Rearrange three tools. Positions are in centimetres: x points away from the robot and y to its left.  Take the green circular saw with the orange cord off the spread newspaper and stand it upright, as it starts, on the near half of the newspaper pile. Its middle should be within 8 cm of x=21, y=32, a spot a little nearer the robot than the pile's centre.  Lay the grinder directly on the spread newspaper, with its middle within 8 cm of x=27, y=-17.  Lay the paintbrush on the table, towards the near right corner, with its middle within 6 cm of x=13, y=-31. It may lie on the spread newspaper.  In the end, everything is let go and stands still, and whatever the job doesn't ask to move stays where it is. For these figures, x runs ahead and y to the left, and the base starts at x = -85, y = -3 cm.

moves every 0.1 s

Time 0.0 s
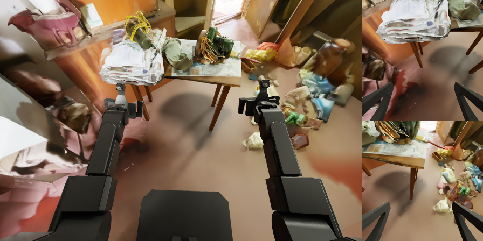C560 R577628351514554583599485494099e578605234 L439633352493557582599514500099e431606236

R494492501496499501500 L496490501494501499500
R488485503493498502500 L491481502489502499500
R477466509491495503500 L481456511485505499500
R467452515488492504500 L474440515480506499500
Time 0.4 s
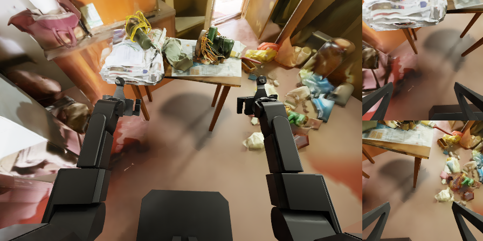C560 R572626350509570571599487501099e578605239 L438630350500578563599509489099e426603243

R463441520488491504500 L467430519480505501500
R464442518486492504500 L470434517479505499500
R459447516486493505500 L469442515480499497500
R453451515487493506500 L463451513481493497500
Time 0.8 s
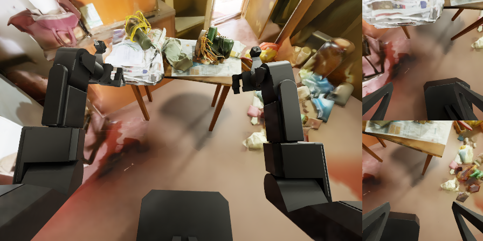C560 R560607354499586552599494512099e575600258 L430605356511592537599494485099e411590263

R446464512493497505500 L458476504491486505500
R442477510498501504500 L460495500502475507500e469470499
R438494502499503503500e480492519 L493514495507475496500e496502491
R442502500501503500500e476496512 L491513492507477501500
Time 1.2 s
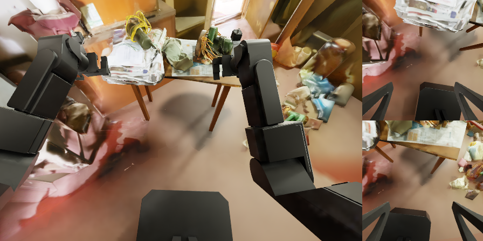C560 R540599357497587550600499508099e567596269 L416601358494591540598498520099e395575268

R455501501502503499500 L483503496509475501500
R461499501501501502500 L489502498510476498500
R482499502 L494502499508482498500e507507499
R493499503e503495507 L496503498505487498500e502502500
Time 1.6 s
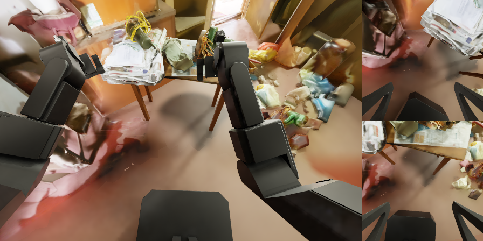C560 R529600357497586551600500506099e560596270 L410602358481586547586491550099e398579266

R497499503e507495507 L497500498502495500500
R499498503
R505500503
R504501502
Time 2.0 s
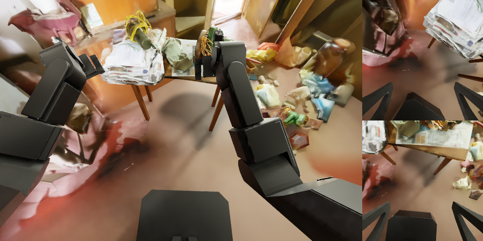C560 R528599358497586551600500506099e561596272 L409603357480586548585491553099e398579266

R502500502
R502499502
R500499501
hold
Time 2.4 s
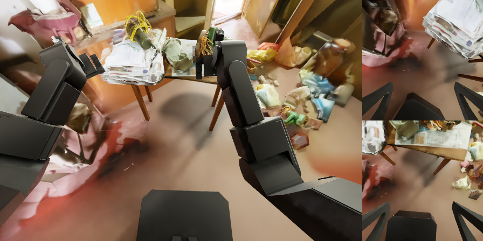C560 R528599358497586551600500506099e562595272 L409602357480586548585490552099e398579266

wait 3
Re513494506
Re525488513
R504498502501500497500e531483517
R501498501e529480518
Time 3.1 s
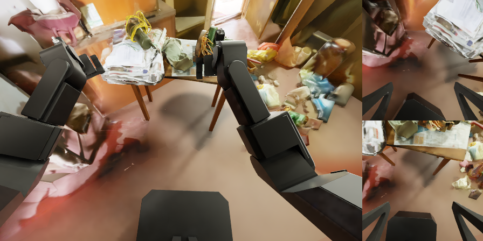C560 R528599358497586551600500505099e570591276 L409602357480586548585491552099e398579266

R497500499e529478519
R501502498e532474520
R504501499e533470522
R503500499e531467523
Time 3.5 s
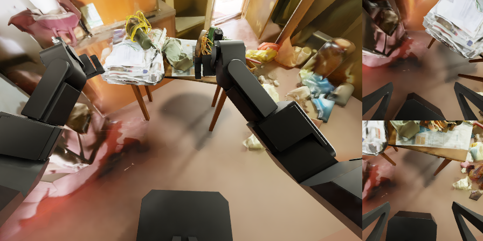C560 R527599359497586551600500506099e578584282 L409602357480586548585491552099e398579266

R502502498e528465523
R502501497e526463523
R504502497e525461523
R505502498e522459523
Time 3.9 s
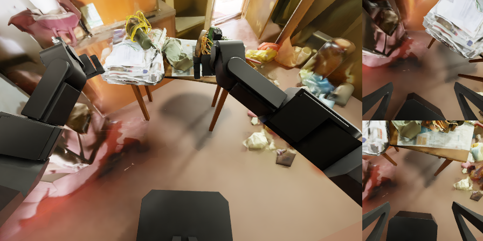C560 R526599359496585552600501507099e585573289 L409602357480586548585491552099e398579266

R506502498e519458523
R506503498e516457522
R507504498e514455521
R508503498e511454521
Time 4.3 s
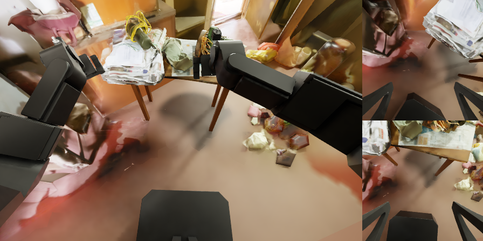C560 R526599359495585552600502508099e590562295 L409602357480586548585491552099e398579266

R508502498e508458518
R508502499
R507504498
R505504498
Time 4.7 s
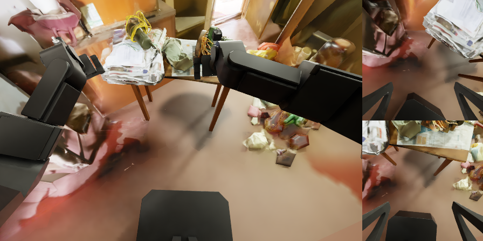C560 R527599358496586551600500507099e591555299 L409602357480586548585491552099e398579266

R504501499
hold
hold
R501502499
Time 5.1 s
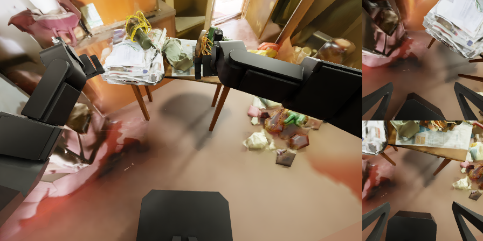C560 R528599358497586551600500506099e591553299 L409602357480586548585491552099e398579266

hold
hold
hold
hold
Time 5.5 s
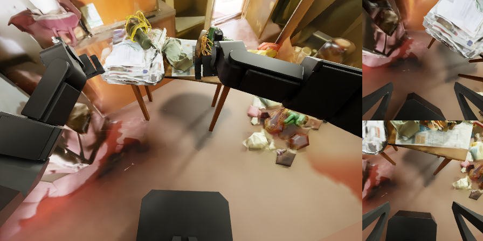C560 R528599358497586551600500506099e591552300 L409602357480586548585491552099e398579266

hold
B505500499
B510500499
B515500499
B518500498
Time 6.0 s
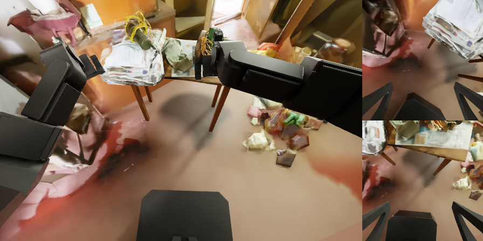C560 R528599359497586551600500506099e592552300 L409602358480586548585491552099e398579266

B520500498
B520500498
B520500498
B520500498
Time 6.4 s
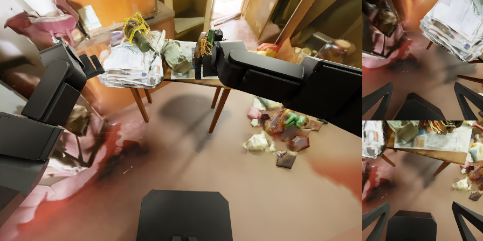C560 R529600358497586551600500506099e593553300 L410603357480586548585491552099e399580266

B521500498
B521500499
B521499499
B521499498
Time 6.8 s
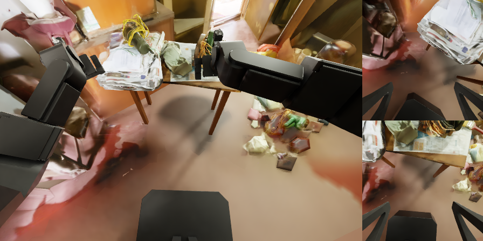C560 R532596357497586551600500506099e596549299 L413599356480586548585491552099e402575264

B520499498
B520499498
B520499498
B520499498
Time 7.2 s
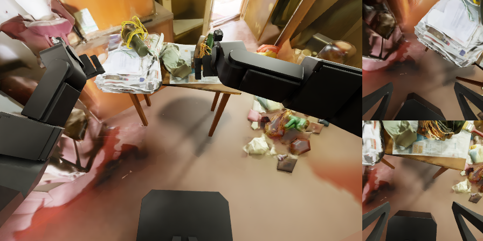C560 R528598358497586551600500506099e592551299 L409601357480586548585491552099e398578266

B520499498
B521499498
B521499498
B521499499
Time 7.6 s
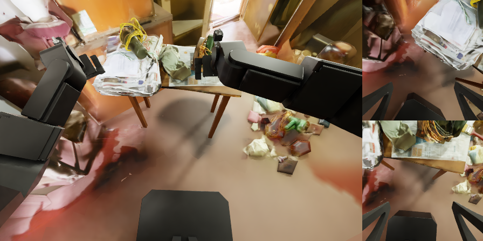C560 R529598357497586551600500506099e593551299 L410601356480586548585491552099e399578265

B521499499
B520499498
B520499498
B520499498
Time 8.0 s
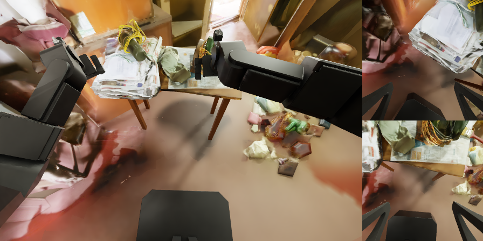C560 R530598357496586551600500507099e594551298 L412601355480586548585491553099e401578264

B520499498
B520499498
B521499498
B521499498
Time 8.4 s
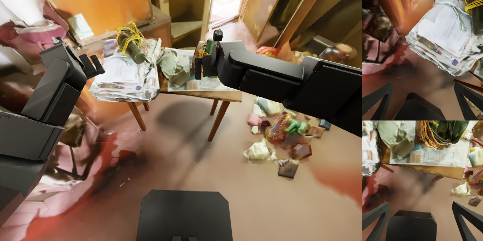C560 R530600357497586551600500506099e594553299 L411603356480586548585491552099e400579264

B521499499
B521499499
B520499498
B520499498
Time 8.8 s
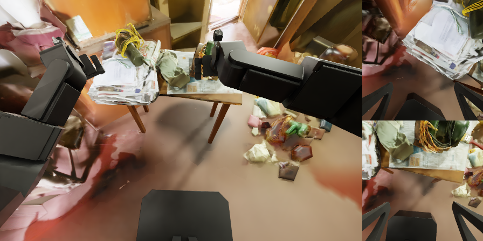C560 R534599359497586551600500506099e598552301 L416602358480586548585491552099e405579267

B520499498
B520499498
B521499498
B521499498
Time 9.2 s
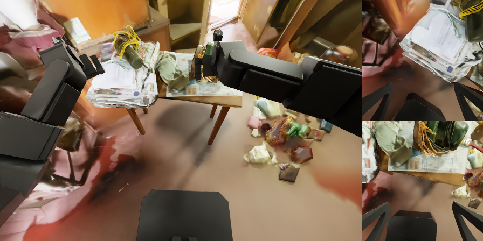C560 R529599359497586551600500506099e593552300 L411602357480586548585491552099e400578266

B521499498
B521499499
B520499498
B520499498
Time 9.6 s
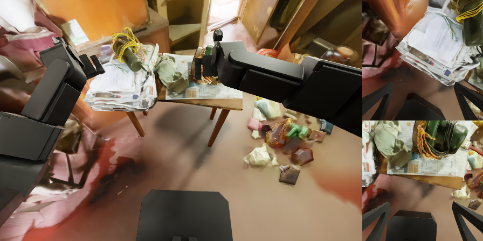C560 R527601356497586551600500506099e591554297 L409604355480586548585491552099e397581264

B520499498
B520499498
B520499498
B521499498
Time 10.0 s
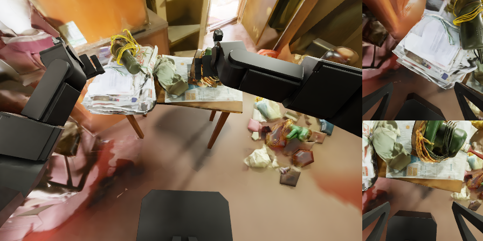C560 R530603357497586551600500506099e594556299 L412606356480586548585491552099e400583265

B521499498
B521499499
B521499499
B520499498
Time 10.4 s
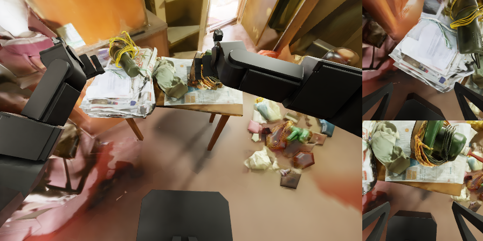C560 R528599357497586551600500506099e593552299 L410602356480586548585491552099e399579264

B520499498
B520499498
B520499498
B520499498
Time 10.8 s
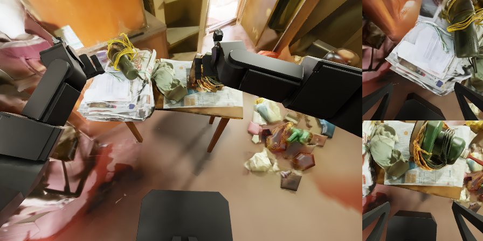C560 R530598357497586551600500506099e593551299 L411601357480586548585491552099e400578265

B521499498
B521499498
B521499499
B521499499
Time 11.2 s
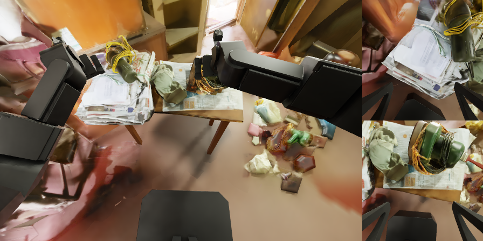C561 R525600357497586551600500506099e589553298 L407603356480586548585491552099e395580265

B520499498
B520499498
B520499498
B520499498
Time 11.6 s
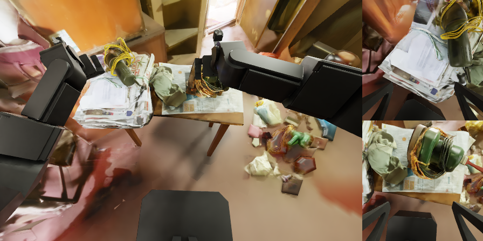C560 R524598357496586551600500507099e588551299 L405601355479586548584491553099e395578264

B520499498
B521499499
B521499499
B521499498
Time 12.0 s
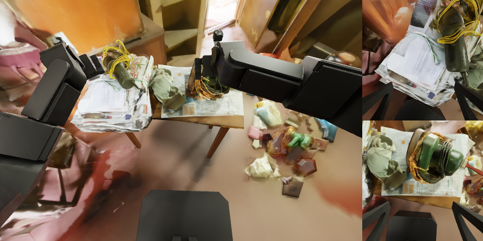C560 R528596363497586551600500506099e592549305 L409599362480586548585491552099e398576271

B521499498
B520499498
B520499498
B520499498
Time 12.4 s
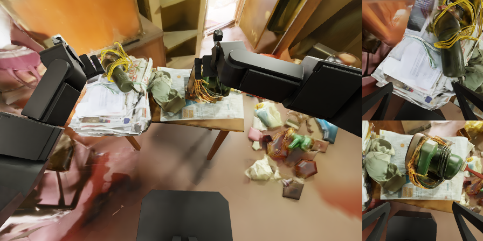C560 R529601356497586551600500506099e593554298 L410604355480586548585491552099e399580264

B520499498
B521499498
B521499498
B521499498
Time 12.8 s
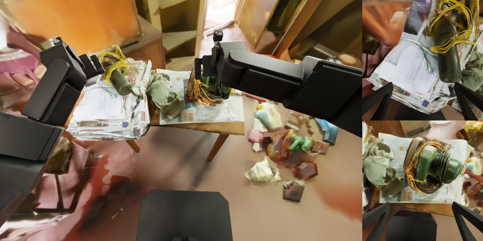C560 R526601361497586551600500505099e590554302 L408604361480586548585491552099e396580270

B521499498
B520499499
B520499499
B520499498
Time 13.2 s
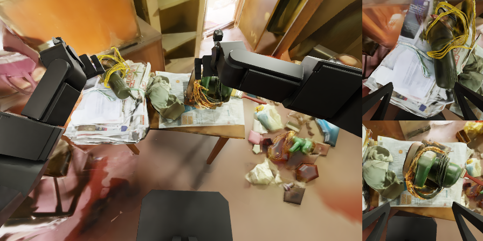C560 R531597360497586551600500506099e595550302 L413600359480586548585491552099e401577268

B520499498
B521499498
B521499498
B521499498
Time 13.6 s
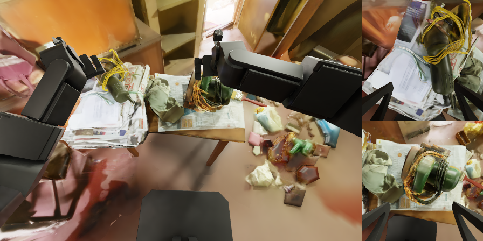C560 R525599358497586551600500506099e589552299 L407602357480586548585491552099e395578266

B521499498
B520499498
B520499498
B520499499
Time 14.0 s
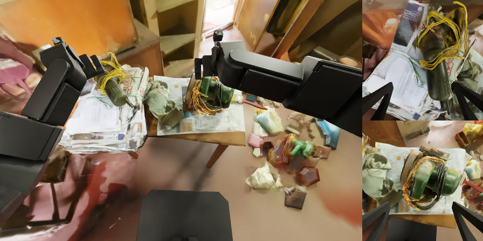C560 R528601355496586551600500507099e593554298 L410604353479586548584491553099e400581262

B520499499
B520499498
B521499498
B521499498
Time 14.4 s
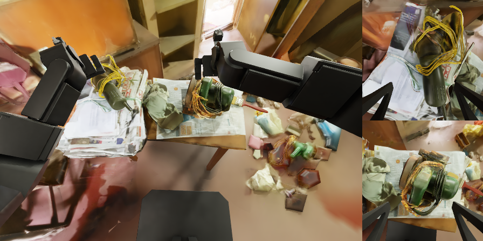C560 R525599358497586551600500505099e589552298 L407602358480586548585491551099e394579267

B521499498
B521499498
B520499498
B520499498
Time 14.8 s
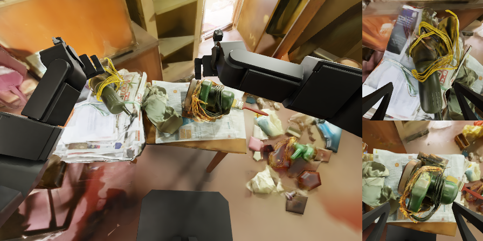C560 R528598357497586551600500506099e592551299 L409601356480586548585491552099e398578265

B520499499
B520499499
B521499498
B521499498
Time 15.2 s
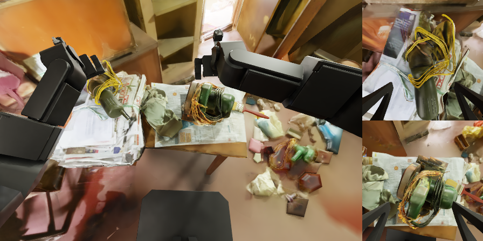C561 R527600357497586551600500505099e591553298 L409603357480586548585491551099e396579266

B521499498
B521499498
B520499498
B515499499
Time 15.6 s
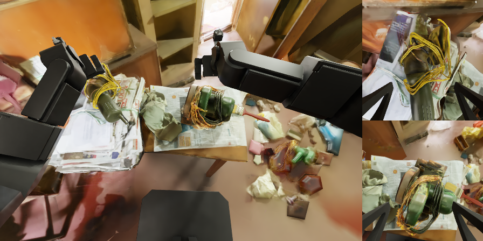C560 R529603355496586551600500507099e594556297 L411606353480586548585491553099e400583262

B510499499
B506499500
hold
hold
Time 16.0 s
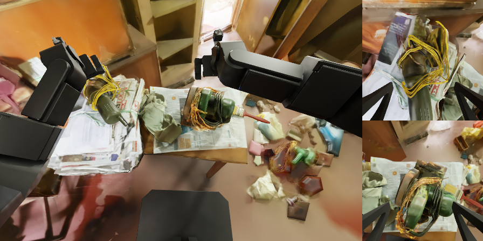C561 R528599355497586551600500506099e592552296 L410602354480586548585491552099e398579263

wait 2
R500505499499504500500 L498511500500497499500
R500511499498509500500 L496522499499495499500
R497517498498512500493 L496537496496493497500
R491521497497513500493 L498547494495492496500
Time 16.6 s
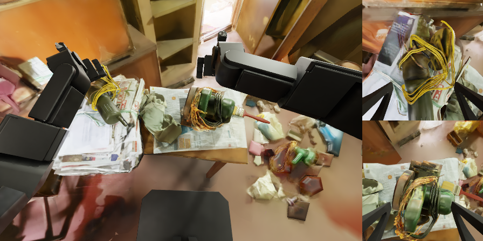C561 R531602355504587550600500491094e589554297 L408609355476585547582492556099e400581263

R490520496497509500500 L498538495496493495500
R493522498498511500495 L498537494496494496500
R496526498498516500495 L496538496497494497500e511509498
R493522496497510500500 L500532495496496496500
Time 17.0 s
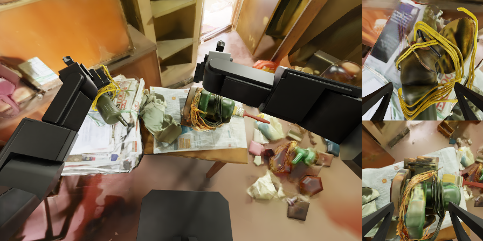C561 R529610354512588546596500474087e581560297 L407621355476587543578491562099e405584262

R492523497498505500500 L502531494496498498500
R498526500499506500500 L502531498
R497534497498504501500e486532484 L505537496498499497500
R494537494e487532482 L504537493497498497500
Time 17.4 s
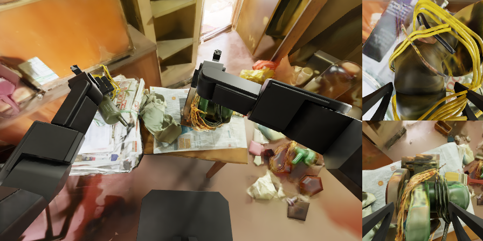C561 R529618355515587546595500469087e577567294 L407630355475587543578492562099e408587261

R497533494497502501500 L501523493498498497500
R497526496 L502512495498498497500
R495515497 L502505497
R494509495 L502505498
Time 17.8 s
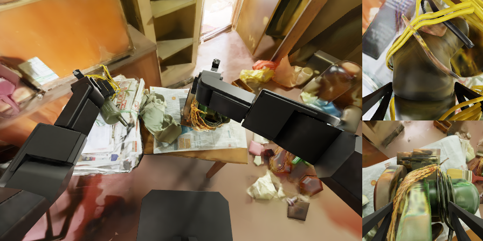C561 R530626355516588545595499468087e575573291 L406633354475587542578492563099e409588261

R494504497499500501460 L502505499499499498460
R494503497499500501460 L502505498499499498460
R494504497498500501460 L502505498499499499460
R494504496498499501460 L503505498499500499460
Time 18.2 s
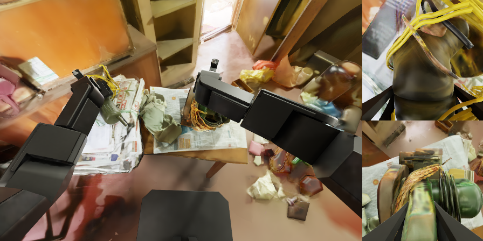C561 R528626355515588545595500469037e574573291 L406633354476587542577491563079e409588261

R500504497499500500464 L503505498499500499460
R500504497499500500464 L503505498499500499460
R500504497499500500464 L503505498
R500504497 L503505498
R500504497 L503505498
R499499499 L502504498
R498494502501500500490 L503505498
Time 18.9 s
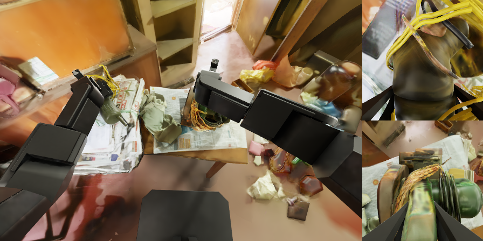C561 R528626355515588545595500468037e574573291 L406633354476587542577491563079e409588261

R497489504e499500500 L502504498
R497485506503499501490 L502504498
R496486507504499501490 L502505498
R496485508505499501490 L502504498
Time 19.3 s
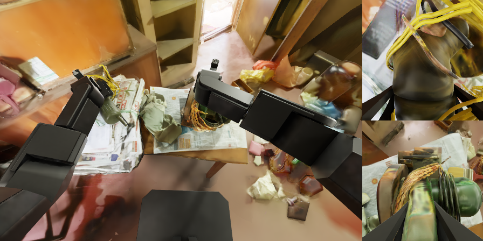C561 R529626355515589543595499468037e574574290 L406633354476587542577491563079e409588261

R495483509505499501490 L502505498
R495483508505499501490 L502504498
R495480509505499501490 L502505498
R494478511506499501490 L502504498
R494476511506499501490 L502505498
R493475512507498501490 L502504498
R493475513507498501490e499497503 L502504498
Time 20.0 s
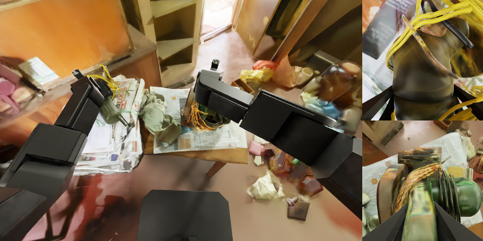C561 R529626354516589543594499467037e574574290 L406633354476587542577491563079e409588261

R493475513507498501490e499497503 L502505498
R493476513507498501490 L502504498
R493475513507498501490 L502504498
R493475513507498501490 L502504498
R493475514507498501490 L502504498
R493476513507498501490 L502504498
R493476513506498501490 L502504498
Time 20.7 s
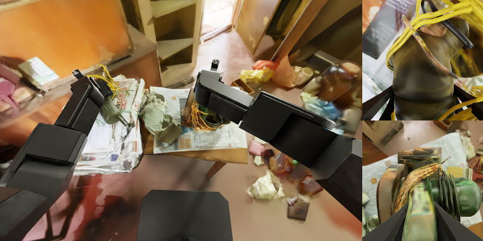C561 R529626354516589543595499467037e574575289 L406633354476587542577491563079e409588261

R493475514507498501490 L502499499
R493475514507499502490 L502493499500501500490
R492473515507499502490 L502486500501502501490
R492472515507498502490 L501481501501503501490
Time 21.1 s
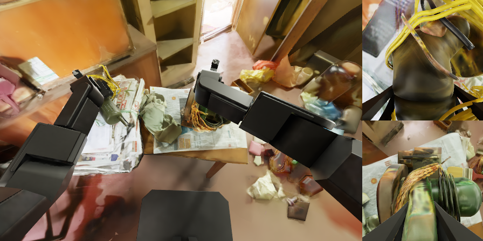C561 R529625354516589543594499467037e574575289 L407633353477589540577490564079e409588261

R492471516507498502490 L500475504503504502490
R492470516508498502490 L499469506505504503490
R492469517508499502490e497494504 L498464508506504504490
R492468517508499502490 L498460510506504505490
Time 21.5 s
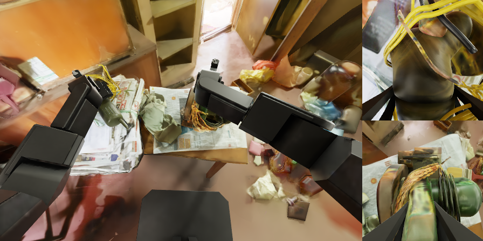C561 R529625354516588544595499468037e574575289 L408632351479590539578492561078e407587260

R491468518508499503490 L496455513508504505490
R490467518507498502490 L496451516509504504490
R490466518508499502490 L495447518510503504490
R490464519508498502490e496492506 L494443521511503505490
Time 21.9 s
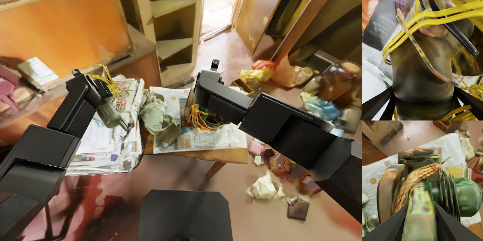C561 R529625354517588544595498468037e574576289 L409630349480591536580494560078e405586259

R490463521509498502490 L494439524513504506490
R490464520508500504490 L494436525514504506490
R489465519508499504490 L494438525513503505490
R488464519508498503490 L495441525513503505490
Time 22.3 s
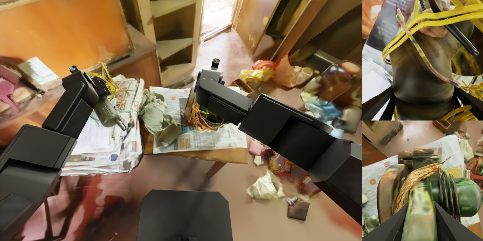C561 R530624354517588544595498468037e574577288 L408626349479590537581495558078e403585259

R489462519508499503490 L495441526513503505490
R488461519508499503490 L495439527514503505490
R488460520509498503490 L494441527514503505490
R488458522509498503490 L494443526514502504490
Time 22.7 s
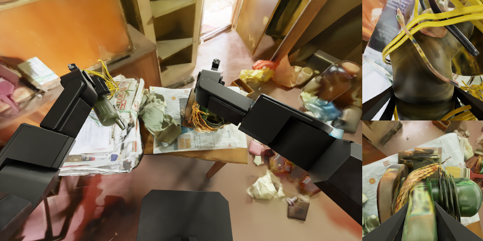C561 R530625353517589543594498467037e574577288 L408624349479590538582495557078e402584259

R488456522509498503490 L495446525513502504490
R488454522510497503490e497488509 L495447524513502504490
R488453522510497502490e497488509 L495447525513502504490
R488455522510499504490 L495447525513502504490
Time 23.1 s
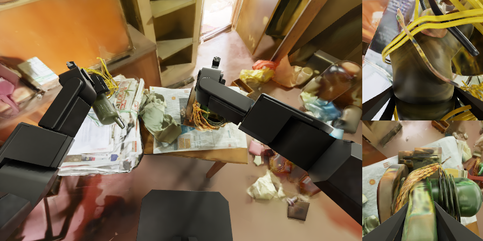C561 R530623354518588543594497467037e574577288 L408620351478588541582494556078e402583260

R485459519509498505490 L496454521511501503490
R484460519509497504490 L498471513507501502490
R485460519509498504490 L500491503
R485461519509498504490 L499503496
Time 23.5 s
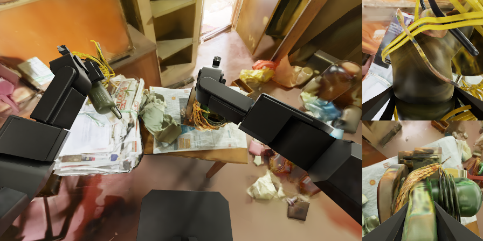C561 R530622354518588543594497467037e574577288 L408610356477584550583491554078e400581262

R485461519509497504490 L498504496
R485461519509497504490 L498502498
R485461519509498504490
R486461519509498504490 L499498501
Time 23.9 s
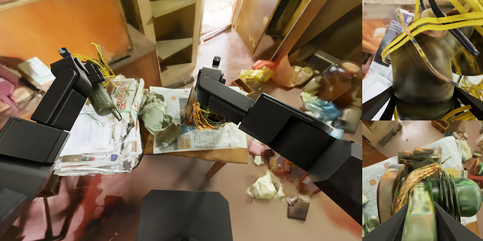C561 R530622354518588543594497467037e574577288 L407611355477584548583491555078e400581261

R485461519509498504490 L499497501
R485461519509498504490 L499497501
R485461519509498504490 L500497501
R486461519509498504490 L500497501
R486461519509498504490 L500497501
R486461519509498504490 L501497501
R487460519509497504490 L509496501500503500490
R486459519509497504490 L517494501500507500490
R489455519509497504490 L530492502501511500490
R491451519509496504490 L540489503501515500490
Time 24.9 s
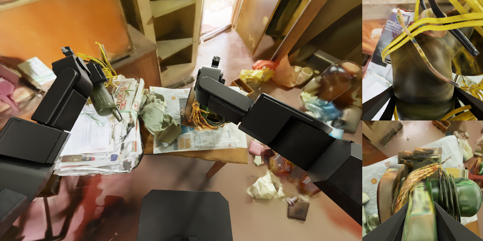C561 R529622353516589543595498468037e574576288 L412610355480585549587492549078e401581262

R497446521510494503490 L545490502500517499490
R504440525512494502490 L545491501500516499490
R511435528513494502490 L545490502501515498490
R518433528513494502490 L547490503501515497490
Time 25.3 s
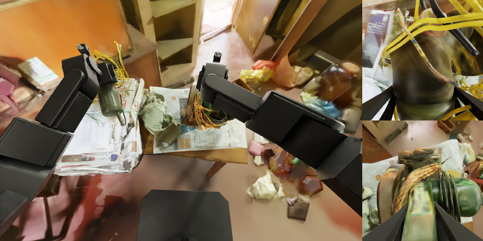C561 R530618353513589544597499475037e578574288 L423609355488585551594493534078e401581262

R522432526512494502490 L551491503501515496490
R521432523511493503490 L552492503500514496490e507496513
R521432523511493503490 L552494502500513495490e508496514
R524429523512493503490 L552495502500513495490
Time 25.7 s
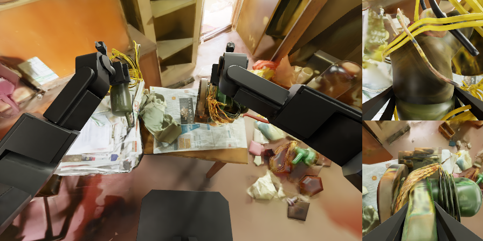C561 R541609354510588546599497484037e591568287 L439608356500586551598490517078e403581266

R516434523512496504490e526466508 L537495501500508496490
R517431524513496504490e527463507 L538497501499507495490
R521429525513493502490 L544498501499508493490
R519434522513495503490 L540498501499507493490
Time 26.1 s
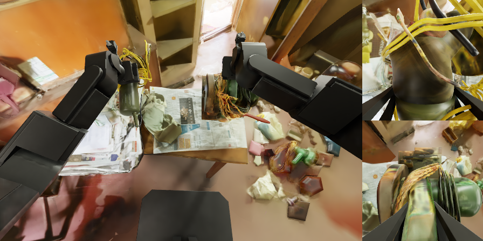C561 R548601355505588548600498492037e601562286 L449607356507586551598485511078e407582269

R525433522512498503490 L544501501499507493490
R528431523512496503490 L545503500498507493490e515499513
R521435522512497504490 L535502500498506495490e509496512
R515438523514500504490e517470502 L527500499499506497490
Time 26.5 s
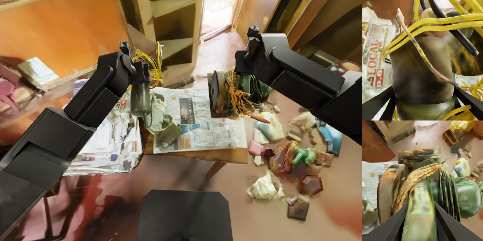C561 R555597356503588547600498497037e608558283 L459609356515586548598480506078e410582272

R518434523514498504490e521466501 L531501501499505495490
R525428521513495502490 L544503501498506493490
R522434520513498502490 L541502500498506494490
R518439522513501503490 L533500498498506495490
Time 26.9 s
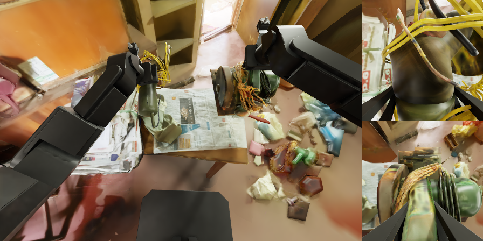C561 R562592356500587549600499502037e614552280 L467610357520586547597476503078e415584274

R520437522513499503490 L534501499499505494490
R525433522512498503490 L542504501498506493490
R523435522513501503490 L540503499498506494490e517500510
R522435523514502503490 L536501497499505495490
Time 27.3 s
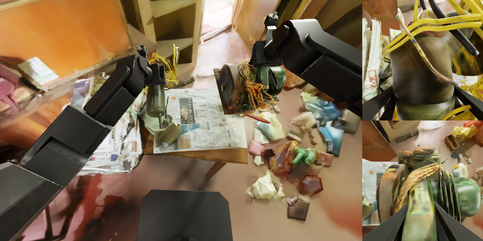C561 R567589357498587549600499506037e618549278 L475612357525586545596472500078e419585276

R522435523514500503490 L537503499499505495490
R525434521513500504490 L546507501499505492490
R526435521513501503490e517470493 L551509498498506491490
R527435522513502503490e516470493 L553511496498506492490
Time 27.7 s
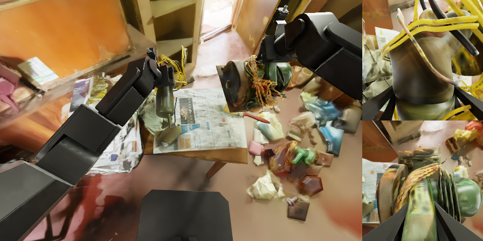C561 R571585357495587549599500510037e622546275 L484616359531584545594467498078e425586277

R527436523513501502490 L551514496498505492490
R526439522513502503490 L549518495497505492490
R524442520512503503490 L551521493497505492490
R522443520512503503490 L552522493498504492490
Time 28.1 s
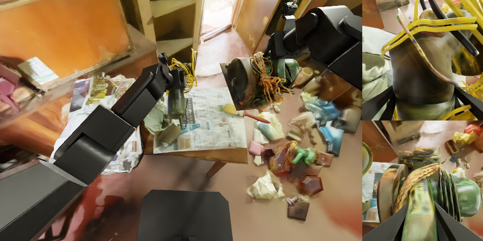C561 R576583358495587550599499512037e624543273 L496622360536582545592462496078e433589278

R522443520512503503490 L553524491497504492490
R519442521512503503490 L543517489497504493490
R518442521513504504490 L542516489497504493490
R517442521513504504490 L544517493499503492490
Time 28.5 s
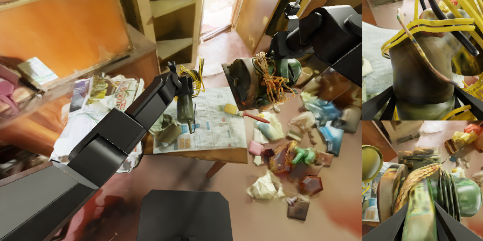C561 R577583358495587549599499513037e625542272 L503630360539581544591458496078e440590277

R516442520513504503490 L550520494499503492490
R515444519512504503490 L551524490498504492490
R514444519512503503490 L548528489497505492490
R514444519512503503490 L536519490497504494490
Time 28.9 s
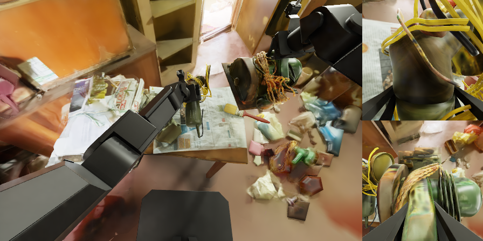C561 R578582358494587550599499513037e625542272 L513642360543579543589454495078e448591278

R515444519512504503490 L527518491497502495490
R515444519512504503490 L524514495500503495490
R514444519513503503490 L528507494499503494490
R514444519513503503490 L531505492499503495490
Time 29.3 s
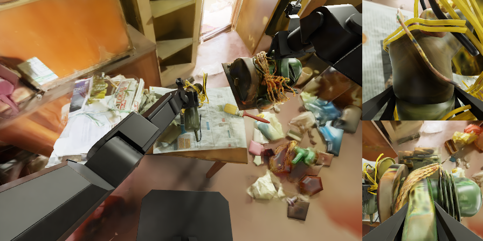C561 R578582358494586550599499513037e625542272 L511652359542580543589455497078e450591278

R514444519512504503490 L533499495501504494490
R514444518512504503490 L534498495500505494490
R513444519512503503490 L532498496500504494490
R513444520513503503490 L529496497500503494490
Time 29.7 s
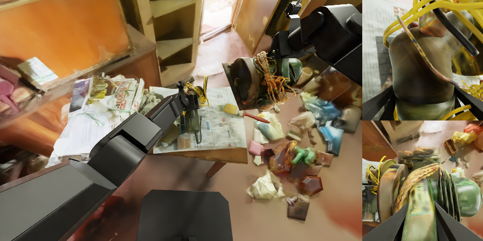C561 R578582358495587550599499513037e626542272 L513656359543580543589454496078e452591279

R513444520513503503490 L529495497500503495490
R513444519513504503490 L528498494500503495490e510493507
R514444519512504503490 L527501493499503495490e509493507
R513444519512503503490 L524502492500505498490
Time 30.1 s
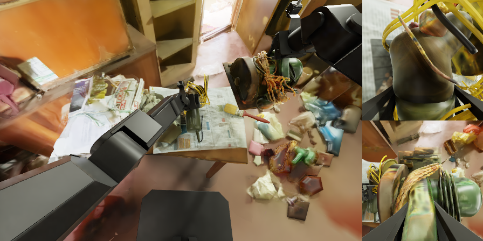C561 R578582358495587550599499512037e626542272 L514656361545578544588452496078e452589281

R512444519512503503490 L523502490499504498490
R513444519512503503490 L522502488498504498490
R513444519513503503490 L522501488498504498490
R513444519513503503490 L522502488498504498490
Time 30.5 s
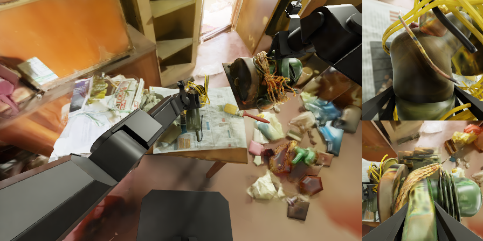C561 R578582358495586550599499513037e626542272 L514656361545578544588452495078e453589281

R513444519512503503490 L522501488498504498490
R513444519512504503490 L522502488498504498490
R513444519512504503490 L521501488498503497490
R513444519513503503490 L519501489498503498490
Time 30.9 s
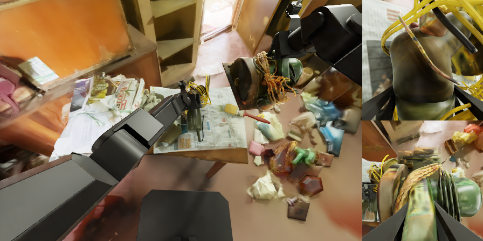C561 R578582358495587550599499512037e626542272 L517656361546578543587451495078e454589282

R512444519513503503490 L515501490499502498490
R513444519513503503490 L509500493
R512444519512503503490 L501500496
R513444519512503503490 L497499499
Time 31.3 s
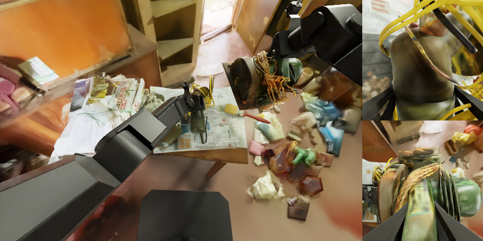C561 R578582358495586550599499512037e626542272 L520657359548577542586450494078e455589281

R513444519512503503490 L497499499
R513444519513503503490 L497499499
R513444519513503503490 L496499500
R513444519512503503490 L496499501
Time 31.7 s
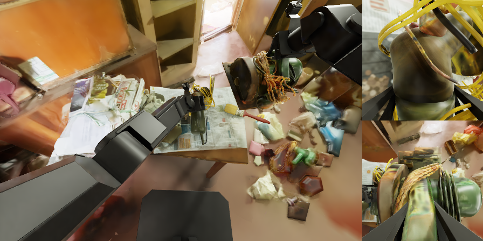C561 R578582358494586550599499513037e626542272 L521657358548577542586449494078e455589281

R513444518512503503490 L496499501
R513444519512504503490 L496499501
R513444519513504503490 L496499501
R513444519513503503490 L497499501
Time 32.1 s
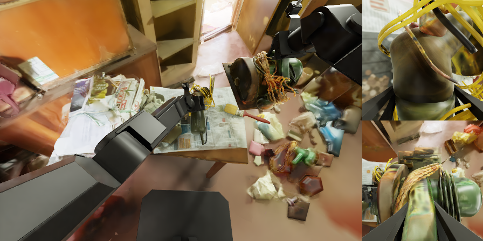C561 R578582358495587550599499512037e626542272 L520657358548577542586449494078e455589281

R512444519512503503490 L497499501
R513444519512503503490 L497499501
R513444519512503503490 L497499501
R513444519513503503490 L498499501
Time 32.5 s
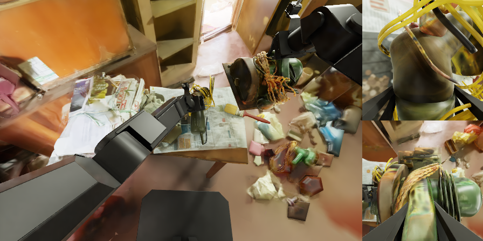C561 R578582358495587550599499513037e626542272 L520657358548577542586449494078e455589281

R513444519513503503490
R513444519513503503490 L499499500500500500522
R513444519512503503490 L499499501500500500522
R513444518512504503490 L499499500500500500521
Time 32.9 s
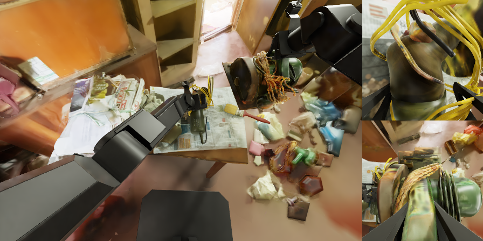C561 R578582358495586550599499513037e626542272 L521654360549575543586449492097e455589281

R513444519512504503490 L497506496497499501500
R512444519512503503490 L497510492497499501500
R512444519513503503490 L497509492497499501500
R512444519513503503490 L498509492497500501500
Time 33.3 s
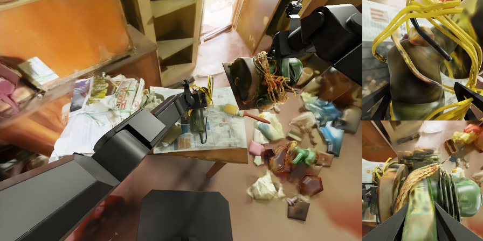C561 R578582358495587550599499512037e626542272 L521654360549575544586449492098e455589282

R512444519513503503490 L498507494
R512444519512503503490 L498505495
R512444519512503503490 L495494493
R512444519512503503490 L493483490
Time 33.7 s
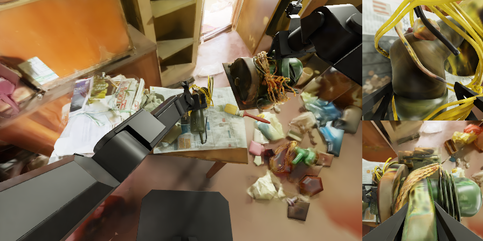C561 R578582358495587550599499512037e626542272 L520654358548578541586450495098e453589280

R512444519513503503490 L487461489
R512444519513503503490 L479446490504500501500
R512444519512503503490 L466440491508500504500
R512444519512503503490 L460441489508501505500
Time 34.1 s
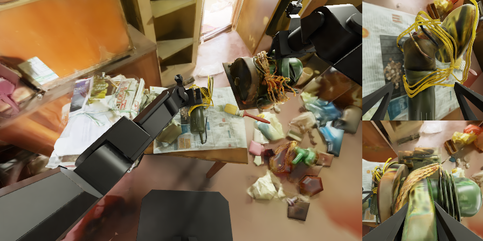C561 R578582358495587550599499512037e626542272 L510638353545579542588452496098e441593274

R512444519512503503490 L448451488508500509500
R512444519513503503490 L440457488509499511500
R512444519513503503490 L439460486509500512500
R512444519513503503490 L438462486509500512500
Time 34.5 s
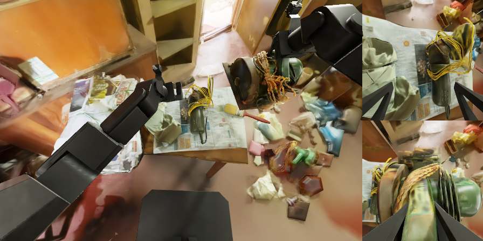C561 R578582358495587550599499512037e626542272 L486623349532580550594466495098e422591268

R512444519512503503490 L438465486507499511500e454486479
R512444519512503503490 L435468486506497511500e456485477
R513444519512503503490 L433473487505495509500
R513444519513503503490 L427474490505494511500
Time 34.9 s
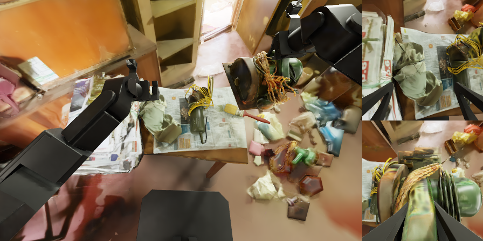C561 R578582358495587550599499513037e626542272 L462614345519581555598479496098e405585261

R513444519513503503490 L425478491504493510500
R513444519513503503490 L426482490503493508500
R513444518512503503490 L426487489501492507500
R513444518512503503490 L425490489500491507500e471480468
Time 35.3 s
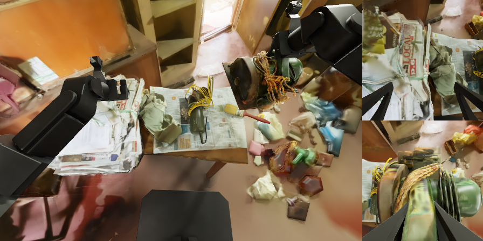C561 R578582358495586550599499513037e626542272 L433610342505581558599490506098e390577251

R513444518512504503490 L426491490500491506500e475481469
R513444519512504503490 L424494489500490506500
R512444519512503503490 L424496490499490506500
R512444519513503503490 L427495491499491506500
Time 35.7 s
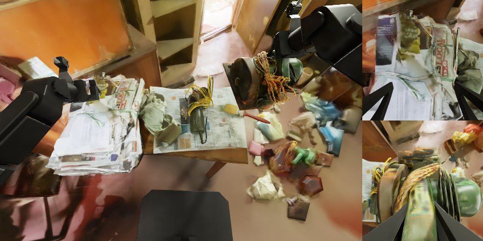C561 R578582358495587550599499512037e626542272 L407608339494581558598495517098e381570241

R512444519513503503490 L446495493499493505500
R512444519513503503490 L459497493499494504500
R512444519512503503490 L479497497500497502500
R512444519512503503490 L489497498
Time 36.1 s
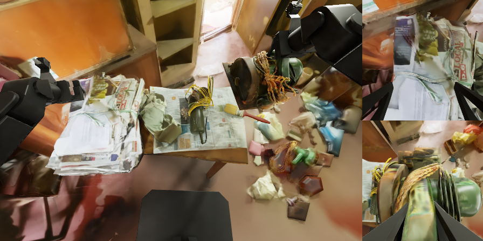C561 R578582358495587550599499512037e626542272 L396608338488581557597498523098e378566238

R512444519512503503490 L494496499
R512444519513503503490 L494496499
R512444519513503503490 L494496499
R512444519513503503490 L494496499
R512444519512503503490 L495496499
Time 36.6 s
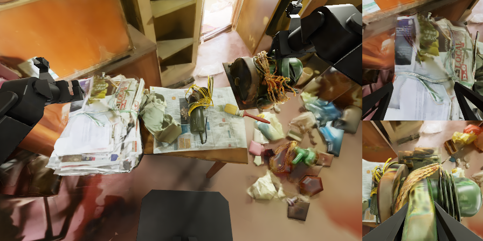C561 R578582358495586550599499512037e626542272 L395607338487581557597499523098e378566238

R512444518512503503490 L496497500
R512444519512503503490 L498498500
R512444519513503503490 L499498500
R512444519513503503490 L499498500
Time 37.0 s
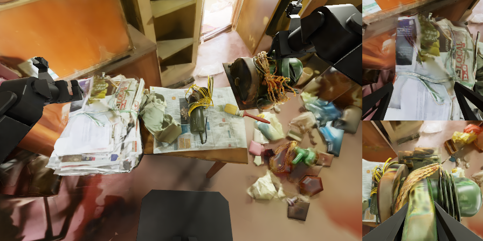C561 R578582358495587550599499512037e626542272 L394607338487581557597499523098e378565238

R512444519513503503490 L499498500
R512444518512503503490 L499498500
R512444518512503503490 L500498500
R512444519512503503490
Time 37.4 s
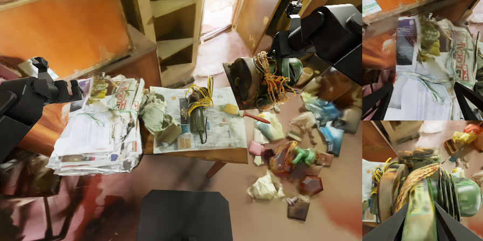C561 R578582358495587550599499512037e626542272 L394607338487581557597499523098e377565238

R512444519513503503490
R512444519513503503490
R512444519513503503490
R512444518512503503490 L500498500
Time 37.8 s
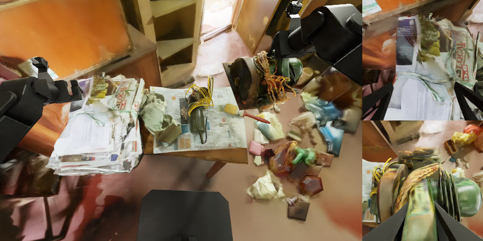C561 R578582358495586550599499512037e626542272 L394607338487581557597499523098e377565238

R512444518512503503490
R512444518512503503490 L500498500
R512444519513503503490 L500498500
R512444519513503503490 L500498500
R512444519512503503490
R512444518512503503490 L500498500
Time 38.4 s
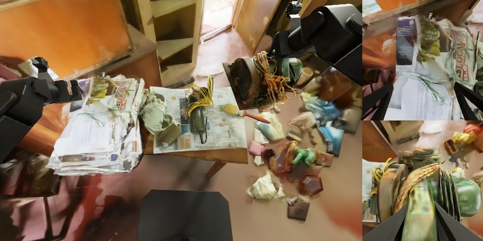C561 R578582358495587550599499512037e626542272 L394607338487581557597499523098e377565238

R512444519512503503490 L500498500
R512444519513503503490 L500498500
R512444519513503503490 L500498500
R512444519513503503490 L500498500 B501502505
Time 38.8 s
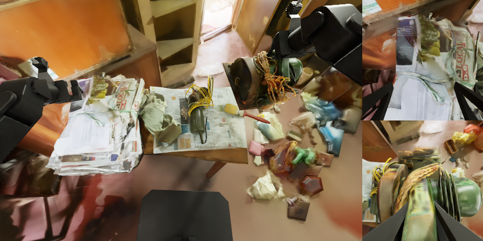C561 R578582358495587550599499512037e625542272 L394607338487581557597499523098e377565237

R512444519512503503490 L500498500 B503505511
R512444519512503503490 L500498500 B504507516
R512444519513503503490 L500498500 B505510518
R510443519513502504490 L500498500 B506511520
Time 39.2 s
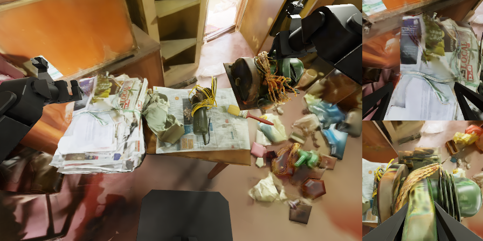C560 R582586364495587550599499513037e630546278 L397611341486581557597499524098e382569241

R510444519513502503490 B506511520
R510444518512503503490 L500498500 B506511519
R511444518512503503490 L501498500 B506511519
R510444518512503503490 L501498500 B506510519
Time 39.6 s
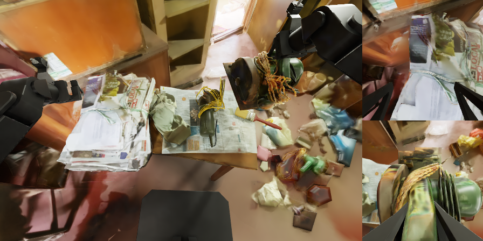C560 R578582361495587550599499512037e625542275 L393607340487581557597499524098e377565240

R510444519513503503490 B506510519
R510444519513502503490 B506510520
R510444519513502503490 B506511520
R510444518513503503490 B506511520
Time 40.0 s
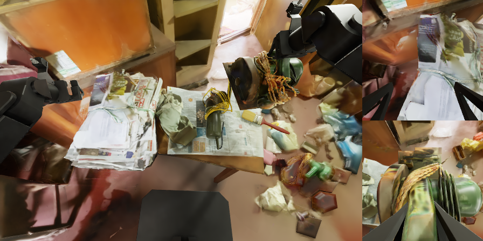C560 R577583361494587550599499513037e625542275 L392608339487581557597499524098e377566239

R511444518512503503490 B506511519
R510444518512502503490 B506511519
R510444518513502503490 B506510519
R510444519513503503490 B506510519
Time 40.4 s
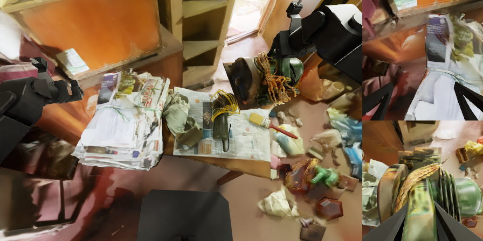C560 R582582362494587550599499513037e630541276 L397607339486581557597499524098e382564239

R510444519513503503490 B506510520
R510444518512502503490 B506511520
R510444518512502503490 B506511520
R510444518512503503490 B506511519
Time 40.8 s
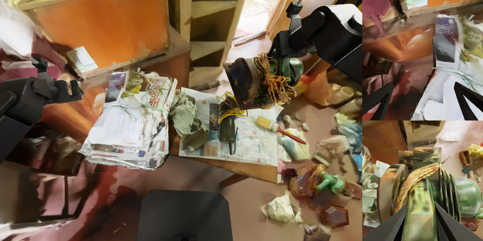C560 R580579362494587550599499513037e627539275 L395604340487581557597499524098e379562240

R511444519513503503490 B506511519
R510444519513503503490 B506510519
R510444519513503503490 B506510519
R510444518512502503490 B506510520
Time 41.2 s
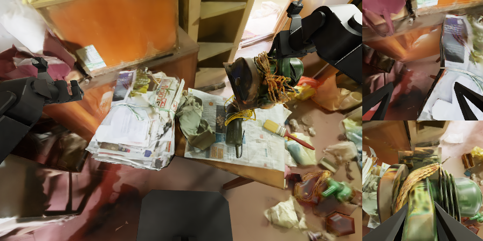C560 R579582360494587550599499514037e627542275 L394607336486581557597499525099e380565236

R510444518512502503490 B506510520
R510444518513502503490 B506511520
R510444519513503503490 B506511519
R511444519513503503490 B506511519
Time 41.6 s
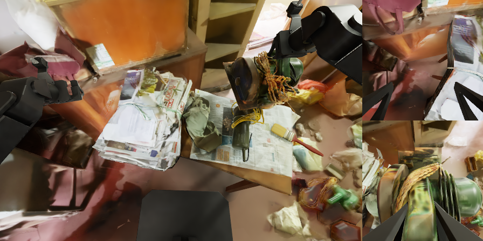C560 R579581361494586550599499513037e627541275 L395606338486581557597499525099e379564238

R510445518512502503490 B506510519
R510445518512502503490 B506510519
R511444518512503503490 B506510520
R511444518512503503490 B505508514
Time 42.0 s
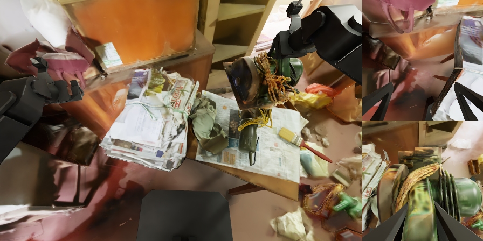C560 R579582362494587550599499513037e627542276 L395607340486581557597499524099e379565240

R510444518513503503490 B504505508
R510444519513503503490
R510444519513503503490
R510445518512502503490
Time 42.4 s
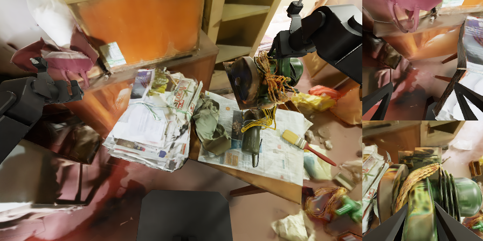C560 R579583360495586550599499512037e625543273 L394608339487581557597499523099e377566239

R510444518512502503490
R507445517512502503490
R505444516512501503490
R498444513513498503490
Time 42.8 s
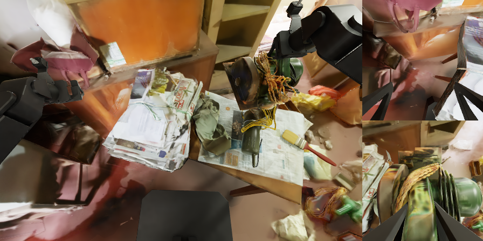C560 R578583359495587550599499512037e625543273 L394608339487581557597499523099e377566239

R491444511513496503490
R483445507513494503490
R478447504512493503490
R471449502512490503490
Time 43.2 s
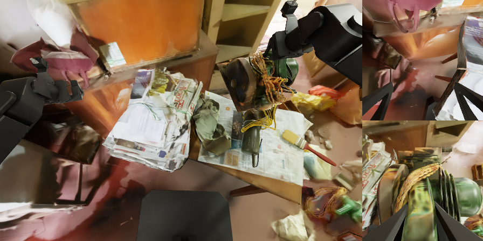C560 R572582356491586550598499520037e625543273 L394608339487581557597499523099e377566239

R467450500512489503490
R463451500512488504490
R459451500511488504490
R466452503511490504490
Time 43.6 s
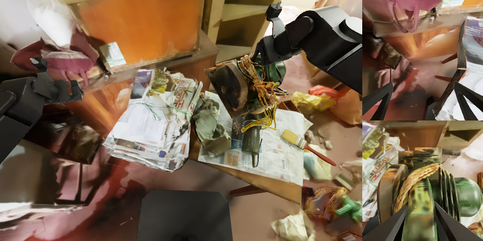C560 R560582351483586547594499534037e623544275 L394608339487581557597499523099e377566239

R466453503511491504490
R466451505512491504490
R464451506512491504490
R459451505512490504490
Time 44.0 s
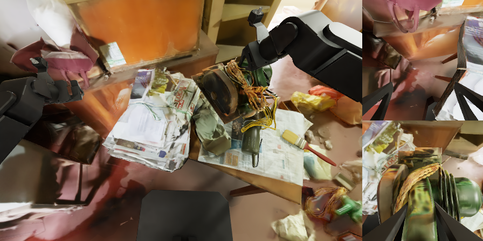C560 R549583348478587545590499545037e620545279 L394608339487581557597499523099e377566239

R455450505511490505490
R454450505511490505490e483484523
R454451507511491505490e481482524
R455452507511492505490
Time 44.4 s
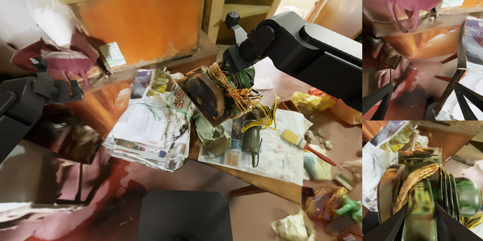C560 R534582345474587542584499555037e613546286 L394608339487581557597499523099e377566239

R456453508510493506490
R454455507509492505490
R454456508509492505490
R456456510509494505490
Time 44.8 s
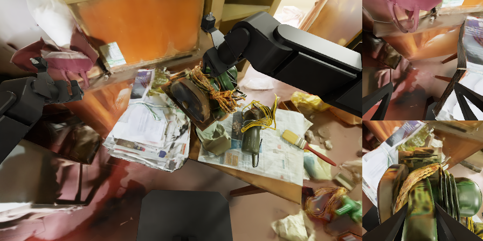C560 R519583342469587538578500563037e604547293 L394608339487581557597499523099e377566239

R458457513509495506490e474479522
R458457514509494505490e474477522
R459457513508494505490
R456458511508494506490
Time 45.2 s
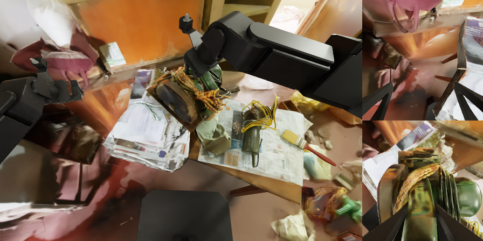C560 R506583341466587536572500569037e594545299 L394608339487581557597499523099e377566239

R454459510508494506490
R455459510508494505490
R455459510508494506490
R455459511508494506490
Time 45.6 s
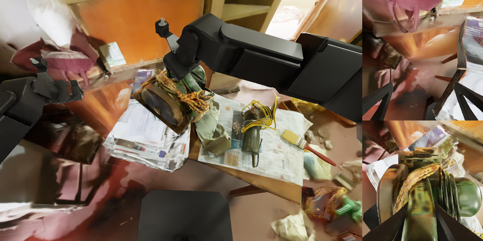C560 R492584339464588532566500575037e584546304 L394608339487581557597499523099e377566239

R464459512507496506490e476476513
R464461512507495506490e476475513
R463462510506494506490
R462467511506496506490
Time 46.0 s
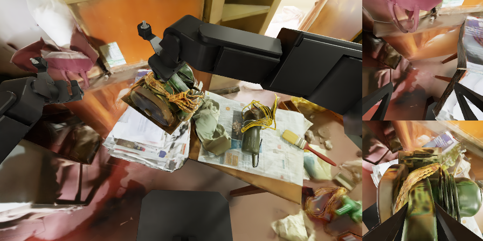C560 R482585339462587530561499579037e575544307 L394608339487581557597499523099e377566239

R461469508505496506490
R466471507504496505490
R471474508504498505490
R479477511503500505490
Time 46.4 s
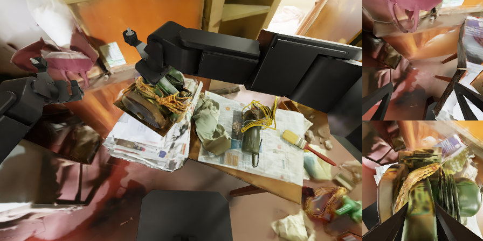C560 R473588339462588528557498582037e568545309 L394608339487581557597499523099e377566239

R483480511503500505490
R486482510503500505490
R486482508503500505490
R484480507504499506490
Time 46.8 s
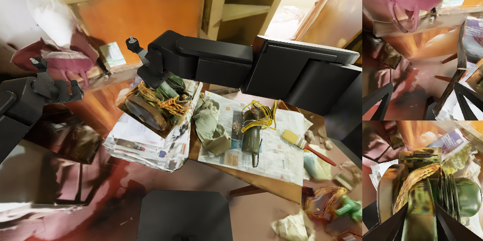C560 R474595339464589527558499581037e566546308 L394608339487581557597499523099e377566239

R482477507504499507490
R482476508504499507490
R484477507504499507490
R488483505502500505490
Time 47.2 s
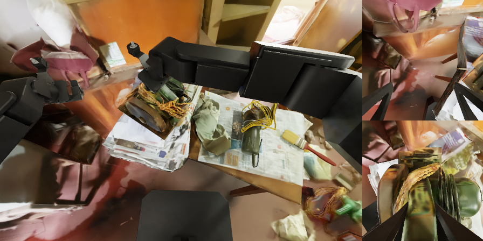C560 R473597340463589528558498582037e566548308 L394608339487581557597499523099e377566239

R491489501500500503490
R492491501
R494495499499500502490
R496499498498501501490
R497501497
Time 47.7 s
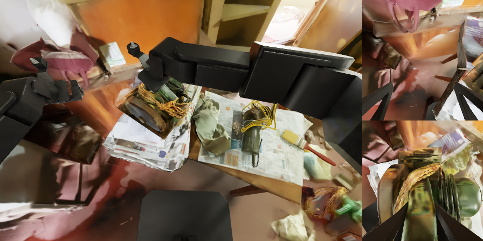C560 R473597340463589528558498582037e566548308 L394608339487581557597499523099e377566239

R498504496497500500490
R498504496496500500490
R500507495496501500490
R501509495496501499490
R502512494495501499490
R502512494495501499490
R502512494495501499490
R502512494495501499490
R502512494495501499490
R502512494495501499490
R502512495495501499490
R502509497496501499490
R501508496496501499490
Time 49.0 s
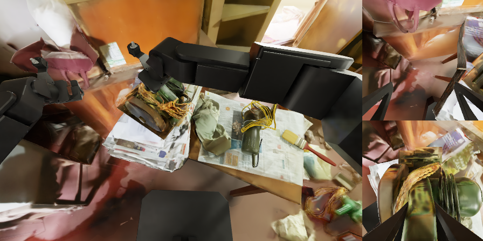C560 R473598340463589527558499581037e566549307 L394608339487581557597499523099e377566239

R501508495497501499490
R500508495
R500507495
R500506495
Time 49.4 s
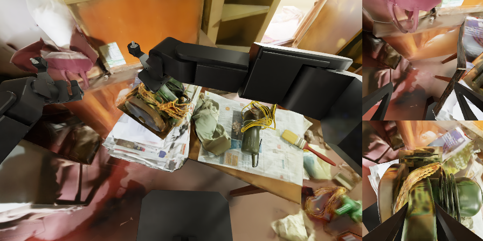C560 R474596341463589527558500581037e567548310 L395607340486581557597499524099e379565240

R501507496
R501507496
R501506496
R501506496
R501506496
R501506496
R501506496
R501506496
R501506496
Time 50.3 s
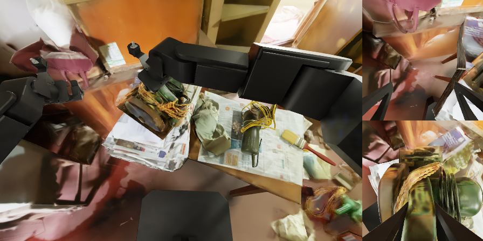C560 R474597341463589526558500581037e567548310 L395607340486581557597499524099e379565240

R501506496
R501506496
R501506496
R501505496
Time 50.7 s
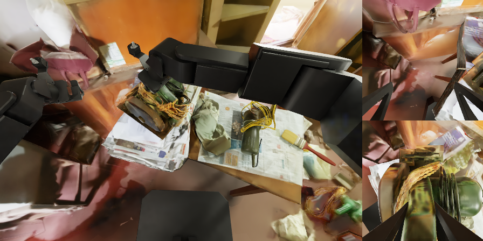C560 R474597341463589526558500581037e567548310 L395607340486581557597499524099e379565240

R501505496
R501505497
R501505497
R501503497
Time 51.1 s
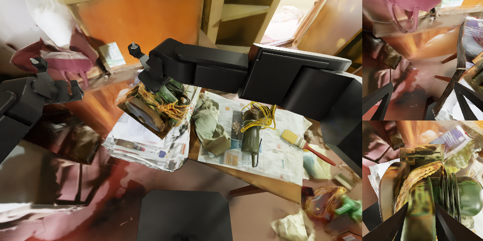C560 R474597341463589526558500581037e567549310 L395607340486581557597499524099e379565240

R501503497
R500503497
R501503497
R500503497
R500503497
R500503497
R500503497
R500503497
R500503497
R500503497
R500503497
R500503497
R500503497
R500503497
R500503497
R500503497
R500503497
R500503497
R500503497
R500503497
R500502497
R500503497
R500502497
R500502497
R500502497
R500502497
R500502497
R500502497
R500502497
R500502497
R500502497
R500502497
R500502497
R500502497500499499540
R500502497500499499540
R501501500501499500540
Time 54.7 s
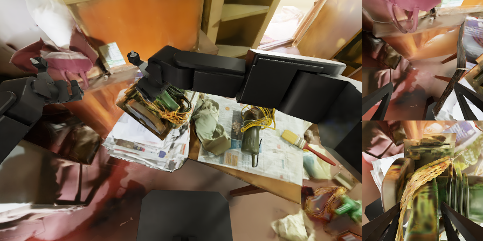C560 R473602337464591521556503583069e566550309 L395607340486581557597499524099e379565240

R503489511504501501538
R505487514504502501524
R504489511503501500511
R502490509
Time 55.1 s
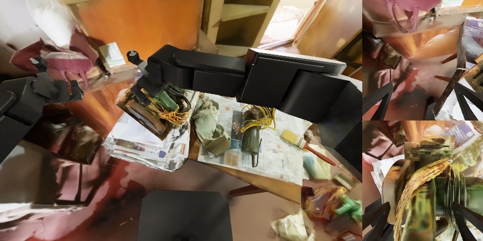C560 R473600338463590522556502583099e566550309 L395607340486581557597499524099e379565240

R502494506
R502498504
R502499502
R502499502
R503489499
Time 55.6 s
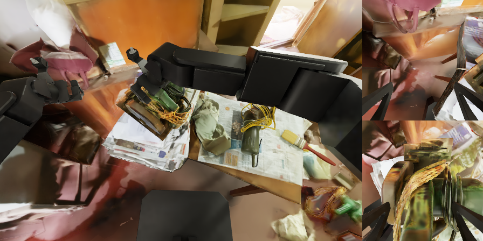C560 R474599339464590523557502582099e567549310 L395607340486581557597499524099e379565240

R504478495
R508458488501501501500
R509446480
R530457478501505503500
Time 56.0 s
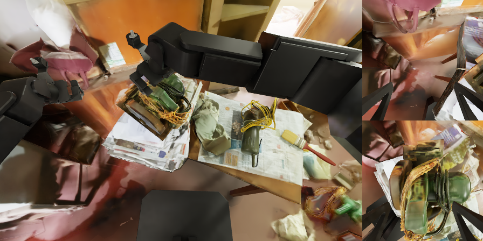C560 R479585336466590527562500578099e572543310 L395607340486581557597499524099e379565240

R552474479501511503500
R569492478500513501500e559490487
R569499477499513501500e558489483
R567505474498509499500
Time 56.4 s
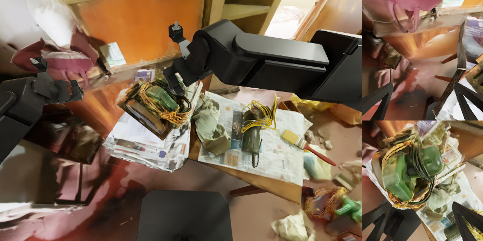C560 R505582330472589535579501561099e592541301 L394608339487581557597499523099e377566239

R566503477499507500500
R567511478498505499490
R568518477497504499490e561496457
R567520478496502499485e559493451
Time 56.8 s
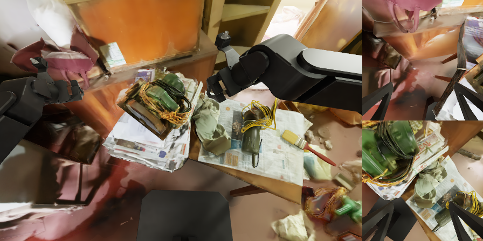C560 R532585324476589538584500555086e615539286 L394608339487581557597499523099e377566239

R567521478496501498492
R567525478495502499487
R567524479495501499492
R569523482495502498487
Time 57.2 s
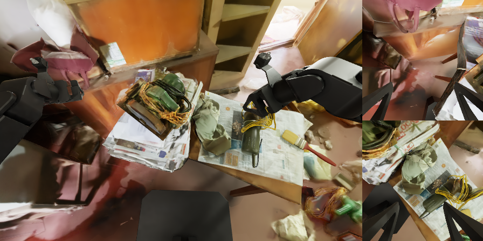C560 R557593316476591534583500556069e633533263 L394608339487581557597499523099e377566239

R570525484495504498492
R570527487496504498489
R571529486495503497494
R570530486495502497493
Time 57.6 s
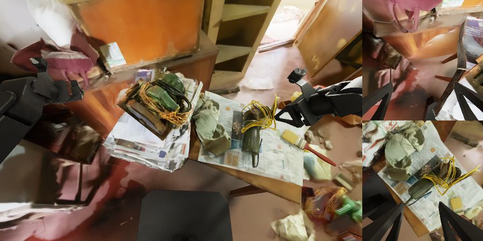C560 R582601311477592533582500557055e641524245 L394608339487581557597499523099e377566239

R568533486495501497500
R568535486495500497495
R567535488495499496500
R567535488496499496500
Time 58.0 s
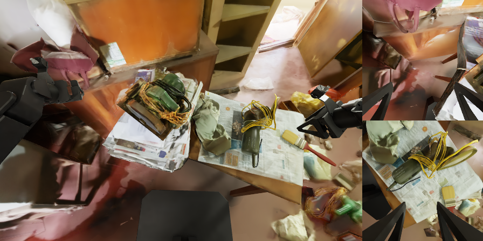C560 R604612307476593528579501562049e643520238 L394608339487581557597499523099e377566239

R565535488496499497500
R565537486495498496500
R565536488496498496500
R562536489497498497500
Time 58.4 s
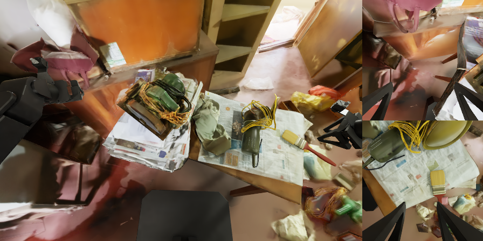C560 R628623302477594525574500567049e643522239 L394608339487581557597499523099e377566239

R557538490496497497500
R552538490496496497500
R553536491497497497500
R543529491496499498500
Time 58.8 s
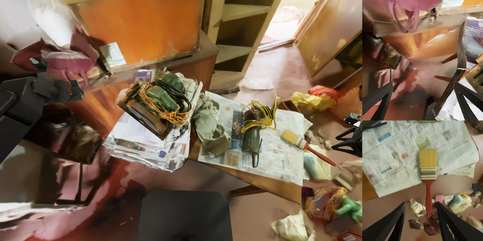C560 R647634299477595522569500572049e641528246 L394608339487581557597499523099e377566239

R533524492496500497500
R514514496
R502509497
R495506497
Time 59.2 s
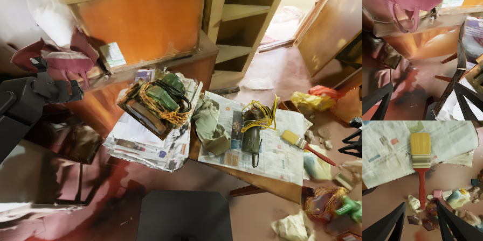C560 R655638298480596521569499572049e639532250 L394608339487581557597499523099e377566239

R494506498
R494506497
R494505498
R496503498
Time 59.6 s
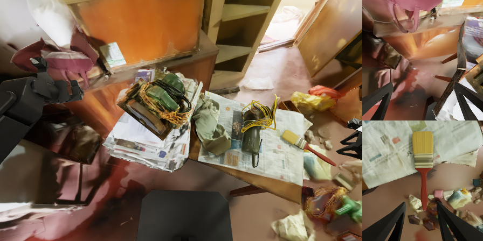C560 R654639297479596519569501572049e639533251 L394608339487581557597499523099e377566239

R498501500
R498500500
hold
hold
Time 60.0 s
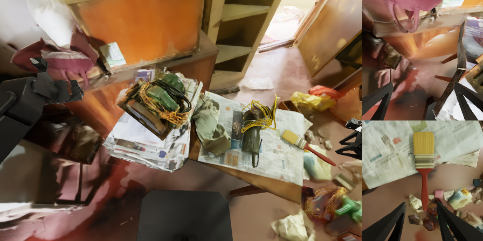C560 R653639297479596519569501573049e639533251 L394608339487581557597499523099e377566239

hold
R500506500e500506500 L500506500e500506500
R500513500e500513500 L500513500e500513500
R500517501e500517501 L499520499e499519500
R501516501e503518498 L499524497e498523500
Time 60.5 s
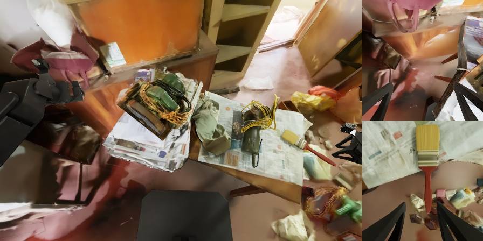C560 R652643296479596517569503573049e638536252 L394610339487581557597499523099e377567239

R502519506e504524495 L499528500e498530500
R503529503e503533497 L500535500e498537500
R504530498e502530498 L500533499e498535500
R503525501e502525500 L499530498e497531500
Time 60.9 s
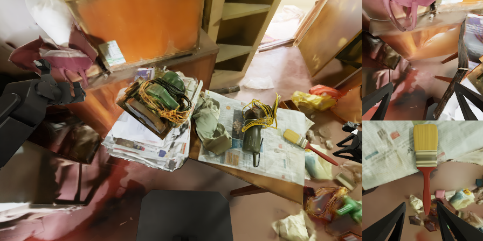C560 R648643294479596518569502573049e633536249 L389610337487581558597499523099e373567236

R500520504e502521501 L498525498e496527500
R501519503e502520500 L498523499e496525500
R501516505e503519499 L498521499e496524501
R500517504e502519499 L498519500e496522501
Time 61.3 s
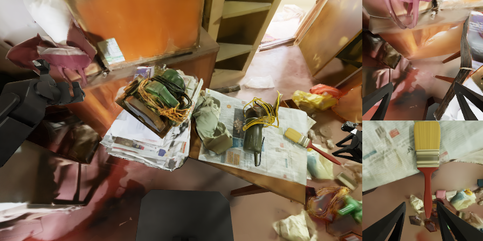C561 R653642293478596517569503572049e638535249 L394609338487581557597500523099e378567239

R502515503e502518498 L500519500e497521500
R505514502e503517497 L501520500e498521500
R505514501e502516497 L501518500e499520500
R504512502e502515497 L501516500e499518500
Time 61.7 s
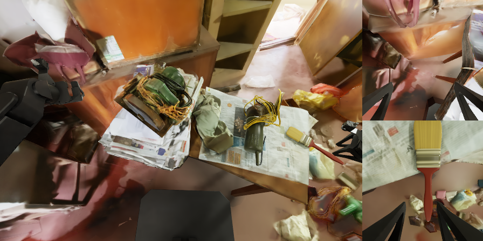C560 R649642296478596517568502573049e635535251 L390609339487581557597500523099e374566239

R503510502e502513497 L500515500e499516500
R504508500e502508498 L500512499e498513501
R502506502e502507500 L499510500e497512501
R503503504e503505498 L499508499e497509501
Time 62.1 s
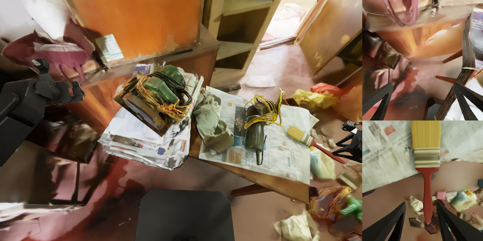C560 R649642295478596518569502573049e635535250 L390609339487581557597499523099e374567239

R502504501e502505499 L499507500e498509501
R503501503e503503498 L500507499e498508501
Re502500500 L499505499e497506501
R501499502e502499500 L498504499e497505501
R501499502 L499504499e497505501
R501499502 L499504499e497505501
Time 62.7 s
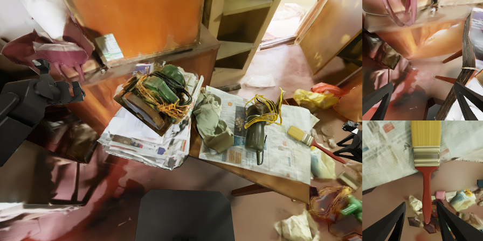C560 R654643295479596518569502573049e639537250 L394611339487581558597499522099e378568239

R500499502 L499503499e497505501
L499503499e496505501
Le496504501
Le496504501
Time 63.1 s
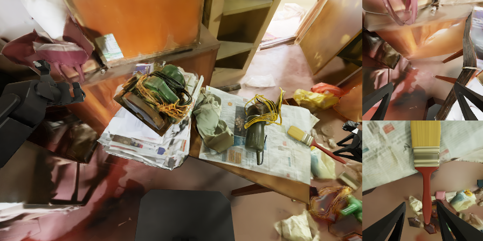C560 R653643295478596518569502572049e638537250 L394611339487581557597499523099e378568238

Le496504501
R497503506499499499500
R493506512498499497500
R487514521498498496500
R482519527498498496500
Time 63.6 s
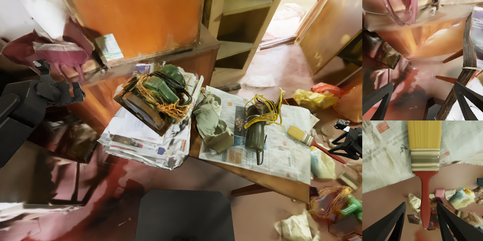C560 R651647299483598514568501573049e636540253 L394611339487581557597499523099e378568238

R488523519498499497500
R495523511
R505521501
R508519497
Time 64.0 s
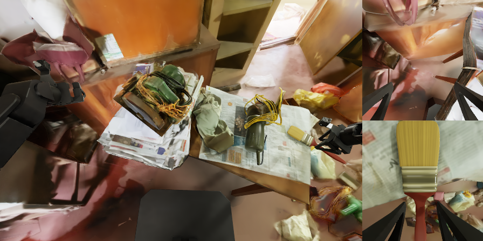C560 R648654305483597515568500573049e631546261 L394611339487581557597499523099e378568238

R505513495
R503508495
R502503497
R502503497
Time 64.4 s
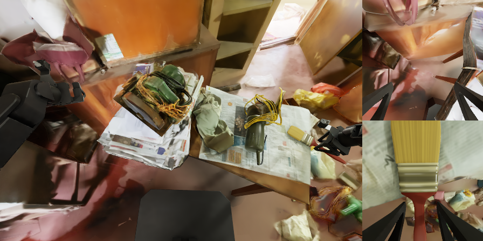C560 R649656304484598515568500573049e630548262 L394611339487581557597499523099e378568238

R501503497499499499460
R500503498500499499460
R499503498500499500466
R499502498499499500481
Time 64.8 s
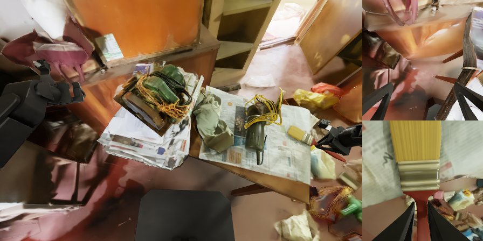C560 R650656304485598515568500573020e630548262 L394611339487581557597499523099e378568238

R499502498499500500481
R498502499500500500481
R498502499
R499502498
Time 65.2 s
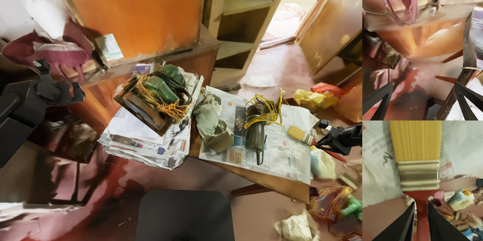C560 R650656304485598514568500573020e630548261 L394611339487581557597499523099e378568238

R499502498
R499502498
R499502498
R499502498
R499502498
R499502498
R499491498
R500480498
R491470495501505502490
R488464494502513501490
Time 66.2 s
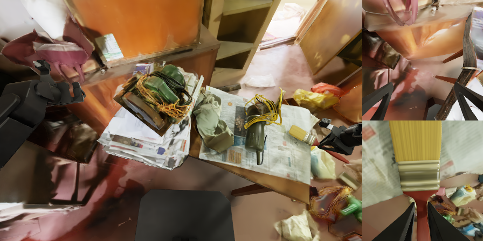C560 R648650302488598513573500568020e634544256 L394611339487581557597499523099e378568238

R480474490503515502490
R471490483502516503490
R467497483501516504490
R467494485501516504490
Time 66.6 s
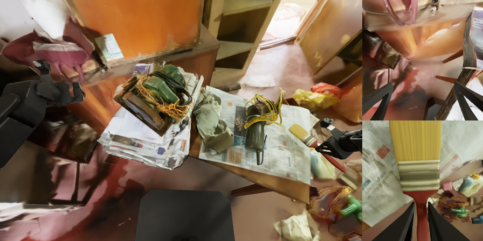C560 R640648297492598517589500547020e640538245 L394611339487581557597499523099e378568238

R475491487501518502490
R475491486501517502490
R473492486502517502490
R473493486502518502490
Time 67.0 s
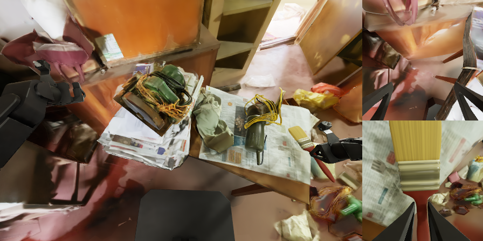C560 R631648291498598519598499519020e641536240 L394611339487581557597499523099e378568238

R473492485501517502490
R473492487501517502490
R474491488502518502490
R474492487502518502490
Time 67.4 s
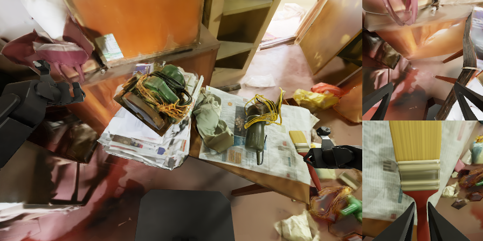C560 R624647286503598520600498495020e642536238 L394611339487581557597499523099e378568238

R473494487501518502490
R471496488501517502490
R475509494502511502490
R476522498502506504490
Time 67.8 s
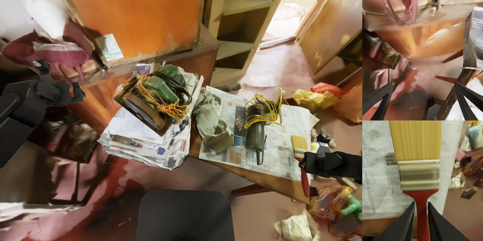C560 R615649280507598520596499471020e641540237 L394611339487581557597499523099e378568238

R487526500501504503490
R502523502
R509511505
R506504504
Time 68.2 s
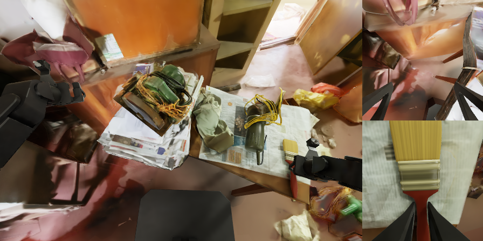C560 R612656279505598520595501469020e639547239 L394611339487581557597499523099e378568238

R504501503500501499526
R504501503500501499526
R503501505501501499522
R502499505
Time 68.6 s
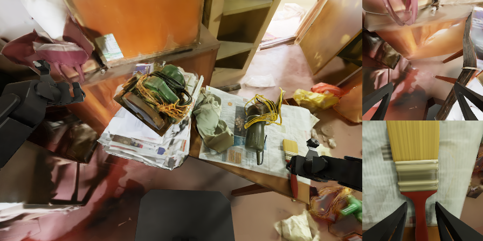C560 R613657279506598519595500468044e639547239 L394611339487581557597499523099e378568238

R501499504
R501500502
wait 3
R500491501
R500483501
R498467501
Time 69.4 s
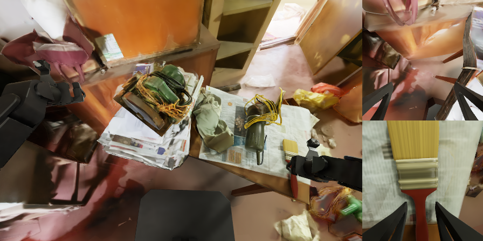C560 R613654279507598518595499468044e639545238 L394611339487581557597499523099e378568238

R501452502
R503444499506499499500
R500443495509499499500
R496448486510499499500
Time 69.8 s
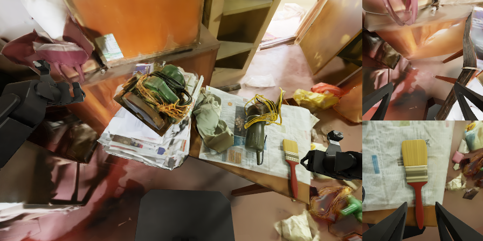C560 R615635280510595528594499467044e643531234 L394611339487581557597499523099e378568238

R497451484512498498500
R496465480507498498500
R497474483504499499500
R496487491
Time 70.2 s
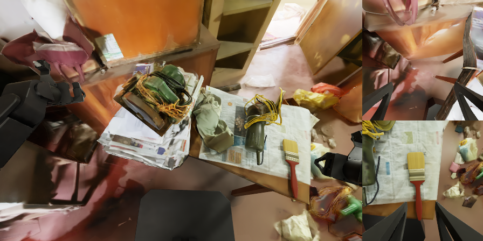C560 R614623276513591539595500468044e645520229 L394611339487581557597499523099e378568238

R498494492
R499498495
R499498495
R499498495
R499498495
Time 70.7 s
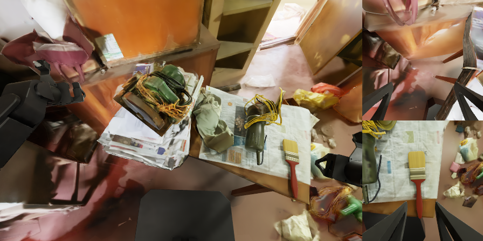C560 R614622275513591539595500468044e645519229 L394611339487581557597499523099e378568238

R501498496
R501499498
hold
hold
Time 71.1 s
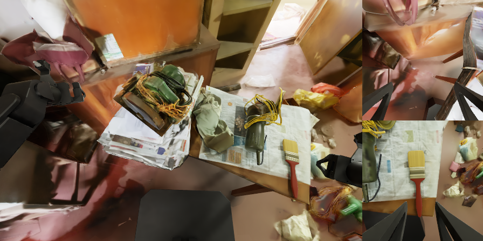C560 R614622274513591539595500468044e645519228 L394611339487581557597499523099e378568238

hold
hold
hold
hold
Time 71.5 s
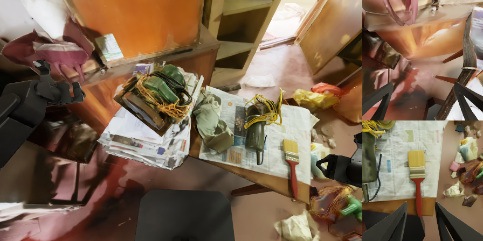C560 R614622274513591538595500468044e645519228 L394611339487581557597499523099e378568238

hold
hold
hold
hold
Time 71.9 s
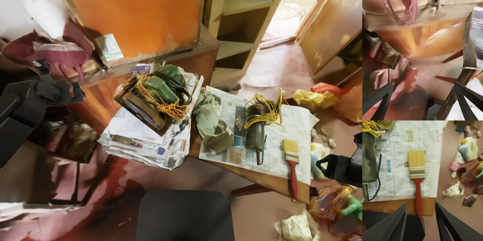C560 R614622274513591538595500468044e645519228 L394611339487581557597499523099e378568238

hold
hold
hold
hold
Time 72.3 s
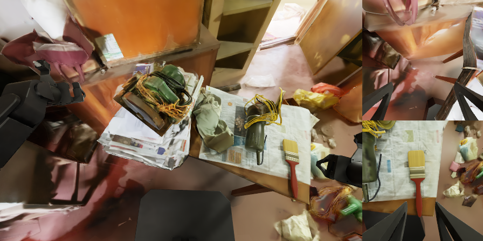C560 R614622274513591538595500468044e645519228 L394611339487581557597499523099e378568238

done
